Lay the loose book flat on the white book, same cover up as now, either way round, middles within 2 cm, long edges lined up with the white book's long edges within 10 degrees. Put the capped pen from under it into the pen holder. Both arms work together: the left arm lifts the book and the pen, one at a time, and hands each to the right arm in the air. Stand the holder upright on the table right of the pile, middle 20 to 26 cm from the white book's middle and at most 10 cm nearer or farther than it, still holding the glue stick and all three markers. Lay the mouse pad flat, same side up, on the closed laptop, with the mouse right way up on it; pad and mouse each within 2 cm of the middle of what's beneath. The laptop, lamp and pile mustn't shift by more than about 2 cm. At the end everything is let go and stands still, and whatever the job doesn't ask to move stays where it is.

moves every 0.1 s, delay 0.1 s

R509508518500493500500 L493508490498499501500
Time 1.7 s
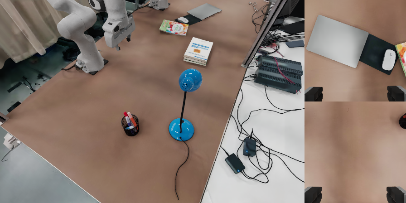C555 R459638442501600500448501415079e360553503 L593639674503600501447502415078e495553734

R518517537500485500500 L486517481495498502500
R529527558500477500500 L478527469493496503500
R535536572500473500500 L473536462492495504500
R536541578501470500500 L470542459492495505500
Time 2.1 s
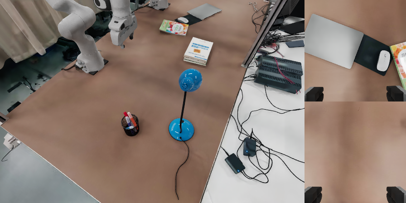C555 R465641452501600499460500408078e361553500 L590642669501600496448497415077e497553734

R536543578501469500500 L470543458491494505500
R536543576501469500500 L470543459491494505500
R537543575502470500500 L470543460491494505500
R538543575502470500500 L470542461492494505500
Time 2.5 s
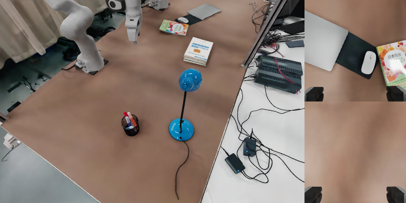C555 R476652476502600498490498400078e369550495 L581652657497599485452486414077e503551733

R540542575502469501500 L470542461492493505500
R542541576502469501500 L467542466492493505500
R544541577502469502500 L464543470492493505500
R545542577502469502500 L460544479493494505500
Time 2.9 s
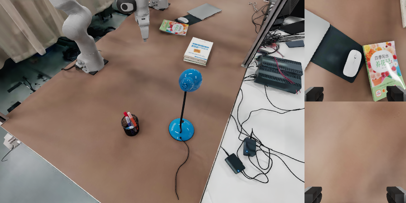C555 R486662498503600499522498402078e385547492 L571662645493596475458474413077e512548729

R546542576501469502500 L457544486493495504500
R546543576501469502500 L457543491493496504500
R546544577501469502500 L457543493493496503500
R547545578501469502500 L457543494494496502500
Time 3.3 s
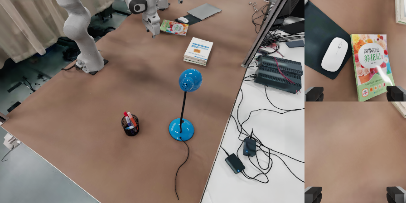C555 R497672521502600499551498414078e407550493 L557673638488592464466462414077e521546722

R547546578502469502500 L458543492494496502500e513503433
R547546579502469501500 L456543488493496502500e506506426
R547546579502469501500 L454546484493496502500e504509423
R547546580501468501500 L455548482494496502500e504513420
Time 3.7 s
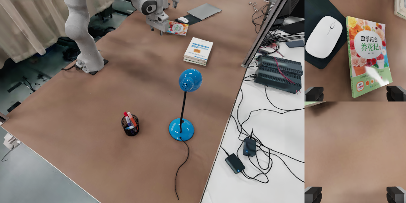C555 R508683543502600500575498434078e429559496 L546682638486589456471454416077e526546711

R547545580500468501500 L456551480494497502500e506516420
R544545573500471502500 L468551479497499501500e508520422
R541545567499474502500 L482549480
R533546550499482502500 L493543484
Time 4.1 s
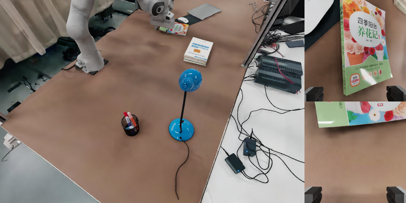C555 R519694566502600501591499460078e445573504 L534692634486585449475447419077e526549695

R526547537499488502500 L497537487
R519543522499494501500 L500530491
R514539513498496501500 L501524494
R511529507498497500500 L502517497
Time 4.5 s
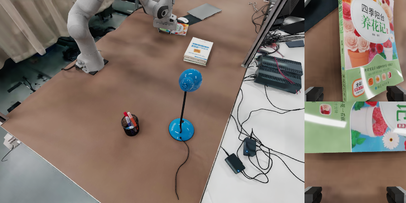C555 R525706577500600502595500470078e454586510 L532701631485585450475448419077e528553683

R508521504 L502512498
R506512503 L501509498
R505507502 L501507498
R504504501 L501506499
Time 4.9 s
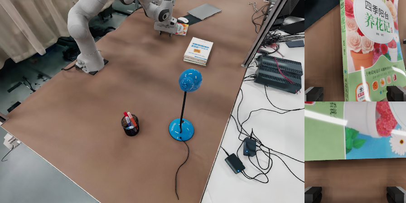C555 R526712579500600501596501471078e457592512 L532703630486586450475448418077e528555680

R503503500 L501506499
R502504500 L501505499
R502504500 L500504499
R502504500 L500503499
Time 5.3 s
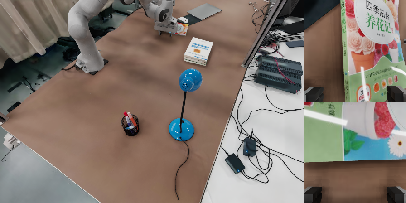C555 R527712579500600501596500471078e457592512 L533704630486585450475448418077e528555679

R501503500
hold
hold
hold
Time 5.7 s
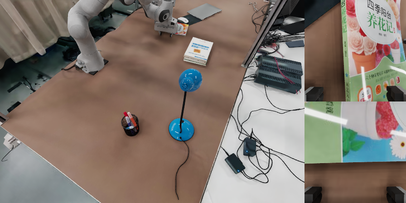C555 R527713579501600501596499472078e457593513 L533705630486586450475448418078e529556677

hold
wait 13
R501499505 L498498497
R502499510 L497498494499499501500
R503499515 L495498489
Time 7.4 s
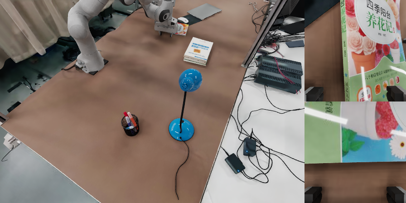C555 R527713579501600500596499473078e457593513 L533705630486585450475448418078e528556678

R505500518501501500500 L494499485
R505502516 L493499482
R505504513 L492501481
R505505509501503501500 L493503484
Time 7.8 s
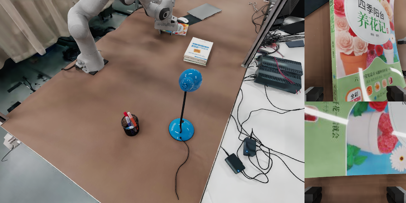C555 R528711583501600500597499474078e457594515 L532703626486584448475446420078e528556678

R504504506501503501500 L494505488503499501500
R503504505501503501500 L495506492504499501500
R502503504501503501500 L496507494503500501500
R502503504501503501500 L497506495
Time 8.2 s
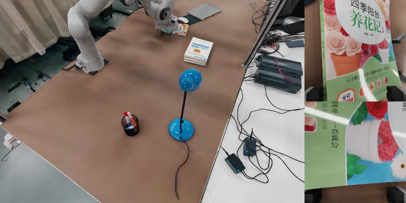C555 R528712584501600500597499474078e457595515 L531703623486584447475446420078e527556677

R501503504501503501500 L497506496
R501503504501503501500 L497504496500500501500
R500502503 L497502496498500502500
R500501502 L498499497495500503500
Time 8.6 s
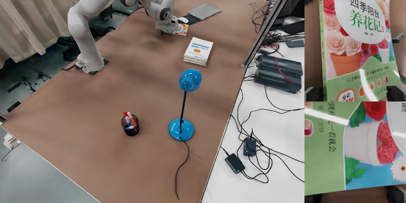C555 R529712584501600500596499473078e457596515 L530703623486584448475446420078e527556677

R500500503 L498495497492500504500
R500500503 L498492497488500504500
R500500503 L498489497486500505500
R501499503 L498486497485501504500
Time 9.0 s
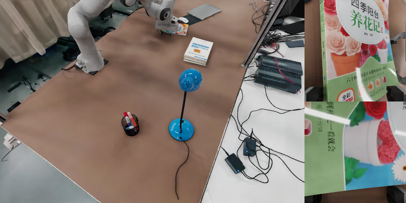C555 R529713584500600500596500472078e457596515 L531703623485582445477443421078e528556678

R501499503 L498484497485501504500
R501499503 L497482497484501504500
R501499503 L497480496484501504500
R501498503 L498478495483501504494
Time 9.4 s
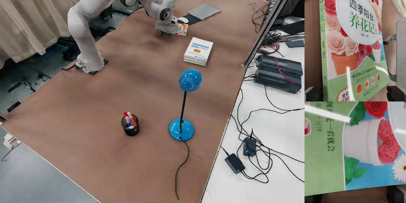C555 R528713584500600500596500472078e457596515 L531701623481574436480433429078e529555680

R502498503 L498477494482501504493
R502497503 L498476493481501504489
R502497504 L497475490481502504500
R502497504 L497477490482502504483
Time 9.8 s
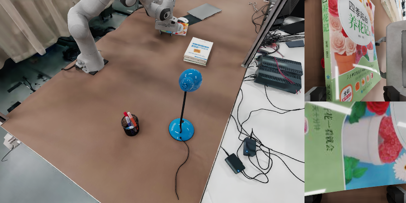C555 R528713584499600499596500472078e457596515 L531699625480565427483424437067e531554682

R502497504 L496478488483502504489
R502497504 L495479487484502503481
R502497504 L494479485486503503489
R502497505 L494480484487503503479
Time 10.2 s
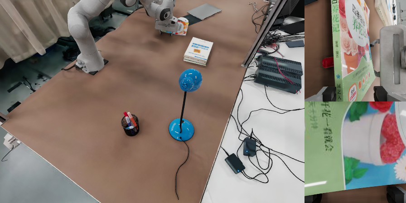C555 R528713584499600499596500472078e457596515 L532698627479559422486419443046e532553683

R502497505 L492479481487504503493
R502497505 L492479481488503503480
R502497505 L491478479488504503492
R502497505 L491478479489504502486
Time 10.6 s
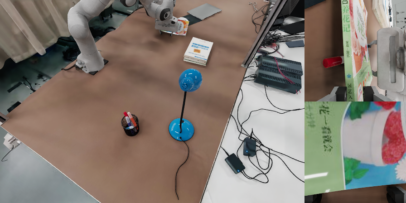C555 R528713584499600499596501472078e457596515 L532696628479554419487416447013e533553684

R502498504 L492480481491504502500
R501499499 L495488492495503501492
R500499496 L496493499498502501500
R498493490 L496492502
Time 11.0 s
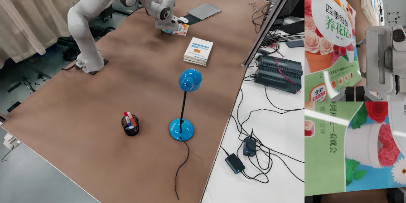C555 R529712585500600500596500471078e457596516 L531692622477547415487412455001e532553685

R496486483 L496490503
R494479477 L496486504
R491474472 L496484506
R487473471 L496484508
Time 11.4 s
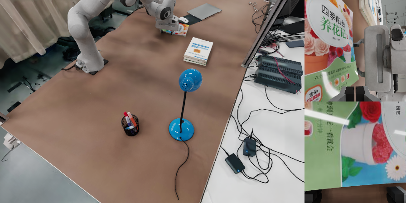C555 R530711584500600501595500470078e457595515 L531690621477546414487411456001e532552687

R485476473 L496485509
R484479475500497500500 L495487509
R484483477500496500500 L495489509
R485485479500496500500 L495491508
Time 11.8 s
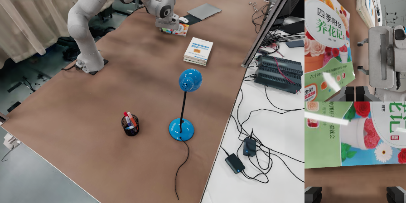C555 R529705580501600501595500468078e456590511 L532687622477546414487411456001e531550691

R486486479500496500500 L495492508
R487486480500496501500 L495492508
R487486480499496501500 L495492508
R488487481499496500500 L495493508
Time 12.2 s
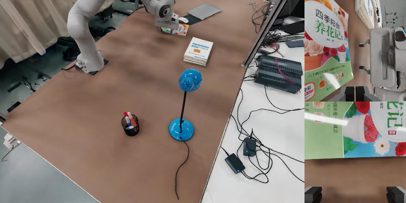C555 R528703577501600501595500468078e455587510 L532685622477546414487411456001e530549694

R488489483499496500500 L495494507
R488491485499496500500 L495496507
R489493486500496500500 L495497507
R490494486500496500500 L495498507
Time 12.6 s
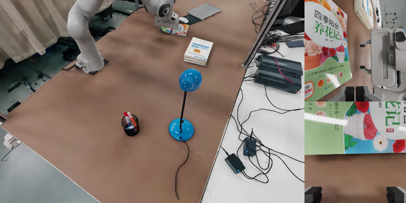C555 R527701576501600501595500469078e454585509 L532684622477546414487411456001e530549696

R491494487500496500500 L496498507
R491494487500496500500 L497498506
R491495488499497501500 L498498504
R490498491 L500498502
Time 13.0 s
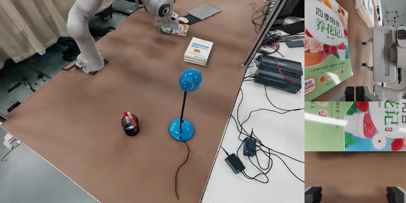C555 R527700575501600502595499470078e453584508 L531684623475546415487411456001e530548697

R491501495
R494503498
R497503501
R500502501 L501501500
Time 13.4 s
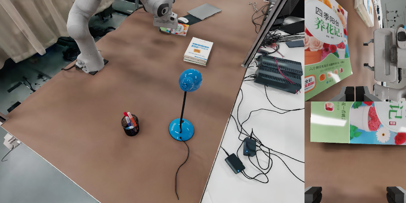C555 R525699572500600500596500472078e452582507 L530683624475546415487411456001e529548698

R502501502 L501502500
R503501502
R503501502
R503501501
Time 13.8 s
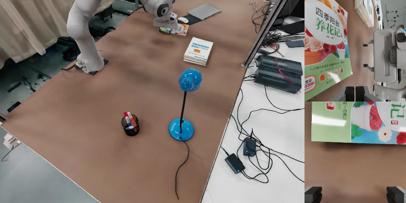C555 R524700572500600501596500472078e452582507 L530683624475546415487411456001e529548698

R503501501
R503501501
R503501501
R503501501
R502501501
R502502501
R501502501
R501503501
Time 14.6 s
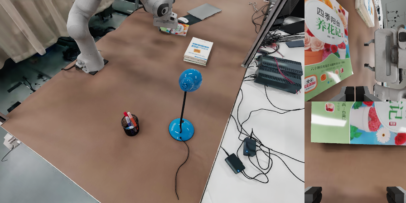C555 R525699573500600501596500472078e452582507 L530683624475547415487412455001e529548698

R500503501
R500502501 L501499498
L501499498
L501499498
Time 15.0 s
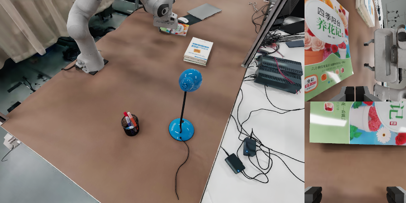C555 R525700573500600501596500472078e452582507 L530684624475547415487412455001e529548698

L501499498
hold
R501506507 L502505503507500498517
R503512513500501500500 L504510509514501495517
R504522516 L505515514522501493539
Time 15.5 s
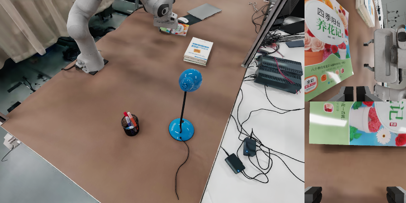C555 R525700574500600501596500472078e453583508 L531684625476549416486413453011e529548698

R505529516 L505516516527501492524
R505531512 L504515516529501493536
R506529509499503499500 L503515516530501493523
R507522505500503498500 L502518512526501494523
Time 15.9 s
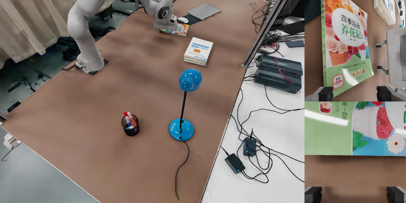C555 R525706578499600501596501472078e455588510 L533689629480568429479426436053e528548698

R507515503500502498500 L501522507522500494511
R506508502500502497500 L499527500515500496508
R505503501500502497500 L497531495511499498500
R504501501499502497500 L497531493507499499500
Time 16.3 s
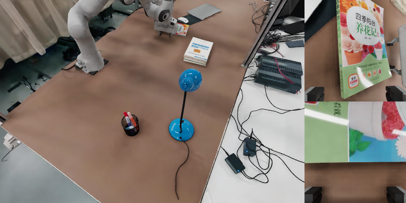C555 R526712579498600502596502471078e457592512 L534695632483582445474443422076e528550691

R503500500499501497500 L497529493505499499500
R503500500499501497500 L498524495504499499500
R502501499 L499518496
R502501499 L500511497
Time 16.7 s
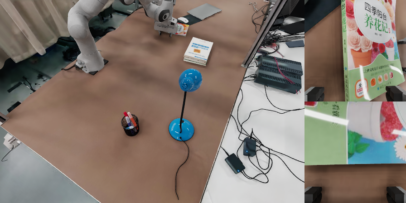C555 R526712579499600502596502471078e457593512 L533702631483584449475446419076e529554681

L500506498
L500502499
hold
hold
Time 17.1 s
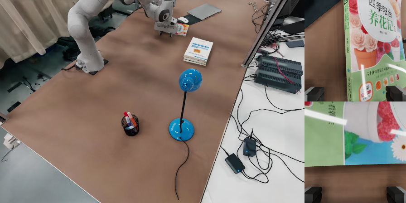C555 R527713579501600501595500470078e457593513 L533705630483585450475447419076e529556678

hold
hold
hold
hold
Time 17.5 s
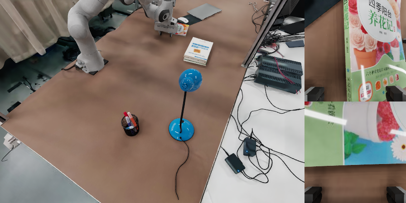C555 R527713579501600501595499470078e457593513 L533705630484585450475447419076e529556678

hold
hold
R501500505 L500499496500500499500
R502500510 L499499493
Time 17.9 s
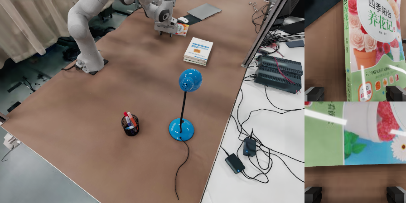C555 R527713579501600501595499470078e457593513 L533705630484585450475447419076e529556678

R504500515 L497499488500501498500
R506500519 L496500485
R507500517 L495502483
R507501513 L494503482
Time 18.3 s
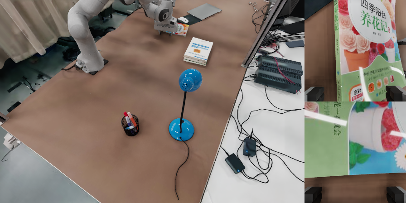C555 R527712582502600502596499471078e457594514 L532704626485584449474447420076e528556678

R507501508 L495504484
R506501504 L495504486
R505500502498502502500 L496503491
R504499501498501502500 L496502493
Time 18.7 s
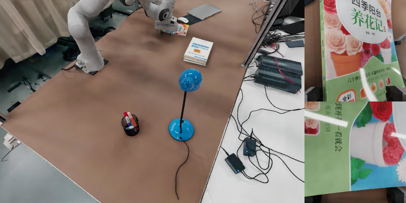C555 R528713585502600502596499471078e457595515 L531704622486585449473447420076e527557676

R503499501 L496501495
R503499502 L496500496
R502499503 L496500496
R502499503 L496500496
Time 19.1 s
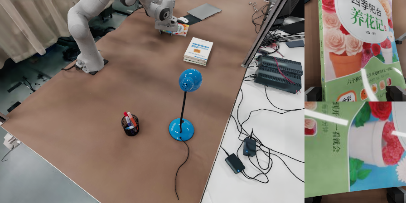C555 R528713584501600500596499470078e457596516 L531704622486585449472448419076e527557675

R502499503 L495499496
R502499503 L496498496498499502500
R502499503 L496495497496499503500
R502499504 L498493497493500503500
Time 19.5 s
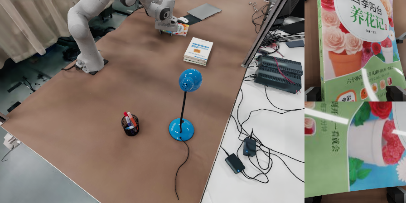C555 R528713584500600499595500470078e457596516 L531705622486586450473448419076e527558674

R502499504 L498491497491500504500
R502499504 L498488498489500504500
R501499504 L498486498488500504500
R501499504 L499483499488501503500
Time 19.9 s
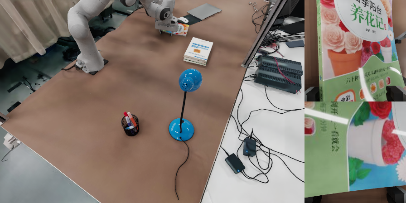C555 R528713584500600499595500470078e457596516 L531705621484583447475445420077e528557675

R501499504 L500481499487501503500
R501499504 L500480499486501503500
R501499504 L500479499486501503500
R501498504 L500478499486501503500
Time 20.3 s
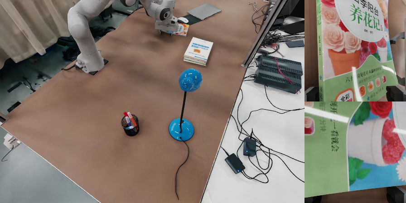C555 R528713584500600499595500470078e457596516 L531704622482579442477439424077e529557676

R501498504 L499477499485502502500
R501498504 L499477499485502502500
R501498504 L499475499483502503496
R501498504 L499474498482501504500
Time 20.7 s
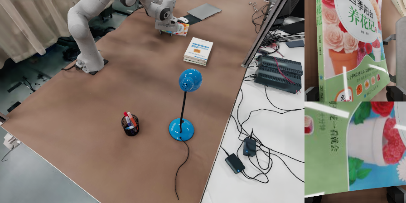C555 R528713584500600499595500470078e457596516 L531702622480574435479432429077e530555679

R501498504 L498474497481502504491
R501497505 L497473496480502504500
R501497505 L498474496481502504485
R501498505 L499476499483502503491
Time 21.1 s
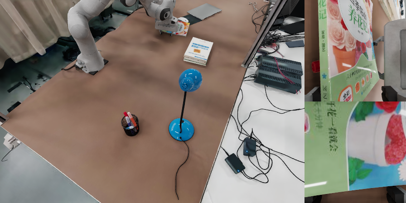C555 R528713584500600499595500470078e457596516 L531699622478565427482424437065e531554681

R499499503 L502481506486502502481
R498500502 L503484509488502501489
R498500502 L503486509489502501479
R498499502 L502487508491501501493
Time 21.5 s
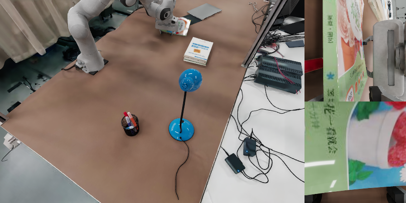C555 R529713585500600500595499470078e457597516 L530696620476554420485416448034e532554682

R498500501 L502487508492501501479
R498500500 L502487508492501500492
R498500498 L502487509493502500486
R498500498 L503488510494501500494
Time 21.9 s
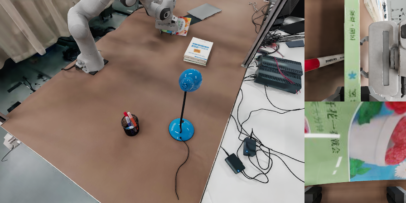C555 R529712586501600501595499470078e457597516 L530694619475550417486413452011e532554682

R498500496 L503488511496501500488
R498499494 L503488511496501500489
R496492488 L503485511496501499489
R494485482 L503482512496501500490
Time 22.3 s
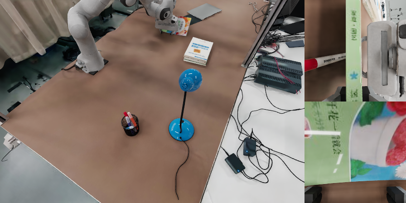C555 R529712586501600501595499470078e457596516 L530694619474549417486413453011e533554682

R492478475 L503478512496501500490
R490473472 L503476513496500500490
R488472473 L504474512497500499490
R488476476 L504476512497500499490
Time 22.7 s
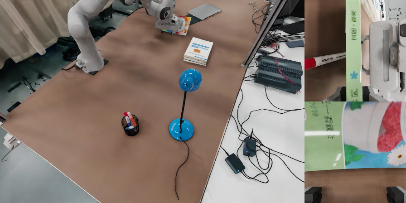C555 R529710583501600501595500469078e457594514 L530692620474548416486412454011e532553684

R487480480 L503477512497500500490
R488483482 L502478512497501500490
R488486484 L502480512497501500490
R490486484 L502481511497501500490
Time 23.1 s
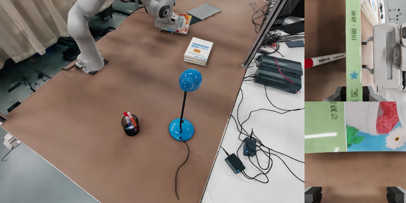C555 R528705578501600501595500469078e455588511 L530689620474548416486412454011e531551689

R491486485 L502482511
R491486485 L503483511
R492487486 L503484511
R492489488 L503485510
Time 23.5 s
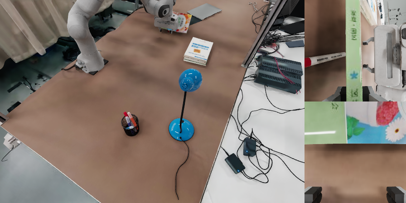C555 R527703576501600501595500469078e454586509 L530687621474548416486412454011e531550691

R493491490 L503486510
R493493491 L502487510
R494494492 L502488510
R494494492 L502489510
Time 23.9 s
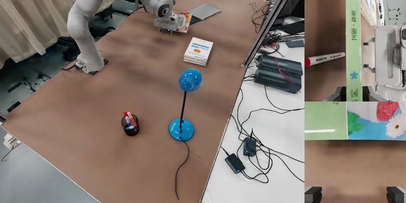C555 R526702575501600501595500469078e453584509 L530686621474548416486412454011e530550693

R495494493 L503489508
R495494493 L502490505
R497495495 L501493502
R498497498 L500496500
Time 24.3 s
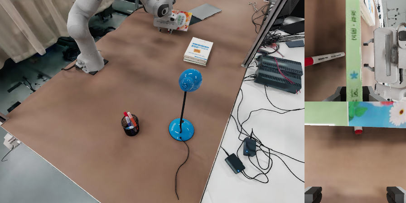C555 R525701573500600501595500470078e452583508 L531684623474547416485412455011e530549696

hold
L500502498
R501502501 L500503498
R501502501 L500503498
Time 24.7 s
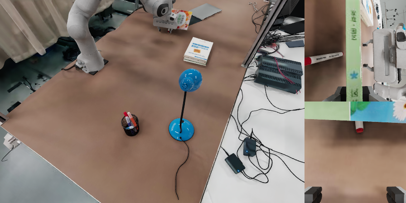C555 R524700573501600501595500470078e452582507 L531683624474546415485411456011e530548698

R501501501 L500503498
R501501501 L500503499
R501501501 L500503499
R501501501 L500503499
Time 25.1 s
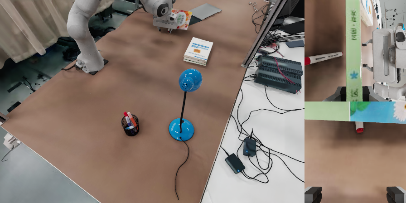C555 R524700573500600501595500470078e452582507 L531683624474546415485411457011e530548698

R501501501 L501503499
R501501501 L501502498
R501501501 L501501498
R501501501 L501500497
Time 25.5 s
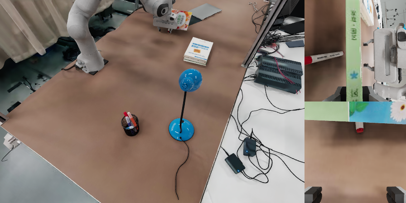C555 R524700573501600501595500470078e452582507 L531684624473546415486411456011e530548697

R501501501 L501500498
R501501501
R501501501
R501501501
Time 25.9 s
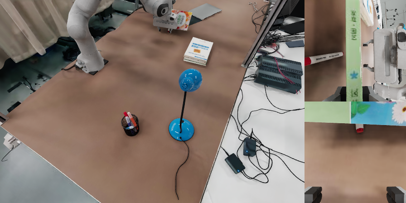C555 R524700573501600501595500470078e452581507 L531684623474546415486411456011e530549697

R501501501
R501493483505503504500 L500499499
R501484466510506507500 L501499499500501499490
R501473444515508510492 L505497493498506499490
R499464427518510511492 L508495487497510499490
R495458419519510512495 L515492478495516500490
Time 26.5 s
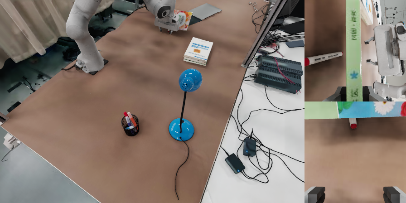C555 R526697565493599512593511464069e452580499 L531683622471545416483411458011e531549696

R490456418519510512500 L518490472494519501490
R485456422518509513493 L520490468494521501490
R483457425518508513500 L521491467494522501490
R483457428518508514494 L520492466494523501490
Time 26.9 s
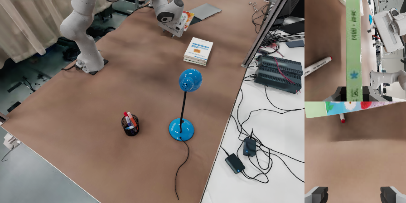C555 R529685541484592536585531457062e447573479 L537679616455540420475408468011e534550693

R484458430519508514500 L519492465494523501490
R492462442520509514500 L519493465495524501490
R501465455520509515500 L518492464495524501490
R516470477522510515500 L519492464494524501490
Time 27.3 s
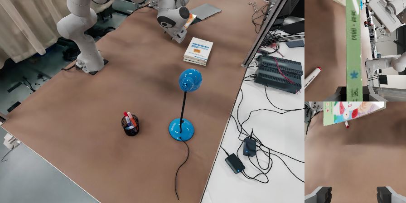C555 R527674519478580556574551456055e441569466 L543675607436535431469407482011e540553686

R530473495524510516500 L519492463494524502490
R541478508526510517500 L520491463494524502490
R548483512527511518500 L520491462494524502490
R551486511528512520500 L520491462494525501490
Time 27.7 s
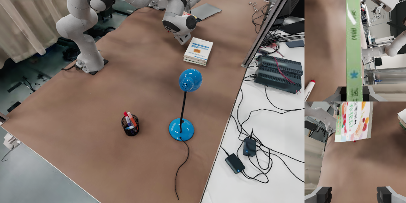C555 R535665515477562575561569462055e443575459 L549672599421531447466406496011e545559677

R553486510528512520500 L520490461493525501490
R550487511527511519500 L519491462494523501490
R546488513525510518500 L518491464494522502490
R532493521519506514493 L511494473496515502490
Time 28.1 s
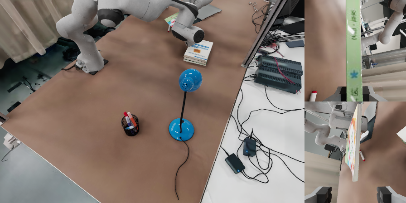C555 R549661517482536591545586475055e451589453 L555669590411528465466406511011e550566669

R520497528513503511493 L505497480498509502490
R507500533507500508491 L500498487499505502490
R500501535503499505500 L497496491500503502490
R498501531501499504495 L496493493
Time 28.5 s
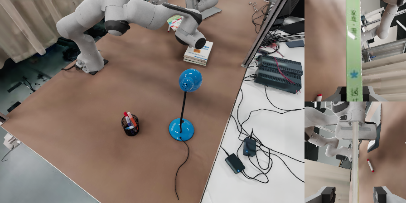C555 R555661524484522596536592486045e456598453 L558670586408527473468407516011e553572664

R497501528500499503500 L496492493
R496502523500500503500 L496492494
R495503519 L497495496
R494503513500500503500 L498497498
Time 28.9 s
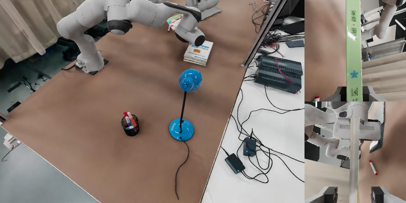C555 R555661532483521596536592486040e458599456 L558668584407526475469406517011e553573664

R494502509
R495501506
R496500504
R496500504
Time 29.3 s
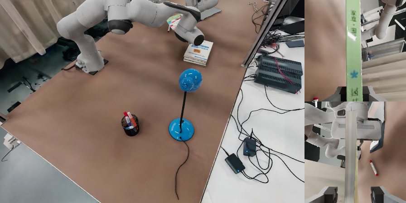C555 R554662534483520596536592487040e458599456 L557668584407526475470406517011e553573664

R496500504
R497500503499500502477
R497500502499500502477
R498500500499500501479
R499499499500500501493
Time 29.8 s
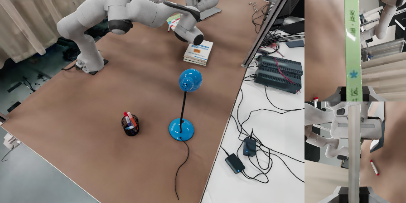C555 R554662535483520596534593486011e458599456 L558668584407526475470406516011e553573664

R499499499500500500489
R499499499500500500489
R499499499500500500489
hold
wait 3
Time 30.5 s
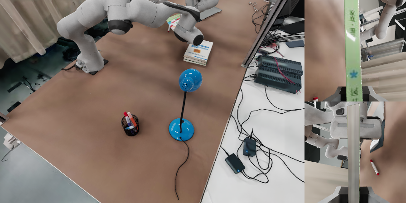C555 R553662535483520596533593486011e458599456 L557668584407526475470406516011e553573664

hold
L500500501500499500518
L500500501500499500518
L500500501500499500532
L501502501500499500515
L507502503500499500509
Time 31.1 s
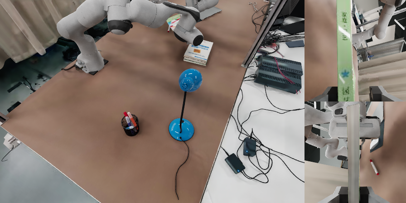C555 R553662535483520596533593486011e458599456 L557667584407525475470406517039e553572664

R500498501 L514501505
R500498499 L528497508
R501497497 L539493511
R503495485499501500490 L548488512502500496500
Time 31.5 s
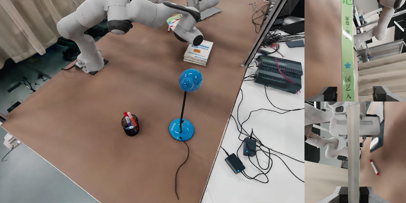C555 R553662534483520597533593486011e458599456 L561666585407525473470406516044e555572665

R506493474498503501490 L553485512504500493500
R509490462497505503490 L549482512509497488500
R511489454496507504490 L544479512514494484500
R516491453493511507490 L528488518517491479505
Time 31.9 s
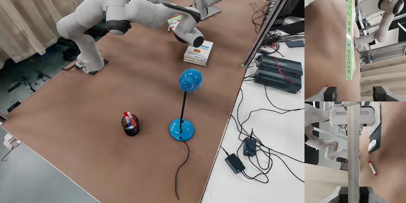C555 R555661528487521597531594484011e457598454 L576661590410531470464407513044e557570669

R519494456492514509490 L515498523519489476505
R524496461490519511490 L498512531520487475509
R528497465489522512490 L487521537520486475507
R529498468489523512490 L482526542520486475509
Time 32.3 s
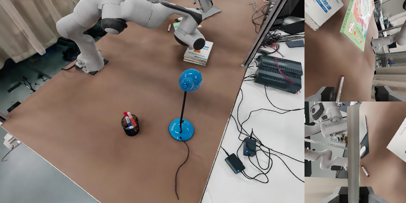C555 R561660513500529596520594472011e454595451 L583661596423555468444417492050e551562676

R528498468489524513490 L481526545520485474506
R528498467489524513490 L483524547519485474509
R528498467489525513490 L484522547519485474506
R527499471490523512490 L485520546518485475509
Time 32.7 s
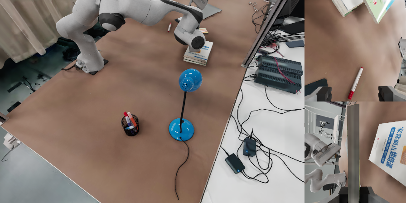C555 R570661502518540590500591459011e452591452 L579670608445578472428438468059e542554686

R525501475490521511490 L486520545518485474506
R519505488493515508490 L487519543517485474509
R516509498495510505490 L488519541516486474507
R512512506498505502490 L488519539516486475509
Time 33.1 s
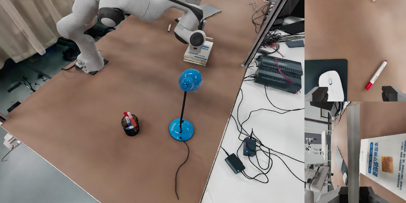C555 R576662494529550582483587453011e452588454 L575676620467592481422462450066e536550695

R511513509499503501490 L488519537515486475506
R510510507 L490520528511488479506
R510506505 L491520520508490482500
R509503502 L495520509504493488500
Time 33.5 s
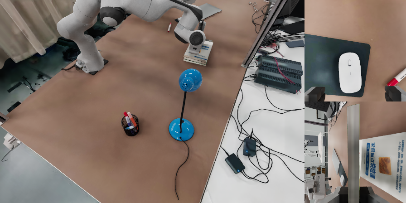C555 R577666496530553579480585451011e453589457 L571684635494600498425494435074e534548700

R509501501 L500520501501496493500
R510500500 L504515496499498496500
R509500501 L506512494499499496500
R509500501 L506508492499499497500
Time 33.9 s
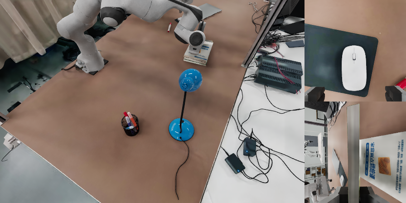C555 R577667496531553579479585451011e454590457 L569689638500600500427500432074e534548699

R508500501 L506505492499499497500
R506500501 L505504492
R503500500 L505504492
L505504493
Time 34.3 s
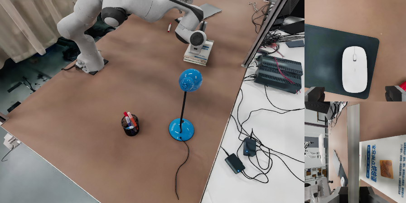C555 R579666497532552579479585452011e455590458 L569689638500600500427500431074e534549698

L504503494
L504502495
L503500496
L502500498
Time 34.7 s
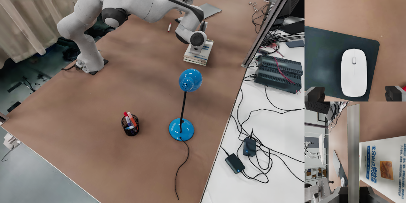C555 R580667497532552579479585452011e455591458 L570690636502600499428501431074e535549695

hold
hold
hold
hold
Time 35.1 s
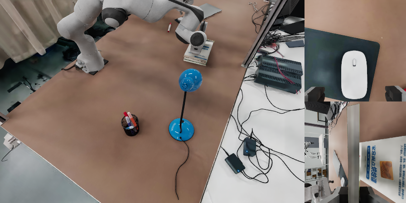C555 R580667497532552579479585452011e455591458 L571691636503600500428502431074e535550694

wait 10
R498504500 L500510501
R498508500 L500522502
R498514500 L500534502
R498519500 L502544503501502501500
R498522498499500499514 L503546503
R498524496497500499505 L505544501
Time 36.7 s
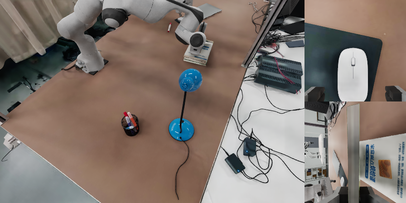C555 R579668497531552579479585452011e455591458 L570696636501600499428500430074e536552689

R499524494496500499521 L506537497
R499526494494500499512 L507532495
R499533493492500499524 L506524495499501499494
R499541493489500500514 L506519495499501499494
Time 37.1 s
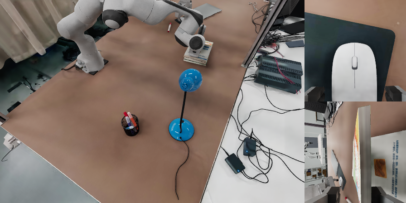C555 R578672496531552579477585453034e455593457 L569706638501600501428501431074e540557678

R499550494486499501520 L506513496499501499475
R499556495484499502511 L506509496499501499484
R500556499484499502516 L505505496499501499483
R502554500485499502509 L505504497500501499484
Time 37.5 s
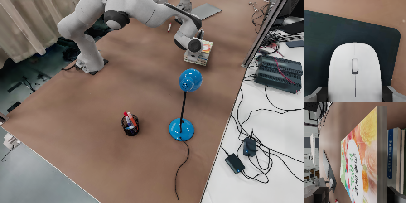C555 R577683493530560574475580445062e457595458 L570709637501600500428501431057e542560675

R504549502486499502512 L505497496500501499484
R506545502487499502507 L505489496
R507535499488500501507 L512481488
R507528496489500501500 L517473480
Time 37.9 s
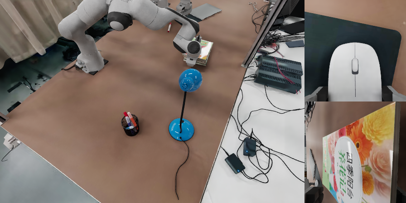C555 R575694494527568569474574437075e460599461 L571709637502600500428502431057e541559675

R505520490488500502500 L531474462
R503515483487500503500 L542479449
R501512482483500504500 L552488438e514515481
R499510484480500505500 L558497433e521525470
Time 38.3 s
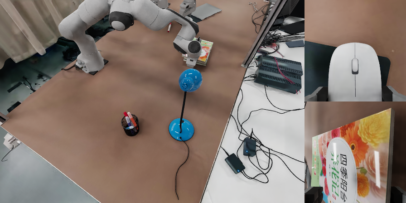C555 R575698492525573564472568432076e461600464 L579701627502600499427501431057e540558676

R500506492477499506500 L557507436
R502503500476499507500 L553515440
R505502508478499506500 L540522452
R507502514482499505500 L530526461
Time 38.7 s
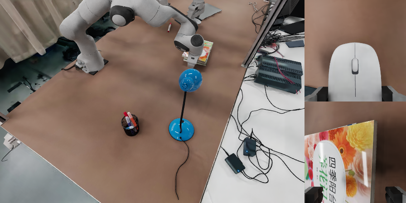C555 R575699489520584550468554422076e462598469 L594699611502600499428501431057e544563670

R509503517487499503500 L519527473
R510505518491499502500 L512526482
R509505515494499501500 L507522488
R509506513495498500500 L505518491
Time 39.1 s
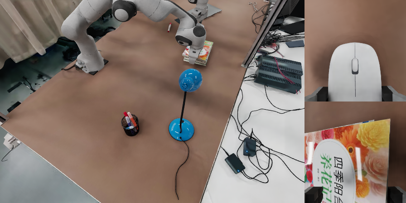C555 R577697494517589542466546418076e463597476 L599705604502600500427502431057e548570664

R508507507495498500500 L504513492
R507508502495498500500 L504510492
R504503495495499500500 L504507492498500500514
R501499489495499500500 L504505492
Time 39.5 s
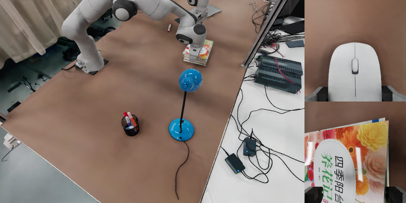C555 R577696497517589542466545418076e463597477 L600709604502600502427502431057e550573661

R498487485493499501500 L503501492498500500517
R493476481491499503500 L503498493
R488470479490500504493 L501487495498501500507
R482469478489501505493 L499476497498501500506
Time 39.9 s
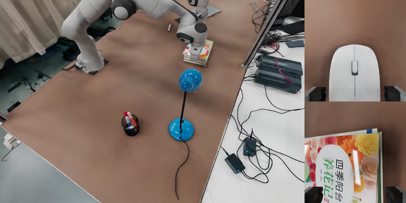C555 R578692493517590540465543417075e462595477 L600709603502600501427502431072e550573661

R476475476488503505485 L485471510499505500500
R471482475488505506494 L470469525499508499500
R468487475488506506484 L449477546500513498500
R467488475488506506495 L434485561500517497500
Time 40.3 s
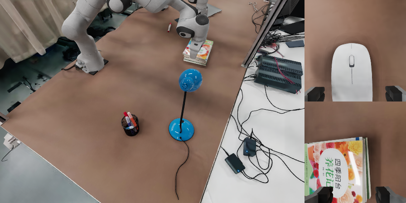C555 R575682486515593533459537416052e458587477 L597704605502600500425502434075e547569665

R466488475488506506483 L428493568500519496500
R466486475488506506495 L427496571499520496500
R468486477488506506486 L440501560499517497500
R470487479489505506500 L453505549499514497500
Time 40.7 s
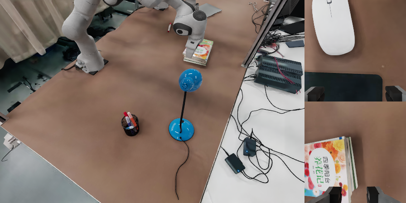C555 R568678478513596525451528418031e453580478 L577704622505600501415505447075e540561673

R477492486491503504500 L473510531498509498500
R484497493493501503505 L487515518498506498500
R489502498494500502500 L496514508499504499500
R492504500494499501500 L501515503499503499500
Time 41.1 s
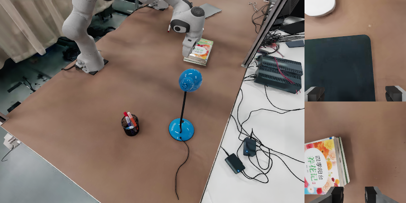C555 R563674474510597521446523419026e450575478 L567707632507600500411506454075e538559675

R494505500494498501500 L503513501
R495504499494498500500 L504511500
R497503499496499500500 L504509499
R499501499 L504508498
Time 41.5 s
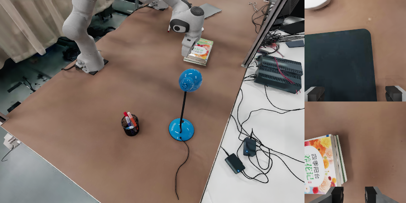C555 R561675474508598518447520418026e449575479 L567709633507600500411506455075e539560673

L505507497
L505508497
L505508497
L505508497
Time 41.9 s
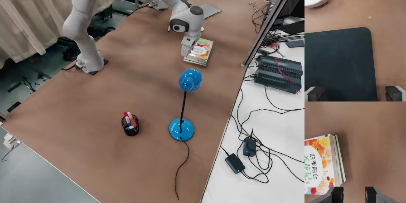C555 R561675474509598516447519417026e449574480 L567710633507600500411506455075e539561672

L505508497
L505508497
L505508497
L505507497
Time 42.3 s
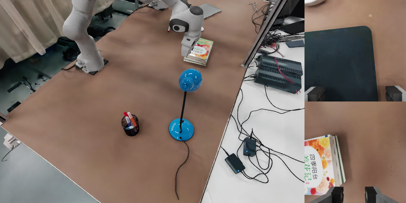C555 R561675474509598516447519417026e449574480 L567711633507600500411506455075e540561671

L505506497
L505505497
L505505496
L504505497
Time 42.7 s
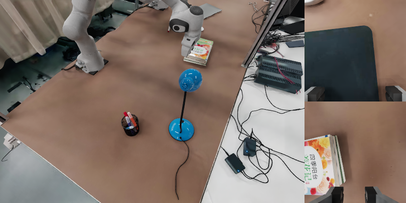C555 R561675474509598516447519417026e449574480 L567711633507600499411506456075e540562671

L503504498
L501502499
R500500500 L500500500
hold
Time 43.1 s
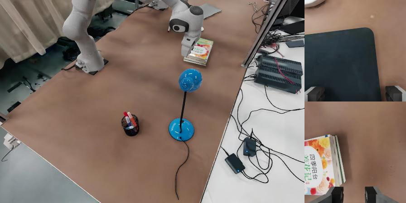C555 R561675474509598516447519417026e449574480 L568712632507600499410506456075e540563670

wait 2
R490499489500501500500
R480498478499503500500 L501501500501500499500
R477497474499503501500
R470494469499504501500
R466492467499504501500 L502501500501500498500
R463492465499503500500 L503501500
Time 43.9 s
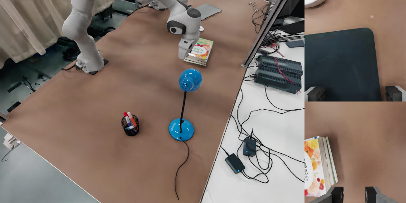C555 R556675466509598515443517420026e446572478 L568712632508600499410506457075e540563670

R461492464499503500500 L503501501502499498500
R460492464499503500500 L504502502
R460492464499503500500 L504502502
R460492465499502500500 L505502503501498499496
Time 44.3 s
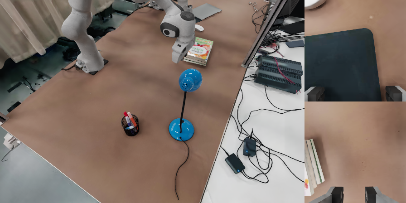C555 R546674455508599513438515423026e441567476 L568712632509600499410508458075e539563669

R461492465499502500500 L506502503
R461492465499502500500 L506502504
R462492465499503499500 L507502504
R462492465499503499500 L507502505
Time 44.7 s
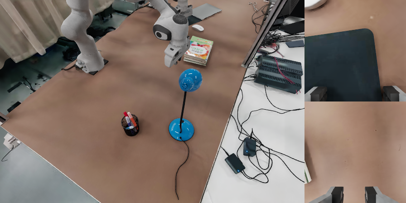C555 R535673444508599511434514426026e435562474 L568712632509600499410508458069e539563669

R463492465499502499500 L508502505
R463492465499502500500 L509502506
R463492465499502500500 L510502506
R464492465499502500500 L510502507
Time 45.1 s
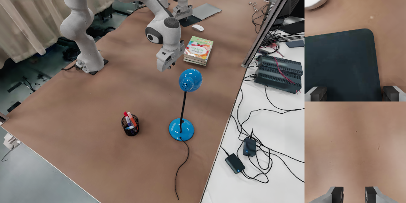C555 R525671433508599510430513430026e429559472 L568712632509600499410508458069e539563669

R464492465499502500500 L511502507501498499496
R464492465499502500500 L512502508
R464492465498502500500 L513502508
R465493464498502500500 L513502509
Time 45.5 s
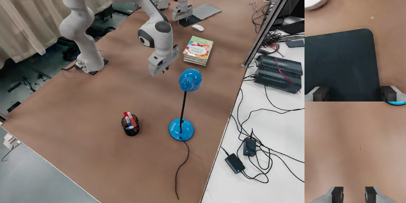C555 R514670422508599509426512433026e424557470 L568712632509600499410508458064e539563669

R466493464 L514501510
R467494463499501500500 L515501510
R468495462499501500500 L515501510
R469496461 L515500510
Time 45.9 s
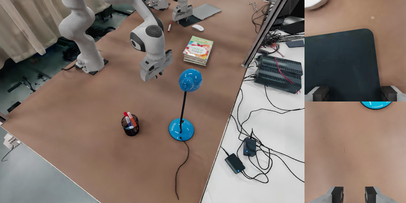C555 R505669411508599508423511437026e421556468 L568712632509600499410508457065e539563669

R469496461499500500500 L515500510
R470496460499500500500 L515499510
R470496460 L515498510
R471496460499500501500 L515497510
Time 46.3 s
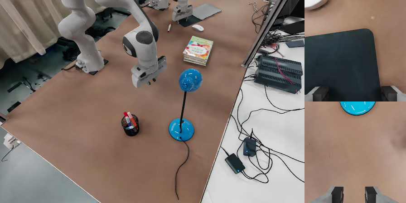C555 R495669399508600506421510439026e418555466 L568712632509600499410508457065e539563669

R472497460 L515496510502498500500
R473497459500500501500 L515495510503498500500
R474497458 L514494511503498501500
R475498456500500501500 L514493511506498502500
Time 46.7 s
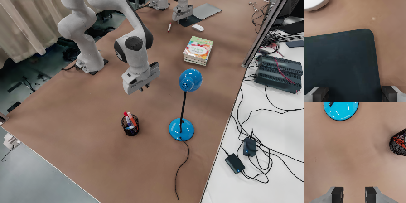C555 R486669388508600504420509441026e417555463 L569712632509600500410508457066e539563669

R477499454 L513492512508498503500
R478500453501500502500 L513490512510498504500
R478501453 L512489512511498504500
R478502453501500502500 L511488513512498505500
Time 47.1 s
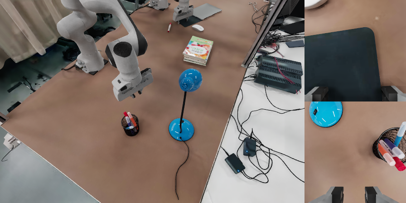C555 R476668376508600503418508443026e415556460 L569712632506600506410508457066e538562669

R478503452 L510488513513498505500
R479503452502500501500 L510489513513497505500
R479503452502500501500 L510489514513497504500
R480502452 L510490514512497504500
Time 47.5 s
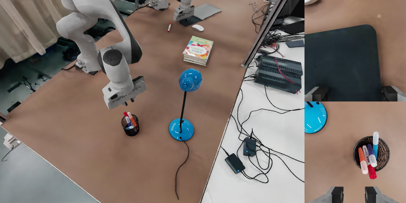C555 R467668364507600501417506445026e416558455 L570710632500599516410507457066e537562670

R480504452502500500500 L509489515511493502500
R480506452502501500500 L509489516511489500500
R486507461 L508489516509490498500
R493512471 L507488516508488494500
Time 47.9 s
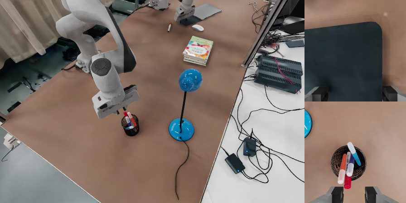C555 R459668352506600501415505448026e416561450 L570709632496597524413509452066e537562670

R499515479502498499500 L507486517506487490500
R504513486502498499500 L507483516506490484500
R505509490502498499500 L506481516506494480500
R506505491502498499500 L505480516505498477500
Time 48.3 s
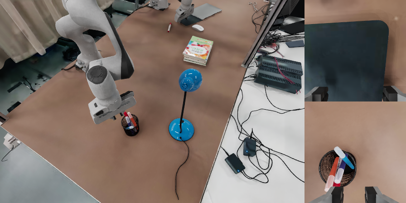C555 R456671348505600501414505449026e418564446 L570707632505596528419520445066e533561669

R506502491502498499500 L503479517505501476500
R506501492501498499500 L503480517505502475500
R505501492502498499500 L502481517505502475500
R504501494502498499500 L502481517507503475500
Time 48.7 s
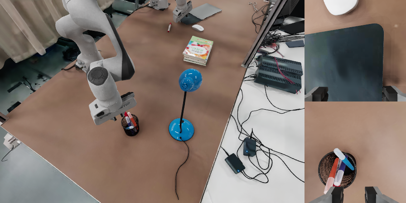C555 R457672347505600501415505448026e419564445 L571703632529590531425542449066e524560670

R502502495 L502481516509504476500
R500501497 L503482515511504476500
L504483514513505475500
L505484511513504476494
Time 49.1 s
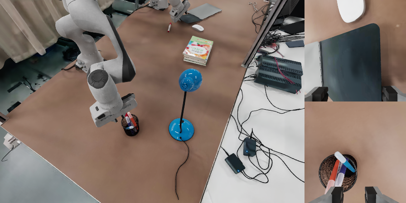C555 R458672345506600503415507447026e420566444 L570699633550579534433561457066e516560671

L506485508513504476494
L507488506511502479488
L508490505509501481491
L508492504507500484480
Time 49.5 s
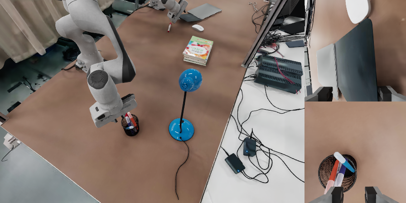C555 R458672345506600503415507447026e420566444 L568696634565565539444576468049e508562670

L507493504506500486491
L506495504505499490477
L505497506504499492489
L504497506502498495481
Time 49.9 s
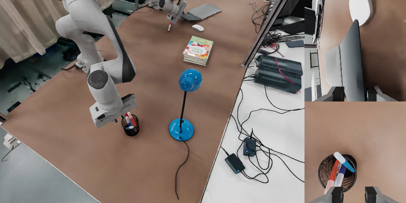C555 R458672345506600503415507447026e420566444 L568696632571557540450582472018e504565667

L503497507501498496495
L501497505499498499488
L499497504498498501493
L494497501496498503493
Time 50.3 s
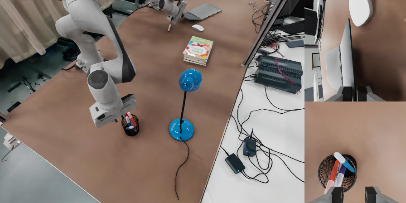C555 R458672345506600503415507447026e420566444 L569696632572556541451583473007e503566666

L490497498495498505493
L484497495495498506493
L479496492495498506493
L476495490496499505493
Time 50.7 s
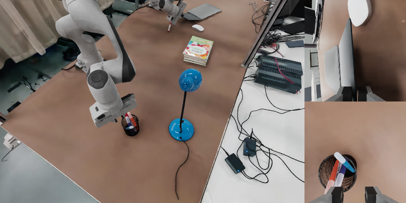C555 R458672345506600503415507447026e420566444 L568697632571558541450581471007e503566666

L478494490497499505493
L480493490497499504493
L482492490497499504492
L482491490498500503492
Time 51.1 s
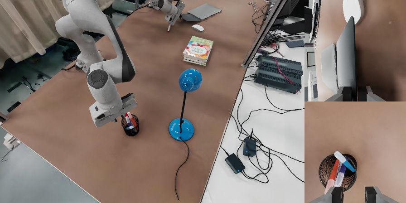C555 R458672346506600503415507447026e419566444 L564698631569560540448580469007e503566667

L482491489498500503492
L481491489498500503493e509490510
L483490490498500503493
L485490492498499503493
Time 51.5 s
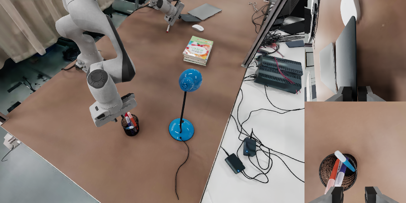C555 R458672346506600503415507447026e419566444 L562698629568561540447579469007e503566667

L487491492498499502493
L489491493
L490491494
L491490495
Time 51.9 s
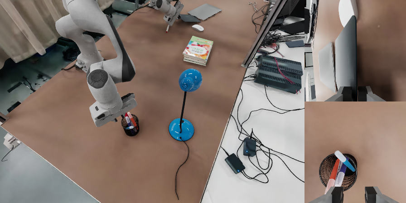C555 R458672346506600503415507447026e419566444 L560698628568562539446578469007e504565667

L495491500
L500494505
L503497507
L503501507
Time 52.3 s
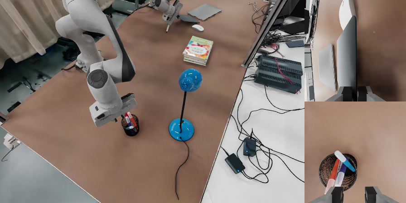C555 R458672346506600503415507447026e419566444 L558695626567564538446577467007e505564669

L502502507
L500503506
L499502503
hold
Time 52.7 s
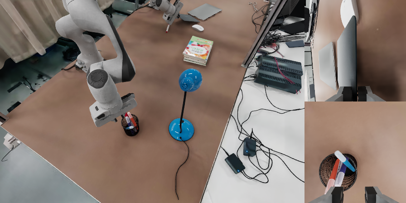C555 R458672346506600503415507447026e419566444 L558695627567563540446577467006e506563669

hold
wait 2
R501511499 L502495500502501496493
R501522499 L504490501505501492493
R501534498 L506484502508501487493
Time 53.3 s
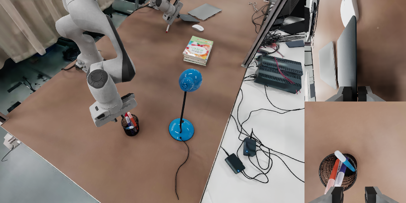C555 R457672346506600503415507447026e419566444 L558696628567563540446578467006e505563669

R503544497 L508480501509501484493
R504546496 L510477498509502483494
R504543495 L511476496509502483495
R503537494 L511475494508502485496
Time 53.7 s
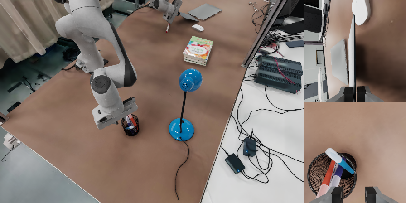C555 R457682347505600503415506448026e422569442 L559690631573551545457586474003e503563670

R503530494 L510474493506502487497
R503525493 L507471491504502490497
R503521493 L504468490503502492497
R503516493 L501467490502501495497
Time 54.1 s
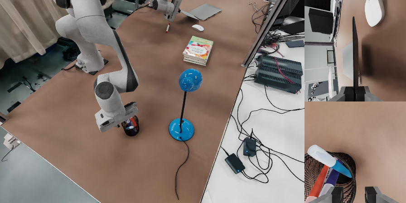C555 R457690347504600503415505448026e424572439 L560683631578540547466592479003e501563671

R503513493 L499466491501501497497
R504510493 L499467492
R504508493 L499469493
R504507493 L502473495
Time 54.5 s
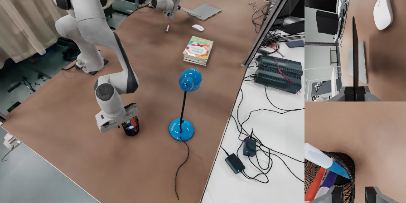C555 R457691347504600503415505448026e425573438 L559676629580537547469593479003e503561675

R504507493 L504475497
R503507493500499498485 L517482507502500500497
R502506494500499499485 L529488516
R502504495500499500483 L543495529503498501497
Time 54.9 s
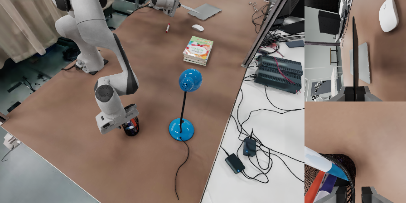C555 R458693346506600503415507447011e425574437 L560671629580537547470593478003e506558678

R502501498500499500495 L551501537502497501497
L556505540501496503497
R501500502 L557507541500496503497e534491508
R500496502 L556508541499496503497e534492508
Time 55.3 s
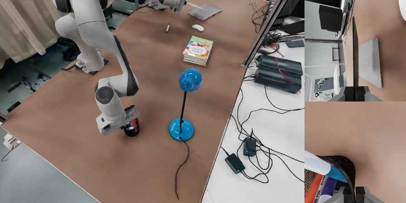C555 R458693345506600502416507447003e425575436 L575671639578535552471594480003e511556679

R499493502 L555508541498497502497
R501484504 L554508540498497502497
R502475506 L553508540498497502497
R510472519 L553508539499497502497
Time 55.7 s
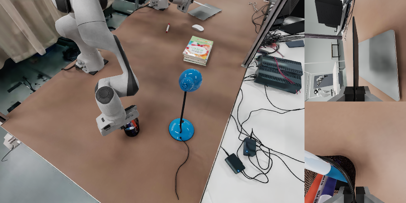C555 R458693345506600502416507447003e425575437 L592673652575536555471593478003e520554680

R518470533 L554508539499496501497
R527474551 L553509536499497501497
R532479567 L552511534500497500497
R534483576501502502497 L541517526499498501497
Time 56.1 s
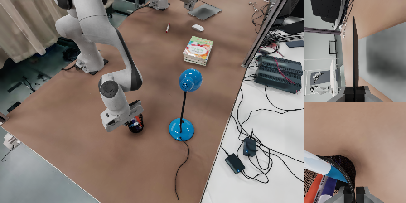C555 R466689350508600502417508445003e426572441 L606675663571540558470592474003e526555680

R533485578499502502497 L532522518499500501497e508518469
R532486576499502502497 L522526509499501502497
R530486575498502502497 L516529502498502502497
R529486573498502502497 L510531495496502505497
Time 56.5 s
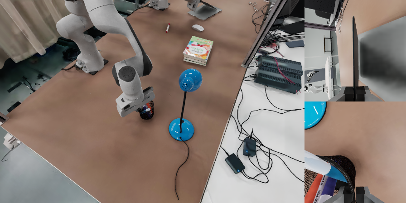C555 R480688370507600504417508445003e428567450 L613682670567546558466589470003e529557675

R528486572498502501497 L507531492494502507497
R528486571498503501497 L505531491492502509497
R528486570498503501497 L504531491490501511496
R530487568498502501497 L504529492490500511496
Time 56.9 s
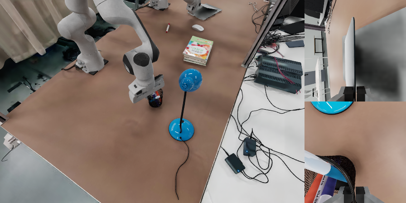C555 R493687390507600504417508445003e429564458 L612691669564556553458583463004e531560671

R531487566498502501497 L504527492491500511495
R534488564498502501497 L506519494495500508495
R535490561498502501497 L507512496498501504494
R537491559497502500497 L508507496
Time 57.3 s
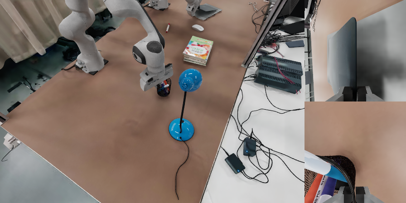C555 R507687410506600505417508445003e431563465 L611697667557567547450574455006e535562669

R539491557497502500497 L508505496
R542492555497502500497 L508504496
R545493553497503501497 L509504496
R547496552497503501497 L508503497
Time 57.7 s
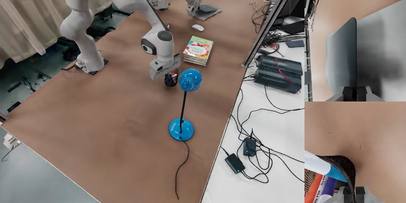C555 R518686427507600505417508445003e434563470 L611698667557568547450574455006e535562669

R548499552498502502497 L507503498
R549500551498502502497 L504502500
R549500550498502503497
R544500545498502503497
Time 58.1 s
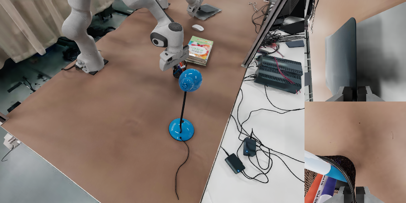C555 R535685446508600504417509445003e440566476 L613699666557567547449574456006e535564666

R540500540498502503497
R531501530497502503497 L499498500
R523501521497502502497 L499498500
R513500510497502502497 L499498500
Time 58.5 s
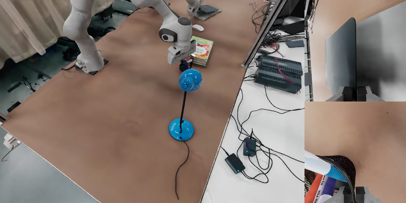C555 R547686460508600505417509445003e446571480 L613699666557567547449574456006e535564666

R506498502497502502497 L499498500
R502496498497502503497 L499498500
R500494497497502503497 L499498500
R499493497497502503497 L499498500
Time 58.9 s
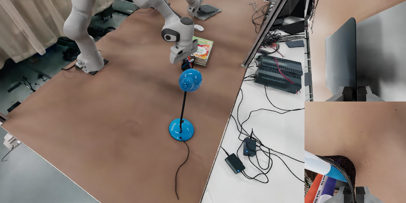C555 R550688462508600505417509445003e448573481 L613699666557567547449574456006e535564666

R498493497497502502497 L499498500
R498494498498502502497 L499499500
R497495499 L499499501
R497496500 L499499501
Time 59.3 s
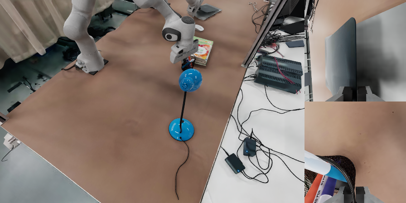C555 R550687461506600503416507447003e448573481 L613699666557567547449574456006e535564666

R498497501 L499499502
R498497501 L499500502
R498498501 L499500502
R498498501 L499500502
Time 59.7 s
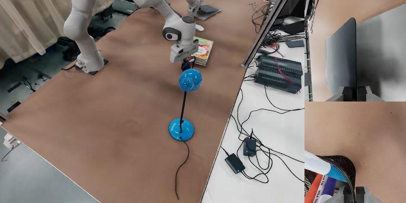C555 R550687461505600502415506447003e448573481 L613699666557567547449574456006e536564666

R498498500 L499500502
R498499500 L499500502
R498500500
R498500500
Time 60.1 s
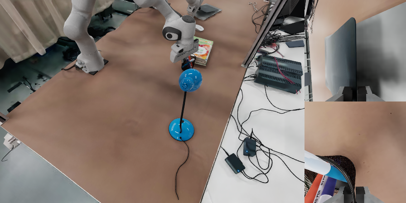C555 R550686461506600502415506447003e448573481 L613699666557567547449574456006e536564666

R498501500
R498501500
R498501500
hold
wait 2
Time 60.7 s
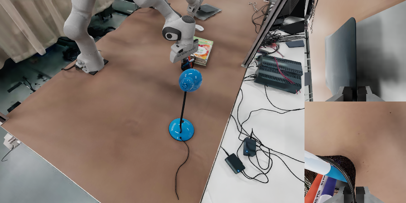C555 R549686461505600502415506447003e448573481 L613699667557567547449574456006e536564667

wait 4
R501505500 L496502501499502502494
R501510500 L491505503497505504494
R501514500 L489508503495506506494
R502517500 L488511503492505509494
R504518500500500498497 L490511501492503509505
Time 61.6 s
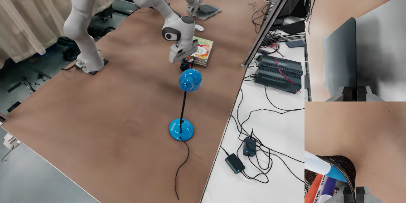C555 R548687462504600502415505447003e448573481 L611700668557570544445572457006e536563667

R506518500 L494510499492502509500
R507517500 L496507498493501508514
R507516501 L497504497494501507508
R507514501 L496502496493501508522
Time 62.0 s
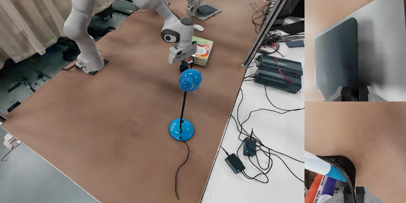C555 R547690461505600502415505447003e449574481 L610702668552576539439565454014e538563668

R507512501 L494501495492501509513
R508510502501499498508 L494501495490501512518
R508509502 L493502495489500514509
R508509502501499498514 L492502494488500515511
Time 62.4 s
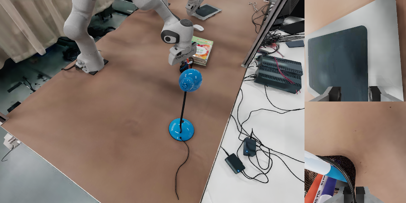C555 R547691461505600501415505447003e449574481 L609702667546582533434557451036e541561672

R507508501501499499510 L491501493489500514506
R505506500501500499515 L487492490491500511505
R505504499501500500507 L483484486493500507500
R504499499501500500507 L473474478495504506500
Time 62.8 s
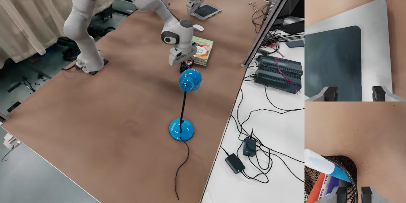C555 R548693462506600502415506447019e450575481 L607702666535590526428544446042e545558679

R503495499 L464466473497507506500
R501485500 L448470463497513508500
R499475501 L435476456497519511500
R497464501 L425485451497524513500
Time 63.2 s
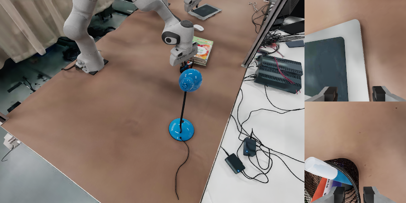C555 R550692461508600502416507447022e450575481 L597694657532593520421538451042e541552690

R494454502 L421492449497527514500
R492447501 L421495449498528513500
R490444501 L423497449498528513500
R488458500 L425497448498528513500
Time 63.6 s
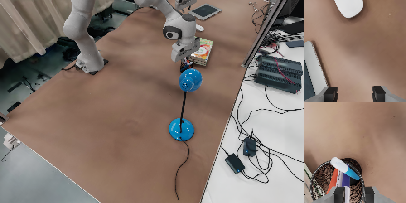C555 R552682462509600503416509447022e447572481 L574691642523597510407524473042e536549696

R487473499499500503500 L426497447497528513500
R487487498499500503500 L428498447497528513496
R487495498498500504500 L430498444496529513500
R486497498498500504500 L442504450497525510500
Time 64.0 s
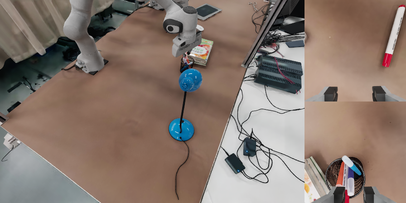C555 R552674462510599504416510447022e444569481 L550689627510600503400510501039e530549694

R487497498498500504500 L453511457498520508500
R489496499498500503500 L473521470499513504500
R491495500 L488528480500507502500
R493495501 L498525487500503500500e501513467
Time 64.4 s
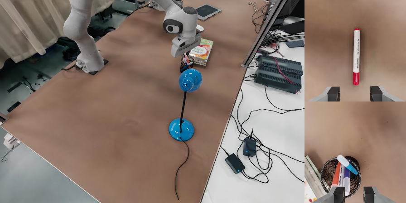C555 R550674461507600503416507446022e443568481 L536689618501600499402501520036e526550690

R496496502 L502519489e503511474
R498498502 L503513490
L503509490
L502507490
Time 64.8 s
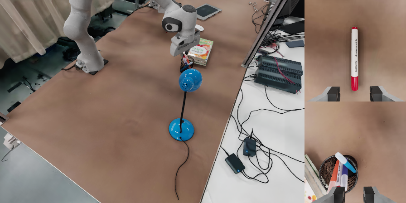C555 R549673462506600502416507446022e442567481 L535693617500600500402500522036e526552685

R501502499 L501507491
R502502499 L501507492
R502501499 L501506495
R502501500 L501504497
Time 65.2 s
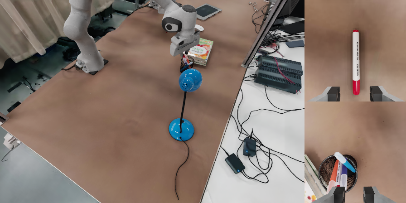C555 R549673462506600502416506446022e442567481 L535693615501600499403501522036e526553684

R502501500 L500502499
R502501500
R502501500 L499498501
R502501500 L500498501
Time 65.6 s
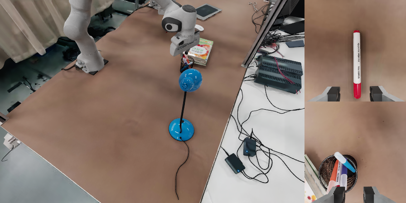C555 R549673462506600502416506446022e442567481 L536695614501600499403501522036e526554681

R502501500 L500498501
R502501500 L500498501
R502501500 L500498501
R502501500 L500498501
R502501500 L500498501
R502501500 L500498501
R502501500 L500498501
R502501500 L500498501
R502501500 L500498501
R502501500 L499499502
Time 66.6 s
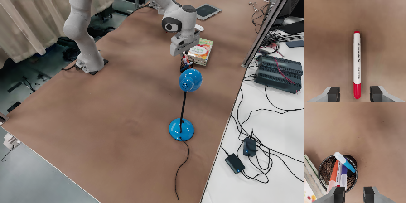C555 R549673462506600502416506446022e442567481 L536695614501600498402501522036e526554682

R502501500 L500499502
R502500500 L500500503
R502500500 L500500503
L500500503
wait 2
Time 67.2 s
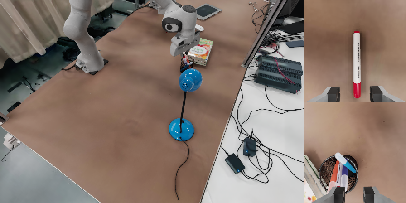C555 R549673462506600502416506446022e442567481 L536695615501600498402501522036e526553682

hold
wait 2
R497497511502499498500 L499510500
R494493521504498496500 L498521500
R489489534506496494500 L498532500
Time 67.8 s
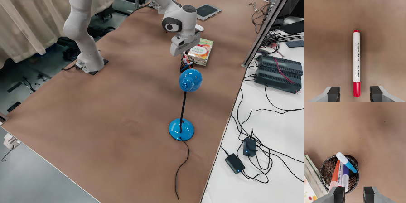C555 R550673463507600502416507446022e442567482 L536695615501600499402501522036e526554682

R482486542508495493500 L497541499
R476482545509494493505 L497542498
R472479545510494492505 L497540496
R470477544510493492505 L498534494
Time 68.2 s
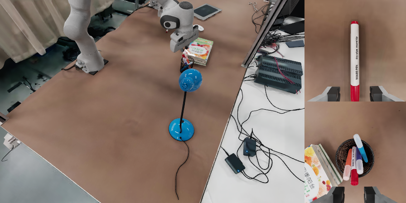C555 R550671475513599509419516444024e439565483 L535702617501600499402502522036e526557676

R469477543509493492500 L499529491
R469478542509493492500 L500523490
R469479542508493491500 L501520489
R469480541508493491500 L501516490
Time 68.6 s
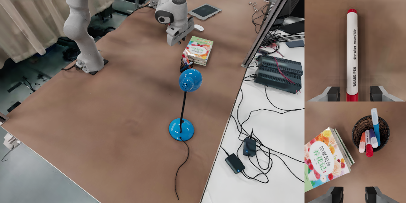C555 R546666489520596518424527441026e433560485 L534708618501600500402501522036e526560670

R469481541508493491500 L501513490
R470481540508493492505 L500511491
R471481539508493492505 L500509491
R471481538507493491505 L500509492
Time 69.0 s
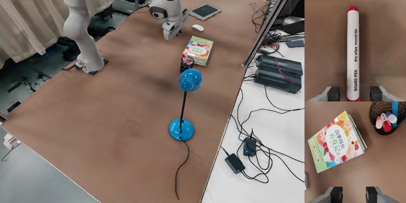C555 R542661504527592528430539439028e427557487 L535710617501600500402501521036e527562668

R472481538507493491500 L500509492
R472482538507493491500 L500508493
R472482538507493491500 L500506495
R473482537507493491505 L500504497500501500476
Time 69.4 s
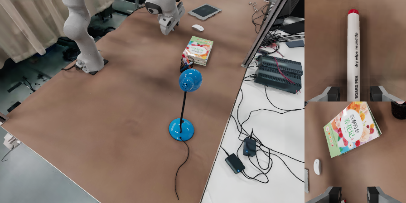C555 R538657518532587537438549439030e423554490 L535711616501600499402501522036e527563667

R473482537506493491505 L500501499500501500476
R474482538506493491500 L500499500500500500475
R474482539506494491500 L500498501500500500485
R474482539506494491500 L500498501501500500485
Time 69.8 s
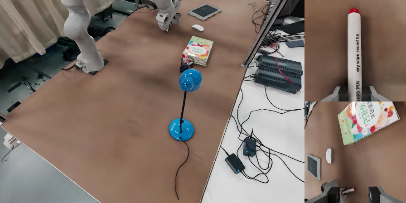C555 R534652531537581546446559440034e419553492 L535713615501600499403501523015e527564665

R474482539506494491500 L500498501501500500485
R475482538506493490505 L500492501
R475483538506493490505 L500486501
R478486535505494491500 L500473499499501501490
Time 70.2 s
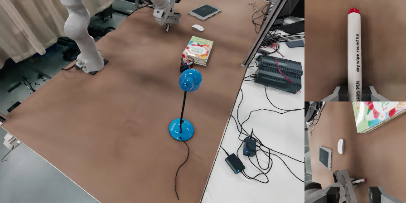C555 R529648545540574555454568442036e416552494 L535712615501600499403501522015e527564666

R481488533505495492500 L501461496498501502490
R489495527503496493500 L503452486492505504490
R496501521502497495500 L504448478486508507490
R503506516501498496500 L506449472481510509490
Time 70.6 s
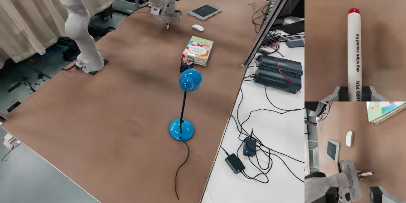C555 R525646555541569560460573444037e414551496 L535706611499600495403501524015e527561670

R505507510500499497500 L507463481485508506490
R508510510 L509468479484509505490
R506508508 L505478484488507504490
R504505506 L503477477485509505490
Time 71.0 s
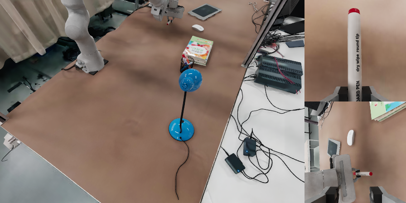C555 R526647559542568560462573443037e416552497 L537693602489597477406497533015e535556678

R502502504 L503481479488507504490
R501500503 L505477471485509506490
R500499503 L504484476488507505490
R500499503 L504479468484509507490e556515509
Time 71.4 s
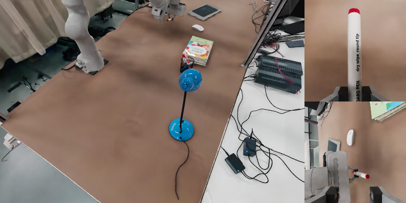C555 R527648559542568560462573443037e418553497 L538685595482592465409498541015e542556682

R499500502 L505475462480511509490
L504473462479511511490
L505473464479511511490
L502479475484508509490
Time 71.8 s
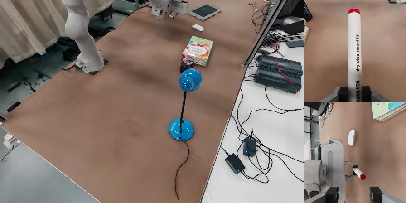C555 R527648560543567560464574443037e418553497 L540677586472583452413500550015e556559687

L497484485488507508490
L493492493493505505490
L491498498496504503490
L491501500498503501490
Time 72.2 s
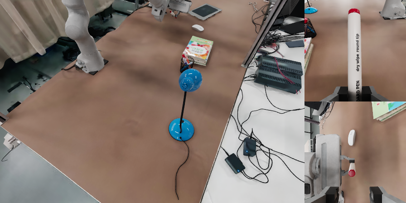C555 R527648560543567560464574443037e418553497 L542671581465575444416500554015e569564691

L492503501
L493503502
L494504502
L494504503
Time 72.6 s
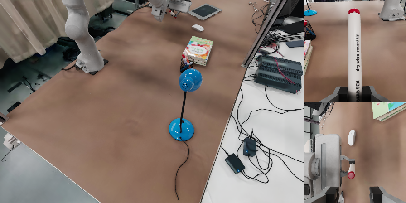C555 R527648560543567560464574443037e418553497 L541671580464574443416501555015e570565691

L495504503
L497503503
L498502503
L499501502
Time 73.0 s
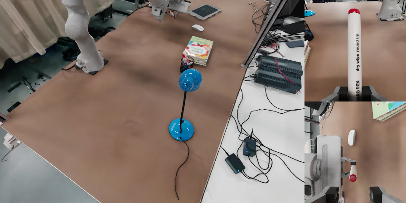C555 R527648560543567560464574443037e418553497 L540672581462574444417500556015e571566691

hold
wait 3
R504505506
R508510511
R511515517
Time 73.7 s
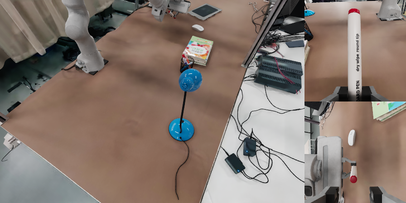C555 R527648560543567560464574443037e418553497 L539672581463574444417501556015e571566691

R513519520
R514520520
R514519519
R513517517
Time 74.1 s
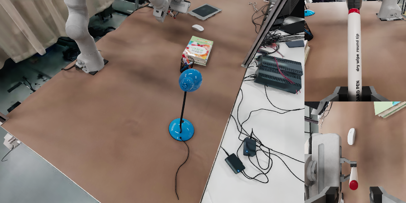C555 R529652564543567560463574444037e424556499 L539672581463574444417501556015e571566691

R512514515
R510510511
R507506508
R505502505
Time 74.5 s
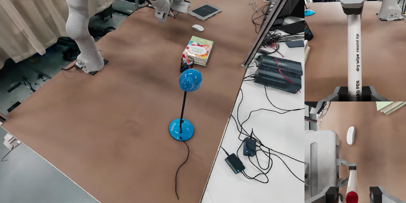C555 R532658569542568560463574444037e430560500 L539672581463574444417500556015e571566691

R503500503
R502499503
R501498502
R500499502500500499482
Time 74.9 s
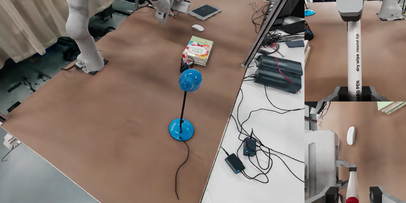C555 R533658569543567560463574444037e432561501 L540672581463574444417501556015e571566691

R500500502500500500482
R500500501500500500479
R500500500500499500491
R500500500500500500486
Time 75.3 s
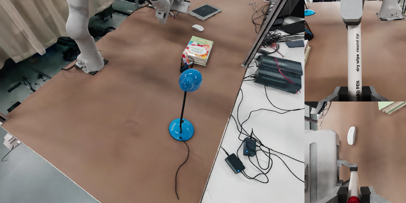C555 R533658570543567560463574444014e432561501 L540672581463574444417501556015e571566691

R500500500500500500486
R500500500500500500486
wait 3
L500500500500500501514
L500499500500500501513
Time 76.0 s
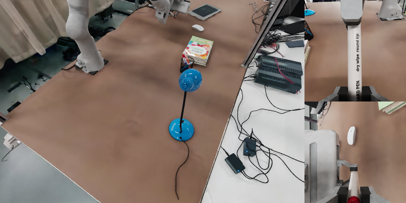C555 R533658570543567560463574444014e432561501 L540672581463574444417501556015e571566691

L500500500500500501525
L500500500500500501512
R500499499 L504494504500500500507
R499498498 L507488509
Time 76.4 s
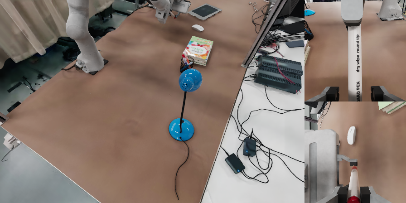C555 R533658570543567560463574444014e432561501 L540672581463574444417501555039e571565692

R495491491498500501490 L513480516501499500500
R490484484497500502490 L519476523502498500500
R485475473495501505490 L527484525507491500505
R478469462494502507490 L534495524511485500505
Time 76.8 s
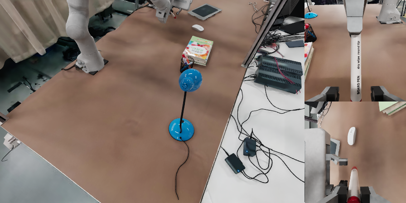C555 R534657569543568559464573442014e431560500 L543666584463573443416499554039e569562697

R480471446491503509490 L538507521515479499509
R484476433489503512490 L540514517518475499506
R492485420487504515490 L542517514519472499509
R498493412486505517490 L545517512520471499506
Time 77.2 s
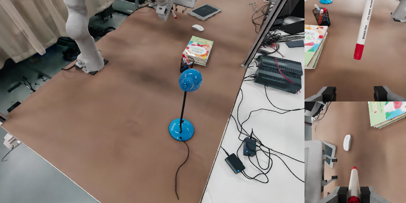C555 R535649556541575552459566437014e423555498 L555668591472580447407491535047e560556700

R502498409485506517490 L546512507519471499509
R504500410485506517490 L546508504518471499506
R506499414485506517490 L546506503517471499509
R509497417485506517490 L545508504516471500507
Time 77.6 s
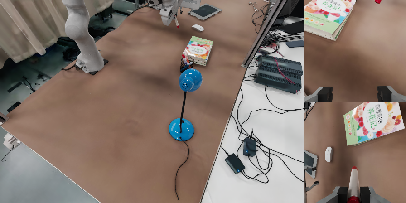C555 R539648530531587538449549429014e420554492 L568675596487590459401487503056e549553693

R512496418485507517490 L545511505516471500509
R515497418484507517490 L545513505516471501507
R518500418484507517490 L545514504517470501509
R521502417484507516490 L545516501517470502507
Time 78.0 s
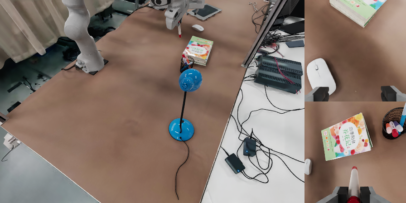C555 R543646505520595523441530425014e423554488 L581678600498597474405490471065e548554690

R522503418484507516490 L545518499516471502509
R523504418484507516490 L546520498516472502507
R520506427486507514490 L540524496514476501507
R517507436489507511490 L535526494512480501500
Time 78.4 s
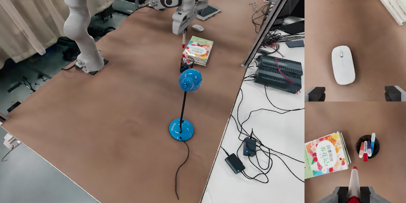C555 R549646481509599508436511424014e431559484 L593682604501600492418496443073e551557686

R512509450492506508490 L523527491507488501500
R507509460495505507490 L514527489504494500500
R501506473496503505490 L508520489502497500500
R498503482497502505490 L506512489
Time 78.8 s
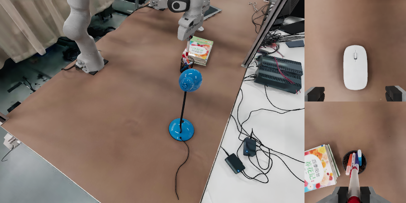C555 R554649468504600502433504426014e437563481 L599688605501600499427500432075e555561681

R495500488497502504490 L506505489
R493498491498501504490 L506501489
R492498491498501504490 L506500490
R491498491498501504490 L505501492
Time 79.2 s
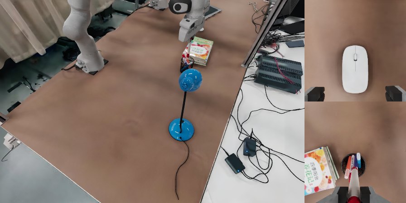C555 R555650466504600501432503427014e439565481 L600691604500600500428500431075e557563679

R493498492498502503490 L503502494
R495499494498502502490 L502503498
R497499497 L501502500
R498499500
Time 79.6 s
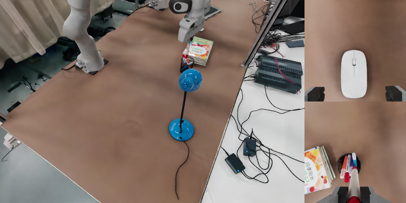C555 R554650463501600500432500427014e439565480 L601691602501600500428501431075e557564678

R499499502
R499499502
R499499502
R499499502
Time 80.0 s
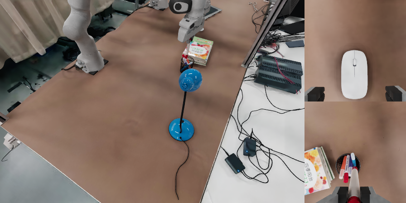C555 R554650463500600499431499427014e439565480 L601692602501600500428501431075e557564677

R499499502
R499499502
R499499502
hold
hold
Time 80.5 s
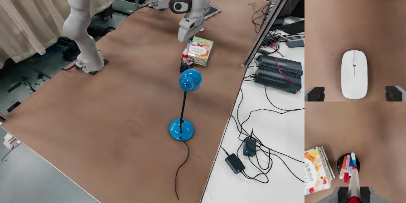C555 R554650463500600499431499428014e439565481 L601692602501600500428501431075e557564677

hold
hold
hold
hold
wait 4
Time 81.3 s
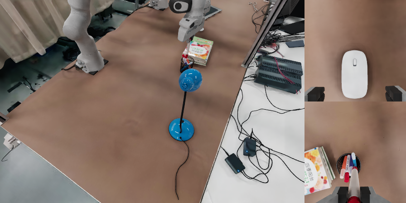C555 R554649464500600499431500428014e439565481 L601691602501600500428501431075e557564677

hold
R499508497503500501508 L499511501
R500516494505500502500 L499522502
R502524491507499503500 L499534502
R505531489510499504500 L501544501499501500500
R507534489512498503500 L502546500
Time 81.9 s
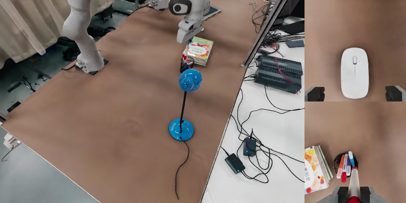C555 R552653462498600501430499428014e439565480 L600695603501600501427501432075e558565676

R509534489514498503500 L503544498
R510530491515498501500 L504538496
R510526492515498500500 L505532494
R507531495515498499500 L505526492498499498495
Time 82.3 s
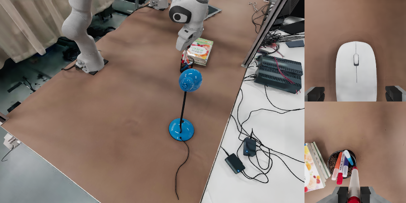C555 R551659459495599510430504429014e442568476 L599705605499600502426501432075e562570673

R504537497515499498500 L506522492498499498495
R502542500514499497500 L506517492498499498495
R500547503513499496500 L506513492499499498495
R498552508511499495500 L506510492499499498495
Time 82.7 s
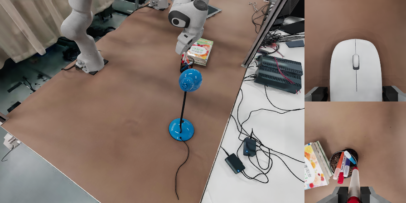C555 R550660456498598521430513430014e442568473 L599710605500600501426500432067e563573671

R496557513509499494500 L506508492499499498495
R493562517507499494500 L506507493499499498495
R490564520506499494500 L506507494499499498495
R500500500500500500500 L500500500500500500500
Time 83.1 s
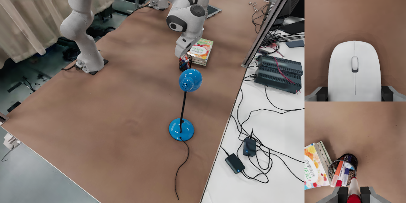C555 R551662456502597526430520431014e441568472 L600710604500600501426501432057e563573670

R500500500500500500500 L500500500
R505488494
R507488494
R505493495
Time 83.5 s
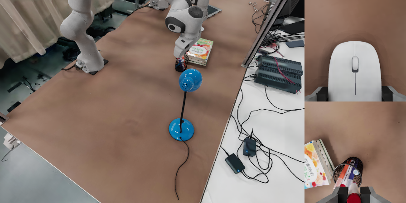C555 R549664457502597526430520431014e441568472 L600710604501600501427501432057e563573670

R505497495
R505499495
R505500495
R505500495
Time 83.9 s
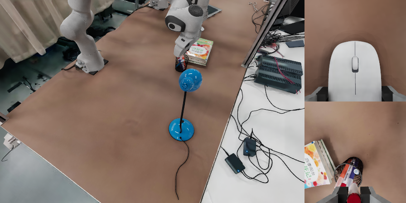C555 R549663457503597526430520431014e440567472 L600710604501600501427501432057e563573670

R505500497
R505502498
R504503500
R503504500
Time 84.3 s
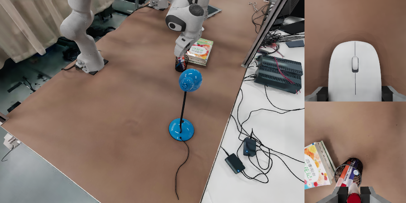C555 R550662456503597526430520431014e441567472 L600710604501600501426501432057e563573670

R502504500
R502502501
hold
hold
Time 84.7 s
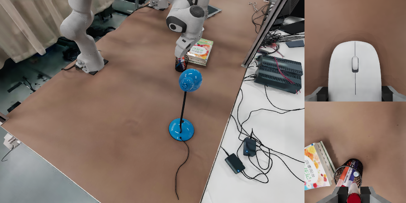C555 R551663456503597526430520431014e442568472 L600710604500600501426501432057e563573670

hold
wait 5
R501495503496499500500 L500489501499500499495
R503491507492498499500 L501478503499500498508
R505486512488498499500 L507472518
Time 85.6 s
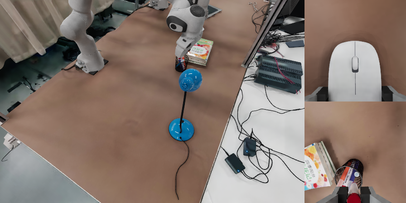C555 R551663456502597525431519431014e442568472 L600710604500600501426501432057e563573670

R507481515485498498500 L512467534
R508480516483497497500 L519471557
R508481515483497497500 L523477574
R508487514483497497500 L524482584
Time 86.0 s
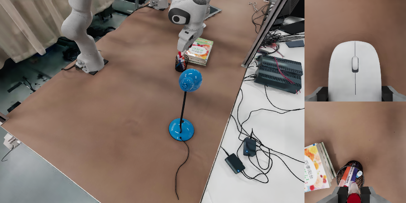C555 R554658461501599511433509426014e442567476 L605704612501600501426501432057e563569676

R508491513483497498500 L524485586
R509495513482496498500 L524486585497500498500
R510497514483496498500 L523486583497500497500
R512498515483496499500 L524485581497500497500
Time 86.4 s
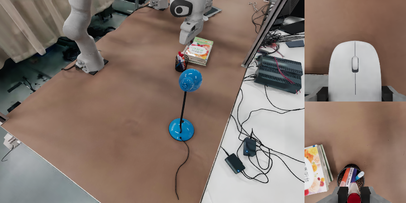C555 R556656466501600493437495423014e442567482 L615702637499600502427500432057e565563687

R513499515483496499500 L524485580498500496500
R514500513483496499500 L524486579498500496500
R513501513484496500500 L524487577499500496500
R511502509487497501500 L520490568499501497500
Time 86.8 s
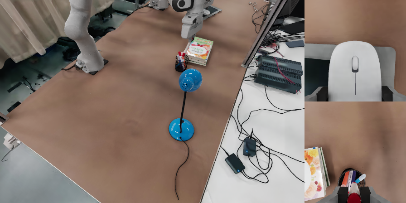C555 R559654472502597476441482421014e443568486 L624701662499600501427500432057e566560697

R509502506490498501500 L517494558499501497500
R507502501494499500500 L512500541499501497500
R505502498497500500500 L508505527499500497500
R504504496 L503510514499500497500
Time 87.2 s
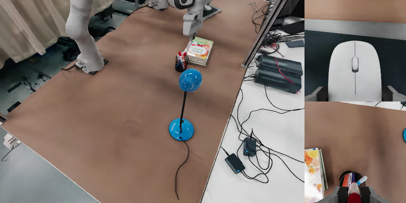C555 R560654475502595468443475422014e445569489 L630700679499600500427500432057e567559704

R503506496 L501515505499500497500
R502510497 L500515502499500497500
R502512497 L501514501500500497500
R502513497 L502511501500500497500
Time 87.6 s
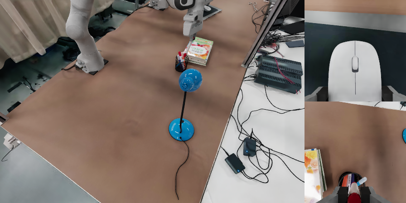C555 R561656474502594467443474422014e445570490 L630704682499600500427499432057e569561704

R502513497 L503508501500500497500
R502514497 L504505500500501497500
R503514497 L505503500500501497500
R503514497 L505502500500501497514
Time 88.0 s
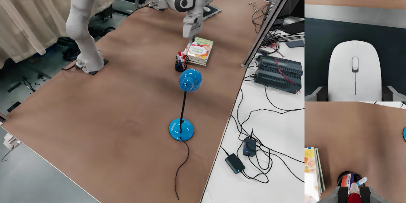C555 R560659473500594467443473422014e446571490 L630706682499600500427499432057e571562704

R503514497 L505502500500500497505
R502514497 L505502500500500497516
R502513497 L505502500500500497510
R501511498 L503498500500500497509
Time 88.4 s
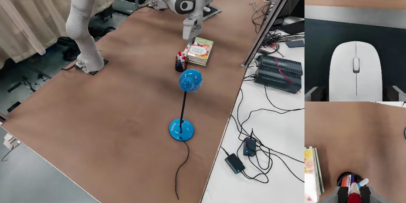C555 R560661473500594467443473422014e447572490 L630706682500600499427499432068e571562704

R501508498 L502493499
R501506498 L501477499
R501504498 L500463499
R501504498 L500446499
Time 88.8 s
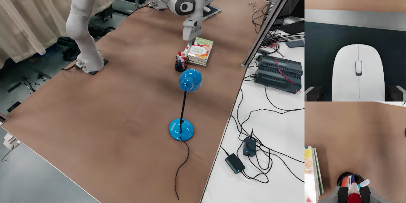C555 R561663473500594467443472423014e448573490 L632705682502600499427501432077e570561704

R500504498 L497435499
R499504498 L495433498
R498503499 L493436498
R498502499 L490455500
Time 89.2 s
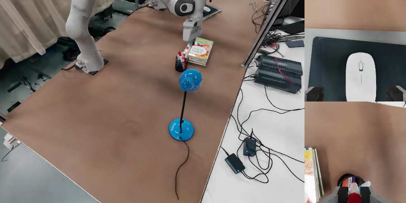C555 R561664472502594466443473422014e448573490 L634690681503600499427502432077e561556706

R499500500 L489473502
R499498500 L487487503
R499498501 L487495503
R499498501 L488497502
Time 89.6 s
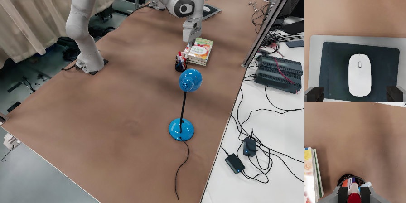C555 R561664472502594467443474422014e448573489 L635682680504600499427502432077e553552708

R499498501 L489496502
R499498501 L492495502
R499498501 L494495502
R499498501 L497495502
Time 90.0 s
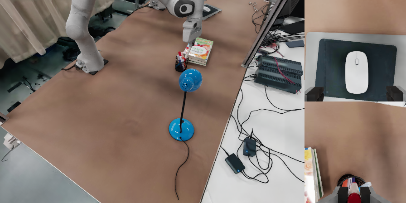C555 R561664472502594467443474422014e448573489 L632682680502600499427501432077e553552708

R499498501 L499497502
hold
hold
L501502499
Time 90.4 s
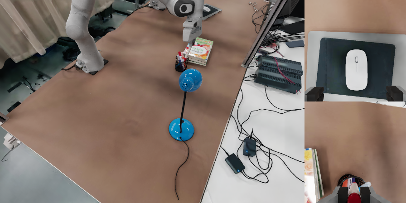C555 R561664472502594467443474422014e448572489 L632680681502600499427501432077e551551708

L501502499
L501502499
L501502499
L501502499
L501502499
L501502499
L501502499
L501502499
L501502499
L502501499
L502500499
L502500499
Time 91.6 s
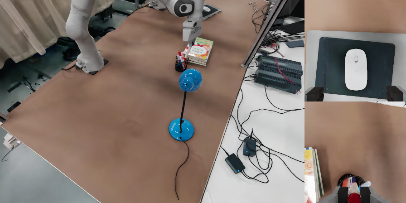C555 R561664473502594467443474422014e447572489 L631681681502600499427501432077e551551708

L502500499
R500502498 L502500499
R500504497500500502500 L502500499
R500507496500500503500 L502500499
R501509496501499504500
R503509497501499503500
R505511497501499503500
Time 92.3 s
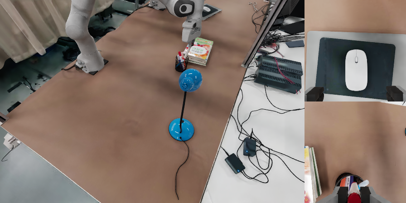C555 R559664472500594466443472423014e448572489 L632681681502600499427501432077e551551708

R507512496502498504500
R508512497502498503500
R509512497502498504500
R510513496503498504500
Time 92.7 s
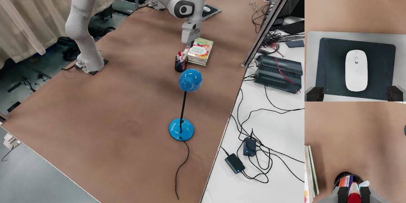C555 R558666471498594467443471423014e448573489 L632681681502600499427501432077e551551708

R511511498503497504500
R511512497503498504500
R510512497504498504500
R509513497505498504500
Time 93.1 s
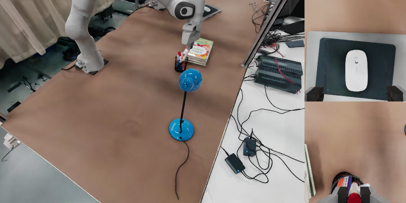C555 R558668469495594467444470423014e449574488 L632681681502600499427501432077e551551708

R509513496506498503500
R509511498506499503500
R509511498506499503500
R508511498506499503500
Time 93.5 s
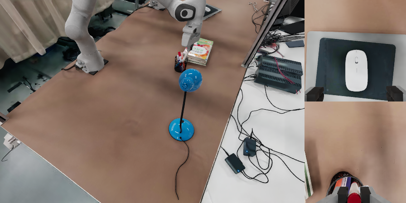C555 R557670468493595469445470422014e450575487 L632681681502600499427501432077e551551708

R509511499505498502500
R508511498506498502500
R507512498507499502500
R508511499506499502500
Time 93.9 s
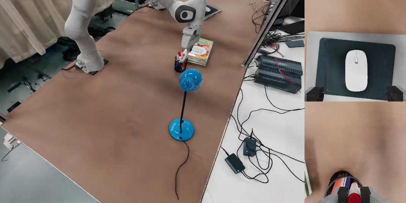C555 R557671467491595471445471422014e450575486 L632681681502600499427501432077e551551708

R507511498507499502500
R506512498507499502500
R505513498508499503500
R505514498508499503500
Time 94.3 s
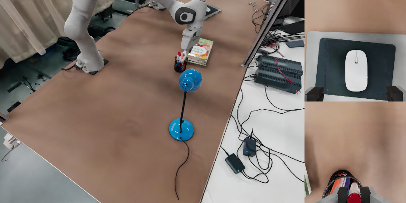C555 R556672465490596474444473421014e450576485 L632681681502600499427501432077e551551708

R505515498508499503500
R506516499508499502500
R506516499507499502500
R506516500507499502500
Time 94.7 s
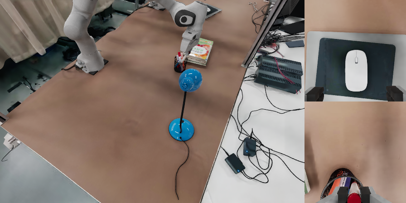C555 R555675464488597479444476421014e451576483 L632681681502600499427501432077e551551708

R507514501506499501500
R508514501506499501500
R508515501506499501500
R509513501506499501500
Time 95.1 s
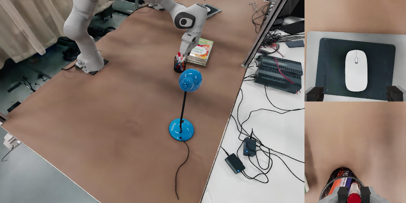C555 R554677464486597481444477421014e452577482 L632681681502600499427501432077e551551708

R509514502506498500500
R509515502505498500500
R510513502505498500500
R510513502505498500500
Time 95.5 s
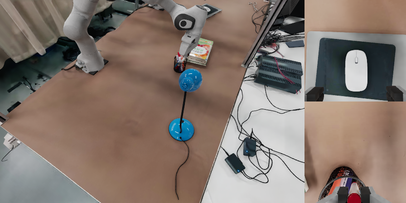C555 R553679464485597483444478420014e452578482 L632681681502600499427501432077e551551708

R511514502505498500500
R511513501505499500500
R511513501504499500500
R511512502504498499500
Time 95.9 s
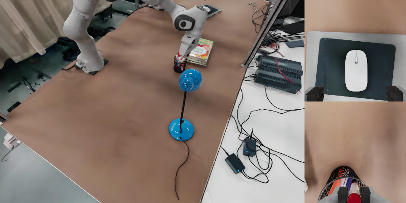C555 R553680464485598484444478420014e452578482 L632681681502600499427501432077e551551708

R511512502504498499500
R511512502504498499500
R511512502504498499500
R511511501503499499500
R509508500
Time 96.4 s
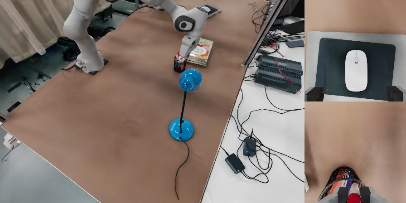C555 R554681465485598486444480419014e453579481 L632681681502600499427501432077e551551708

R507504500
R504500500
R502497499
R500496499
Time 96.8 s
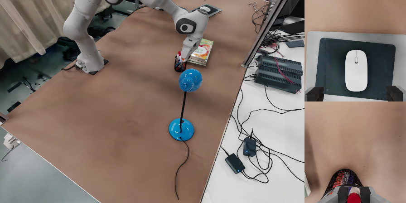C555 R556684465486598487445481419014e455582481 L632681681502600499427501432077e551551708

R499496499
R498497499
R497497499
R497497499
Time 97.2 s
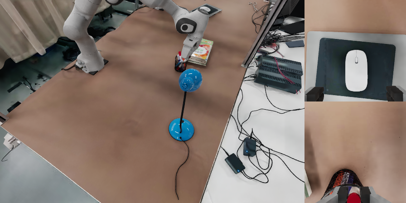C555 R557683465486598487445482419014e455582481 L632681681502600499427501432077e551551708

R497497499
R497497500
R497497500
R497498500
R497498501
R497499501
R497500501
R496500501
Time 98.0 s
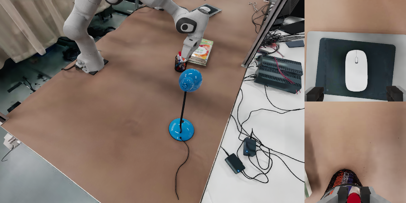C555 R557683465486598487444482419014e455582481 L632681681502600499427501432077e551551708

R497500501
R497500501
hold
hold
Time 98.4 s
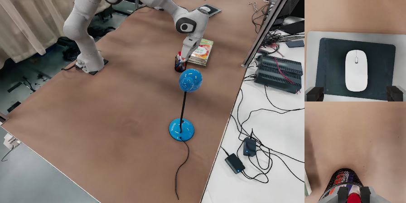C555 R556683465486598487445481419014e455581481 L632681681502600499427501432077e551551708

hold
hold
hold
hold
R501500500500500500514
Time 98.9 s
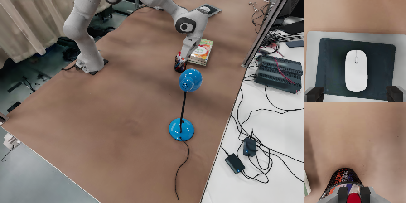C555 R556683465486598487445481419014e454581481 L632681681502600499427501432077e551551708

R501500500500500500507
R501500500500500500515
R501500500500500500508
R501500500500500500508
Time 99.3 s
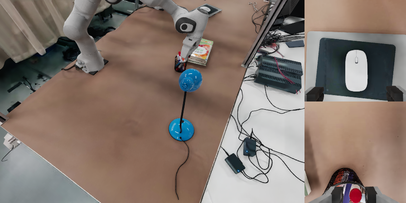C555 R556683465486598487445481419029e454581481 L632681681502600499427501432077e551551708

R501499500
R502492501
R503486502
R504475503
R503466505501500500500
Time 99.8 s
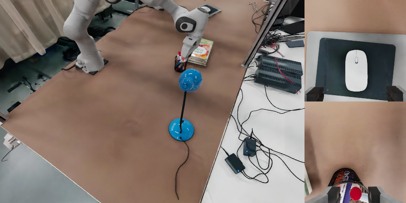C555 R556681465486598487444482419033e454580481 L632681681502600499427501432077e551551708

R499458507503500498500
R496454508504500497500
R489452510506500495500
R483452511507501495500
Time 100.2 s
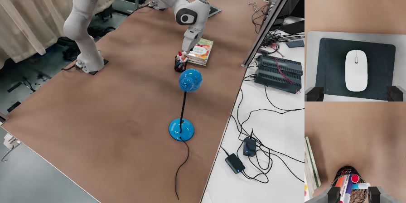C555 R557669466490599488444484419033e450575482 L632681681502600499427501432077e551551708

R479456511508501494500
R479459510508500494500
R483474507506500496500
R489487504504499497500
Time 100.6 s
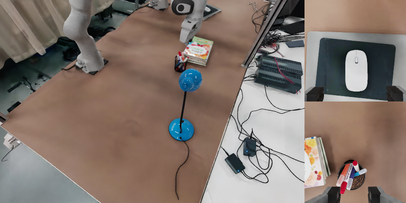C555 R553655469495600494442492419033e442567482 L632681681502600499427501432077e551551708

R494498503503499498500
R498504502
R500505502
R501504501
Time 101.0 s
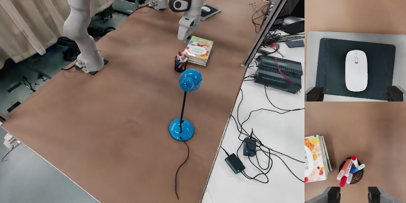C555 R551652470496600495442494419033e439564482 L632681681502600499427501432077e551551708

R501502501
hold
hold
hold
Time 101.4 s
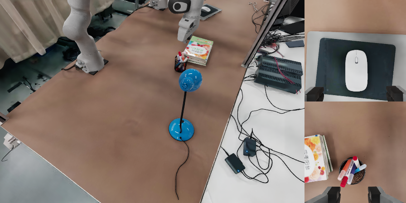C555 R551653470497600497443496418033e439564481 L632681681502600499427501432077e551551708

hold
hold
hold
hold
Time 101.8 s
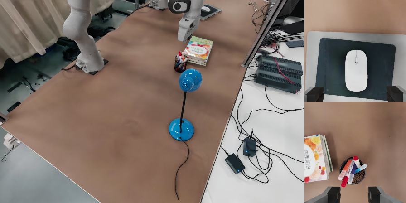C555 R551653470498600497443496418033e439564481 L632681681502600499427501432077e551551708

hold
hold
hold
hold
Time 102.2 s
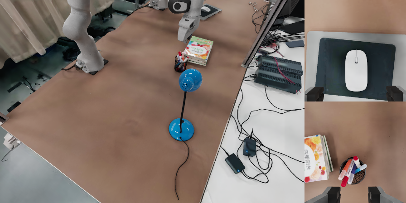C555 R551653470498600497443496418033e438564481 L632681681502600499427501432077e551551708

hold
hold
hold
hold
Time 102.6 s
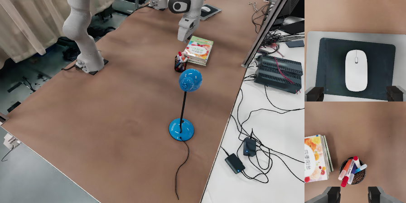C555 R551653470498600497443496418033e438564481 L632681681502600499427501432077e551551708

done
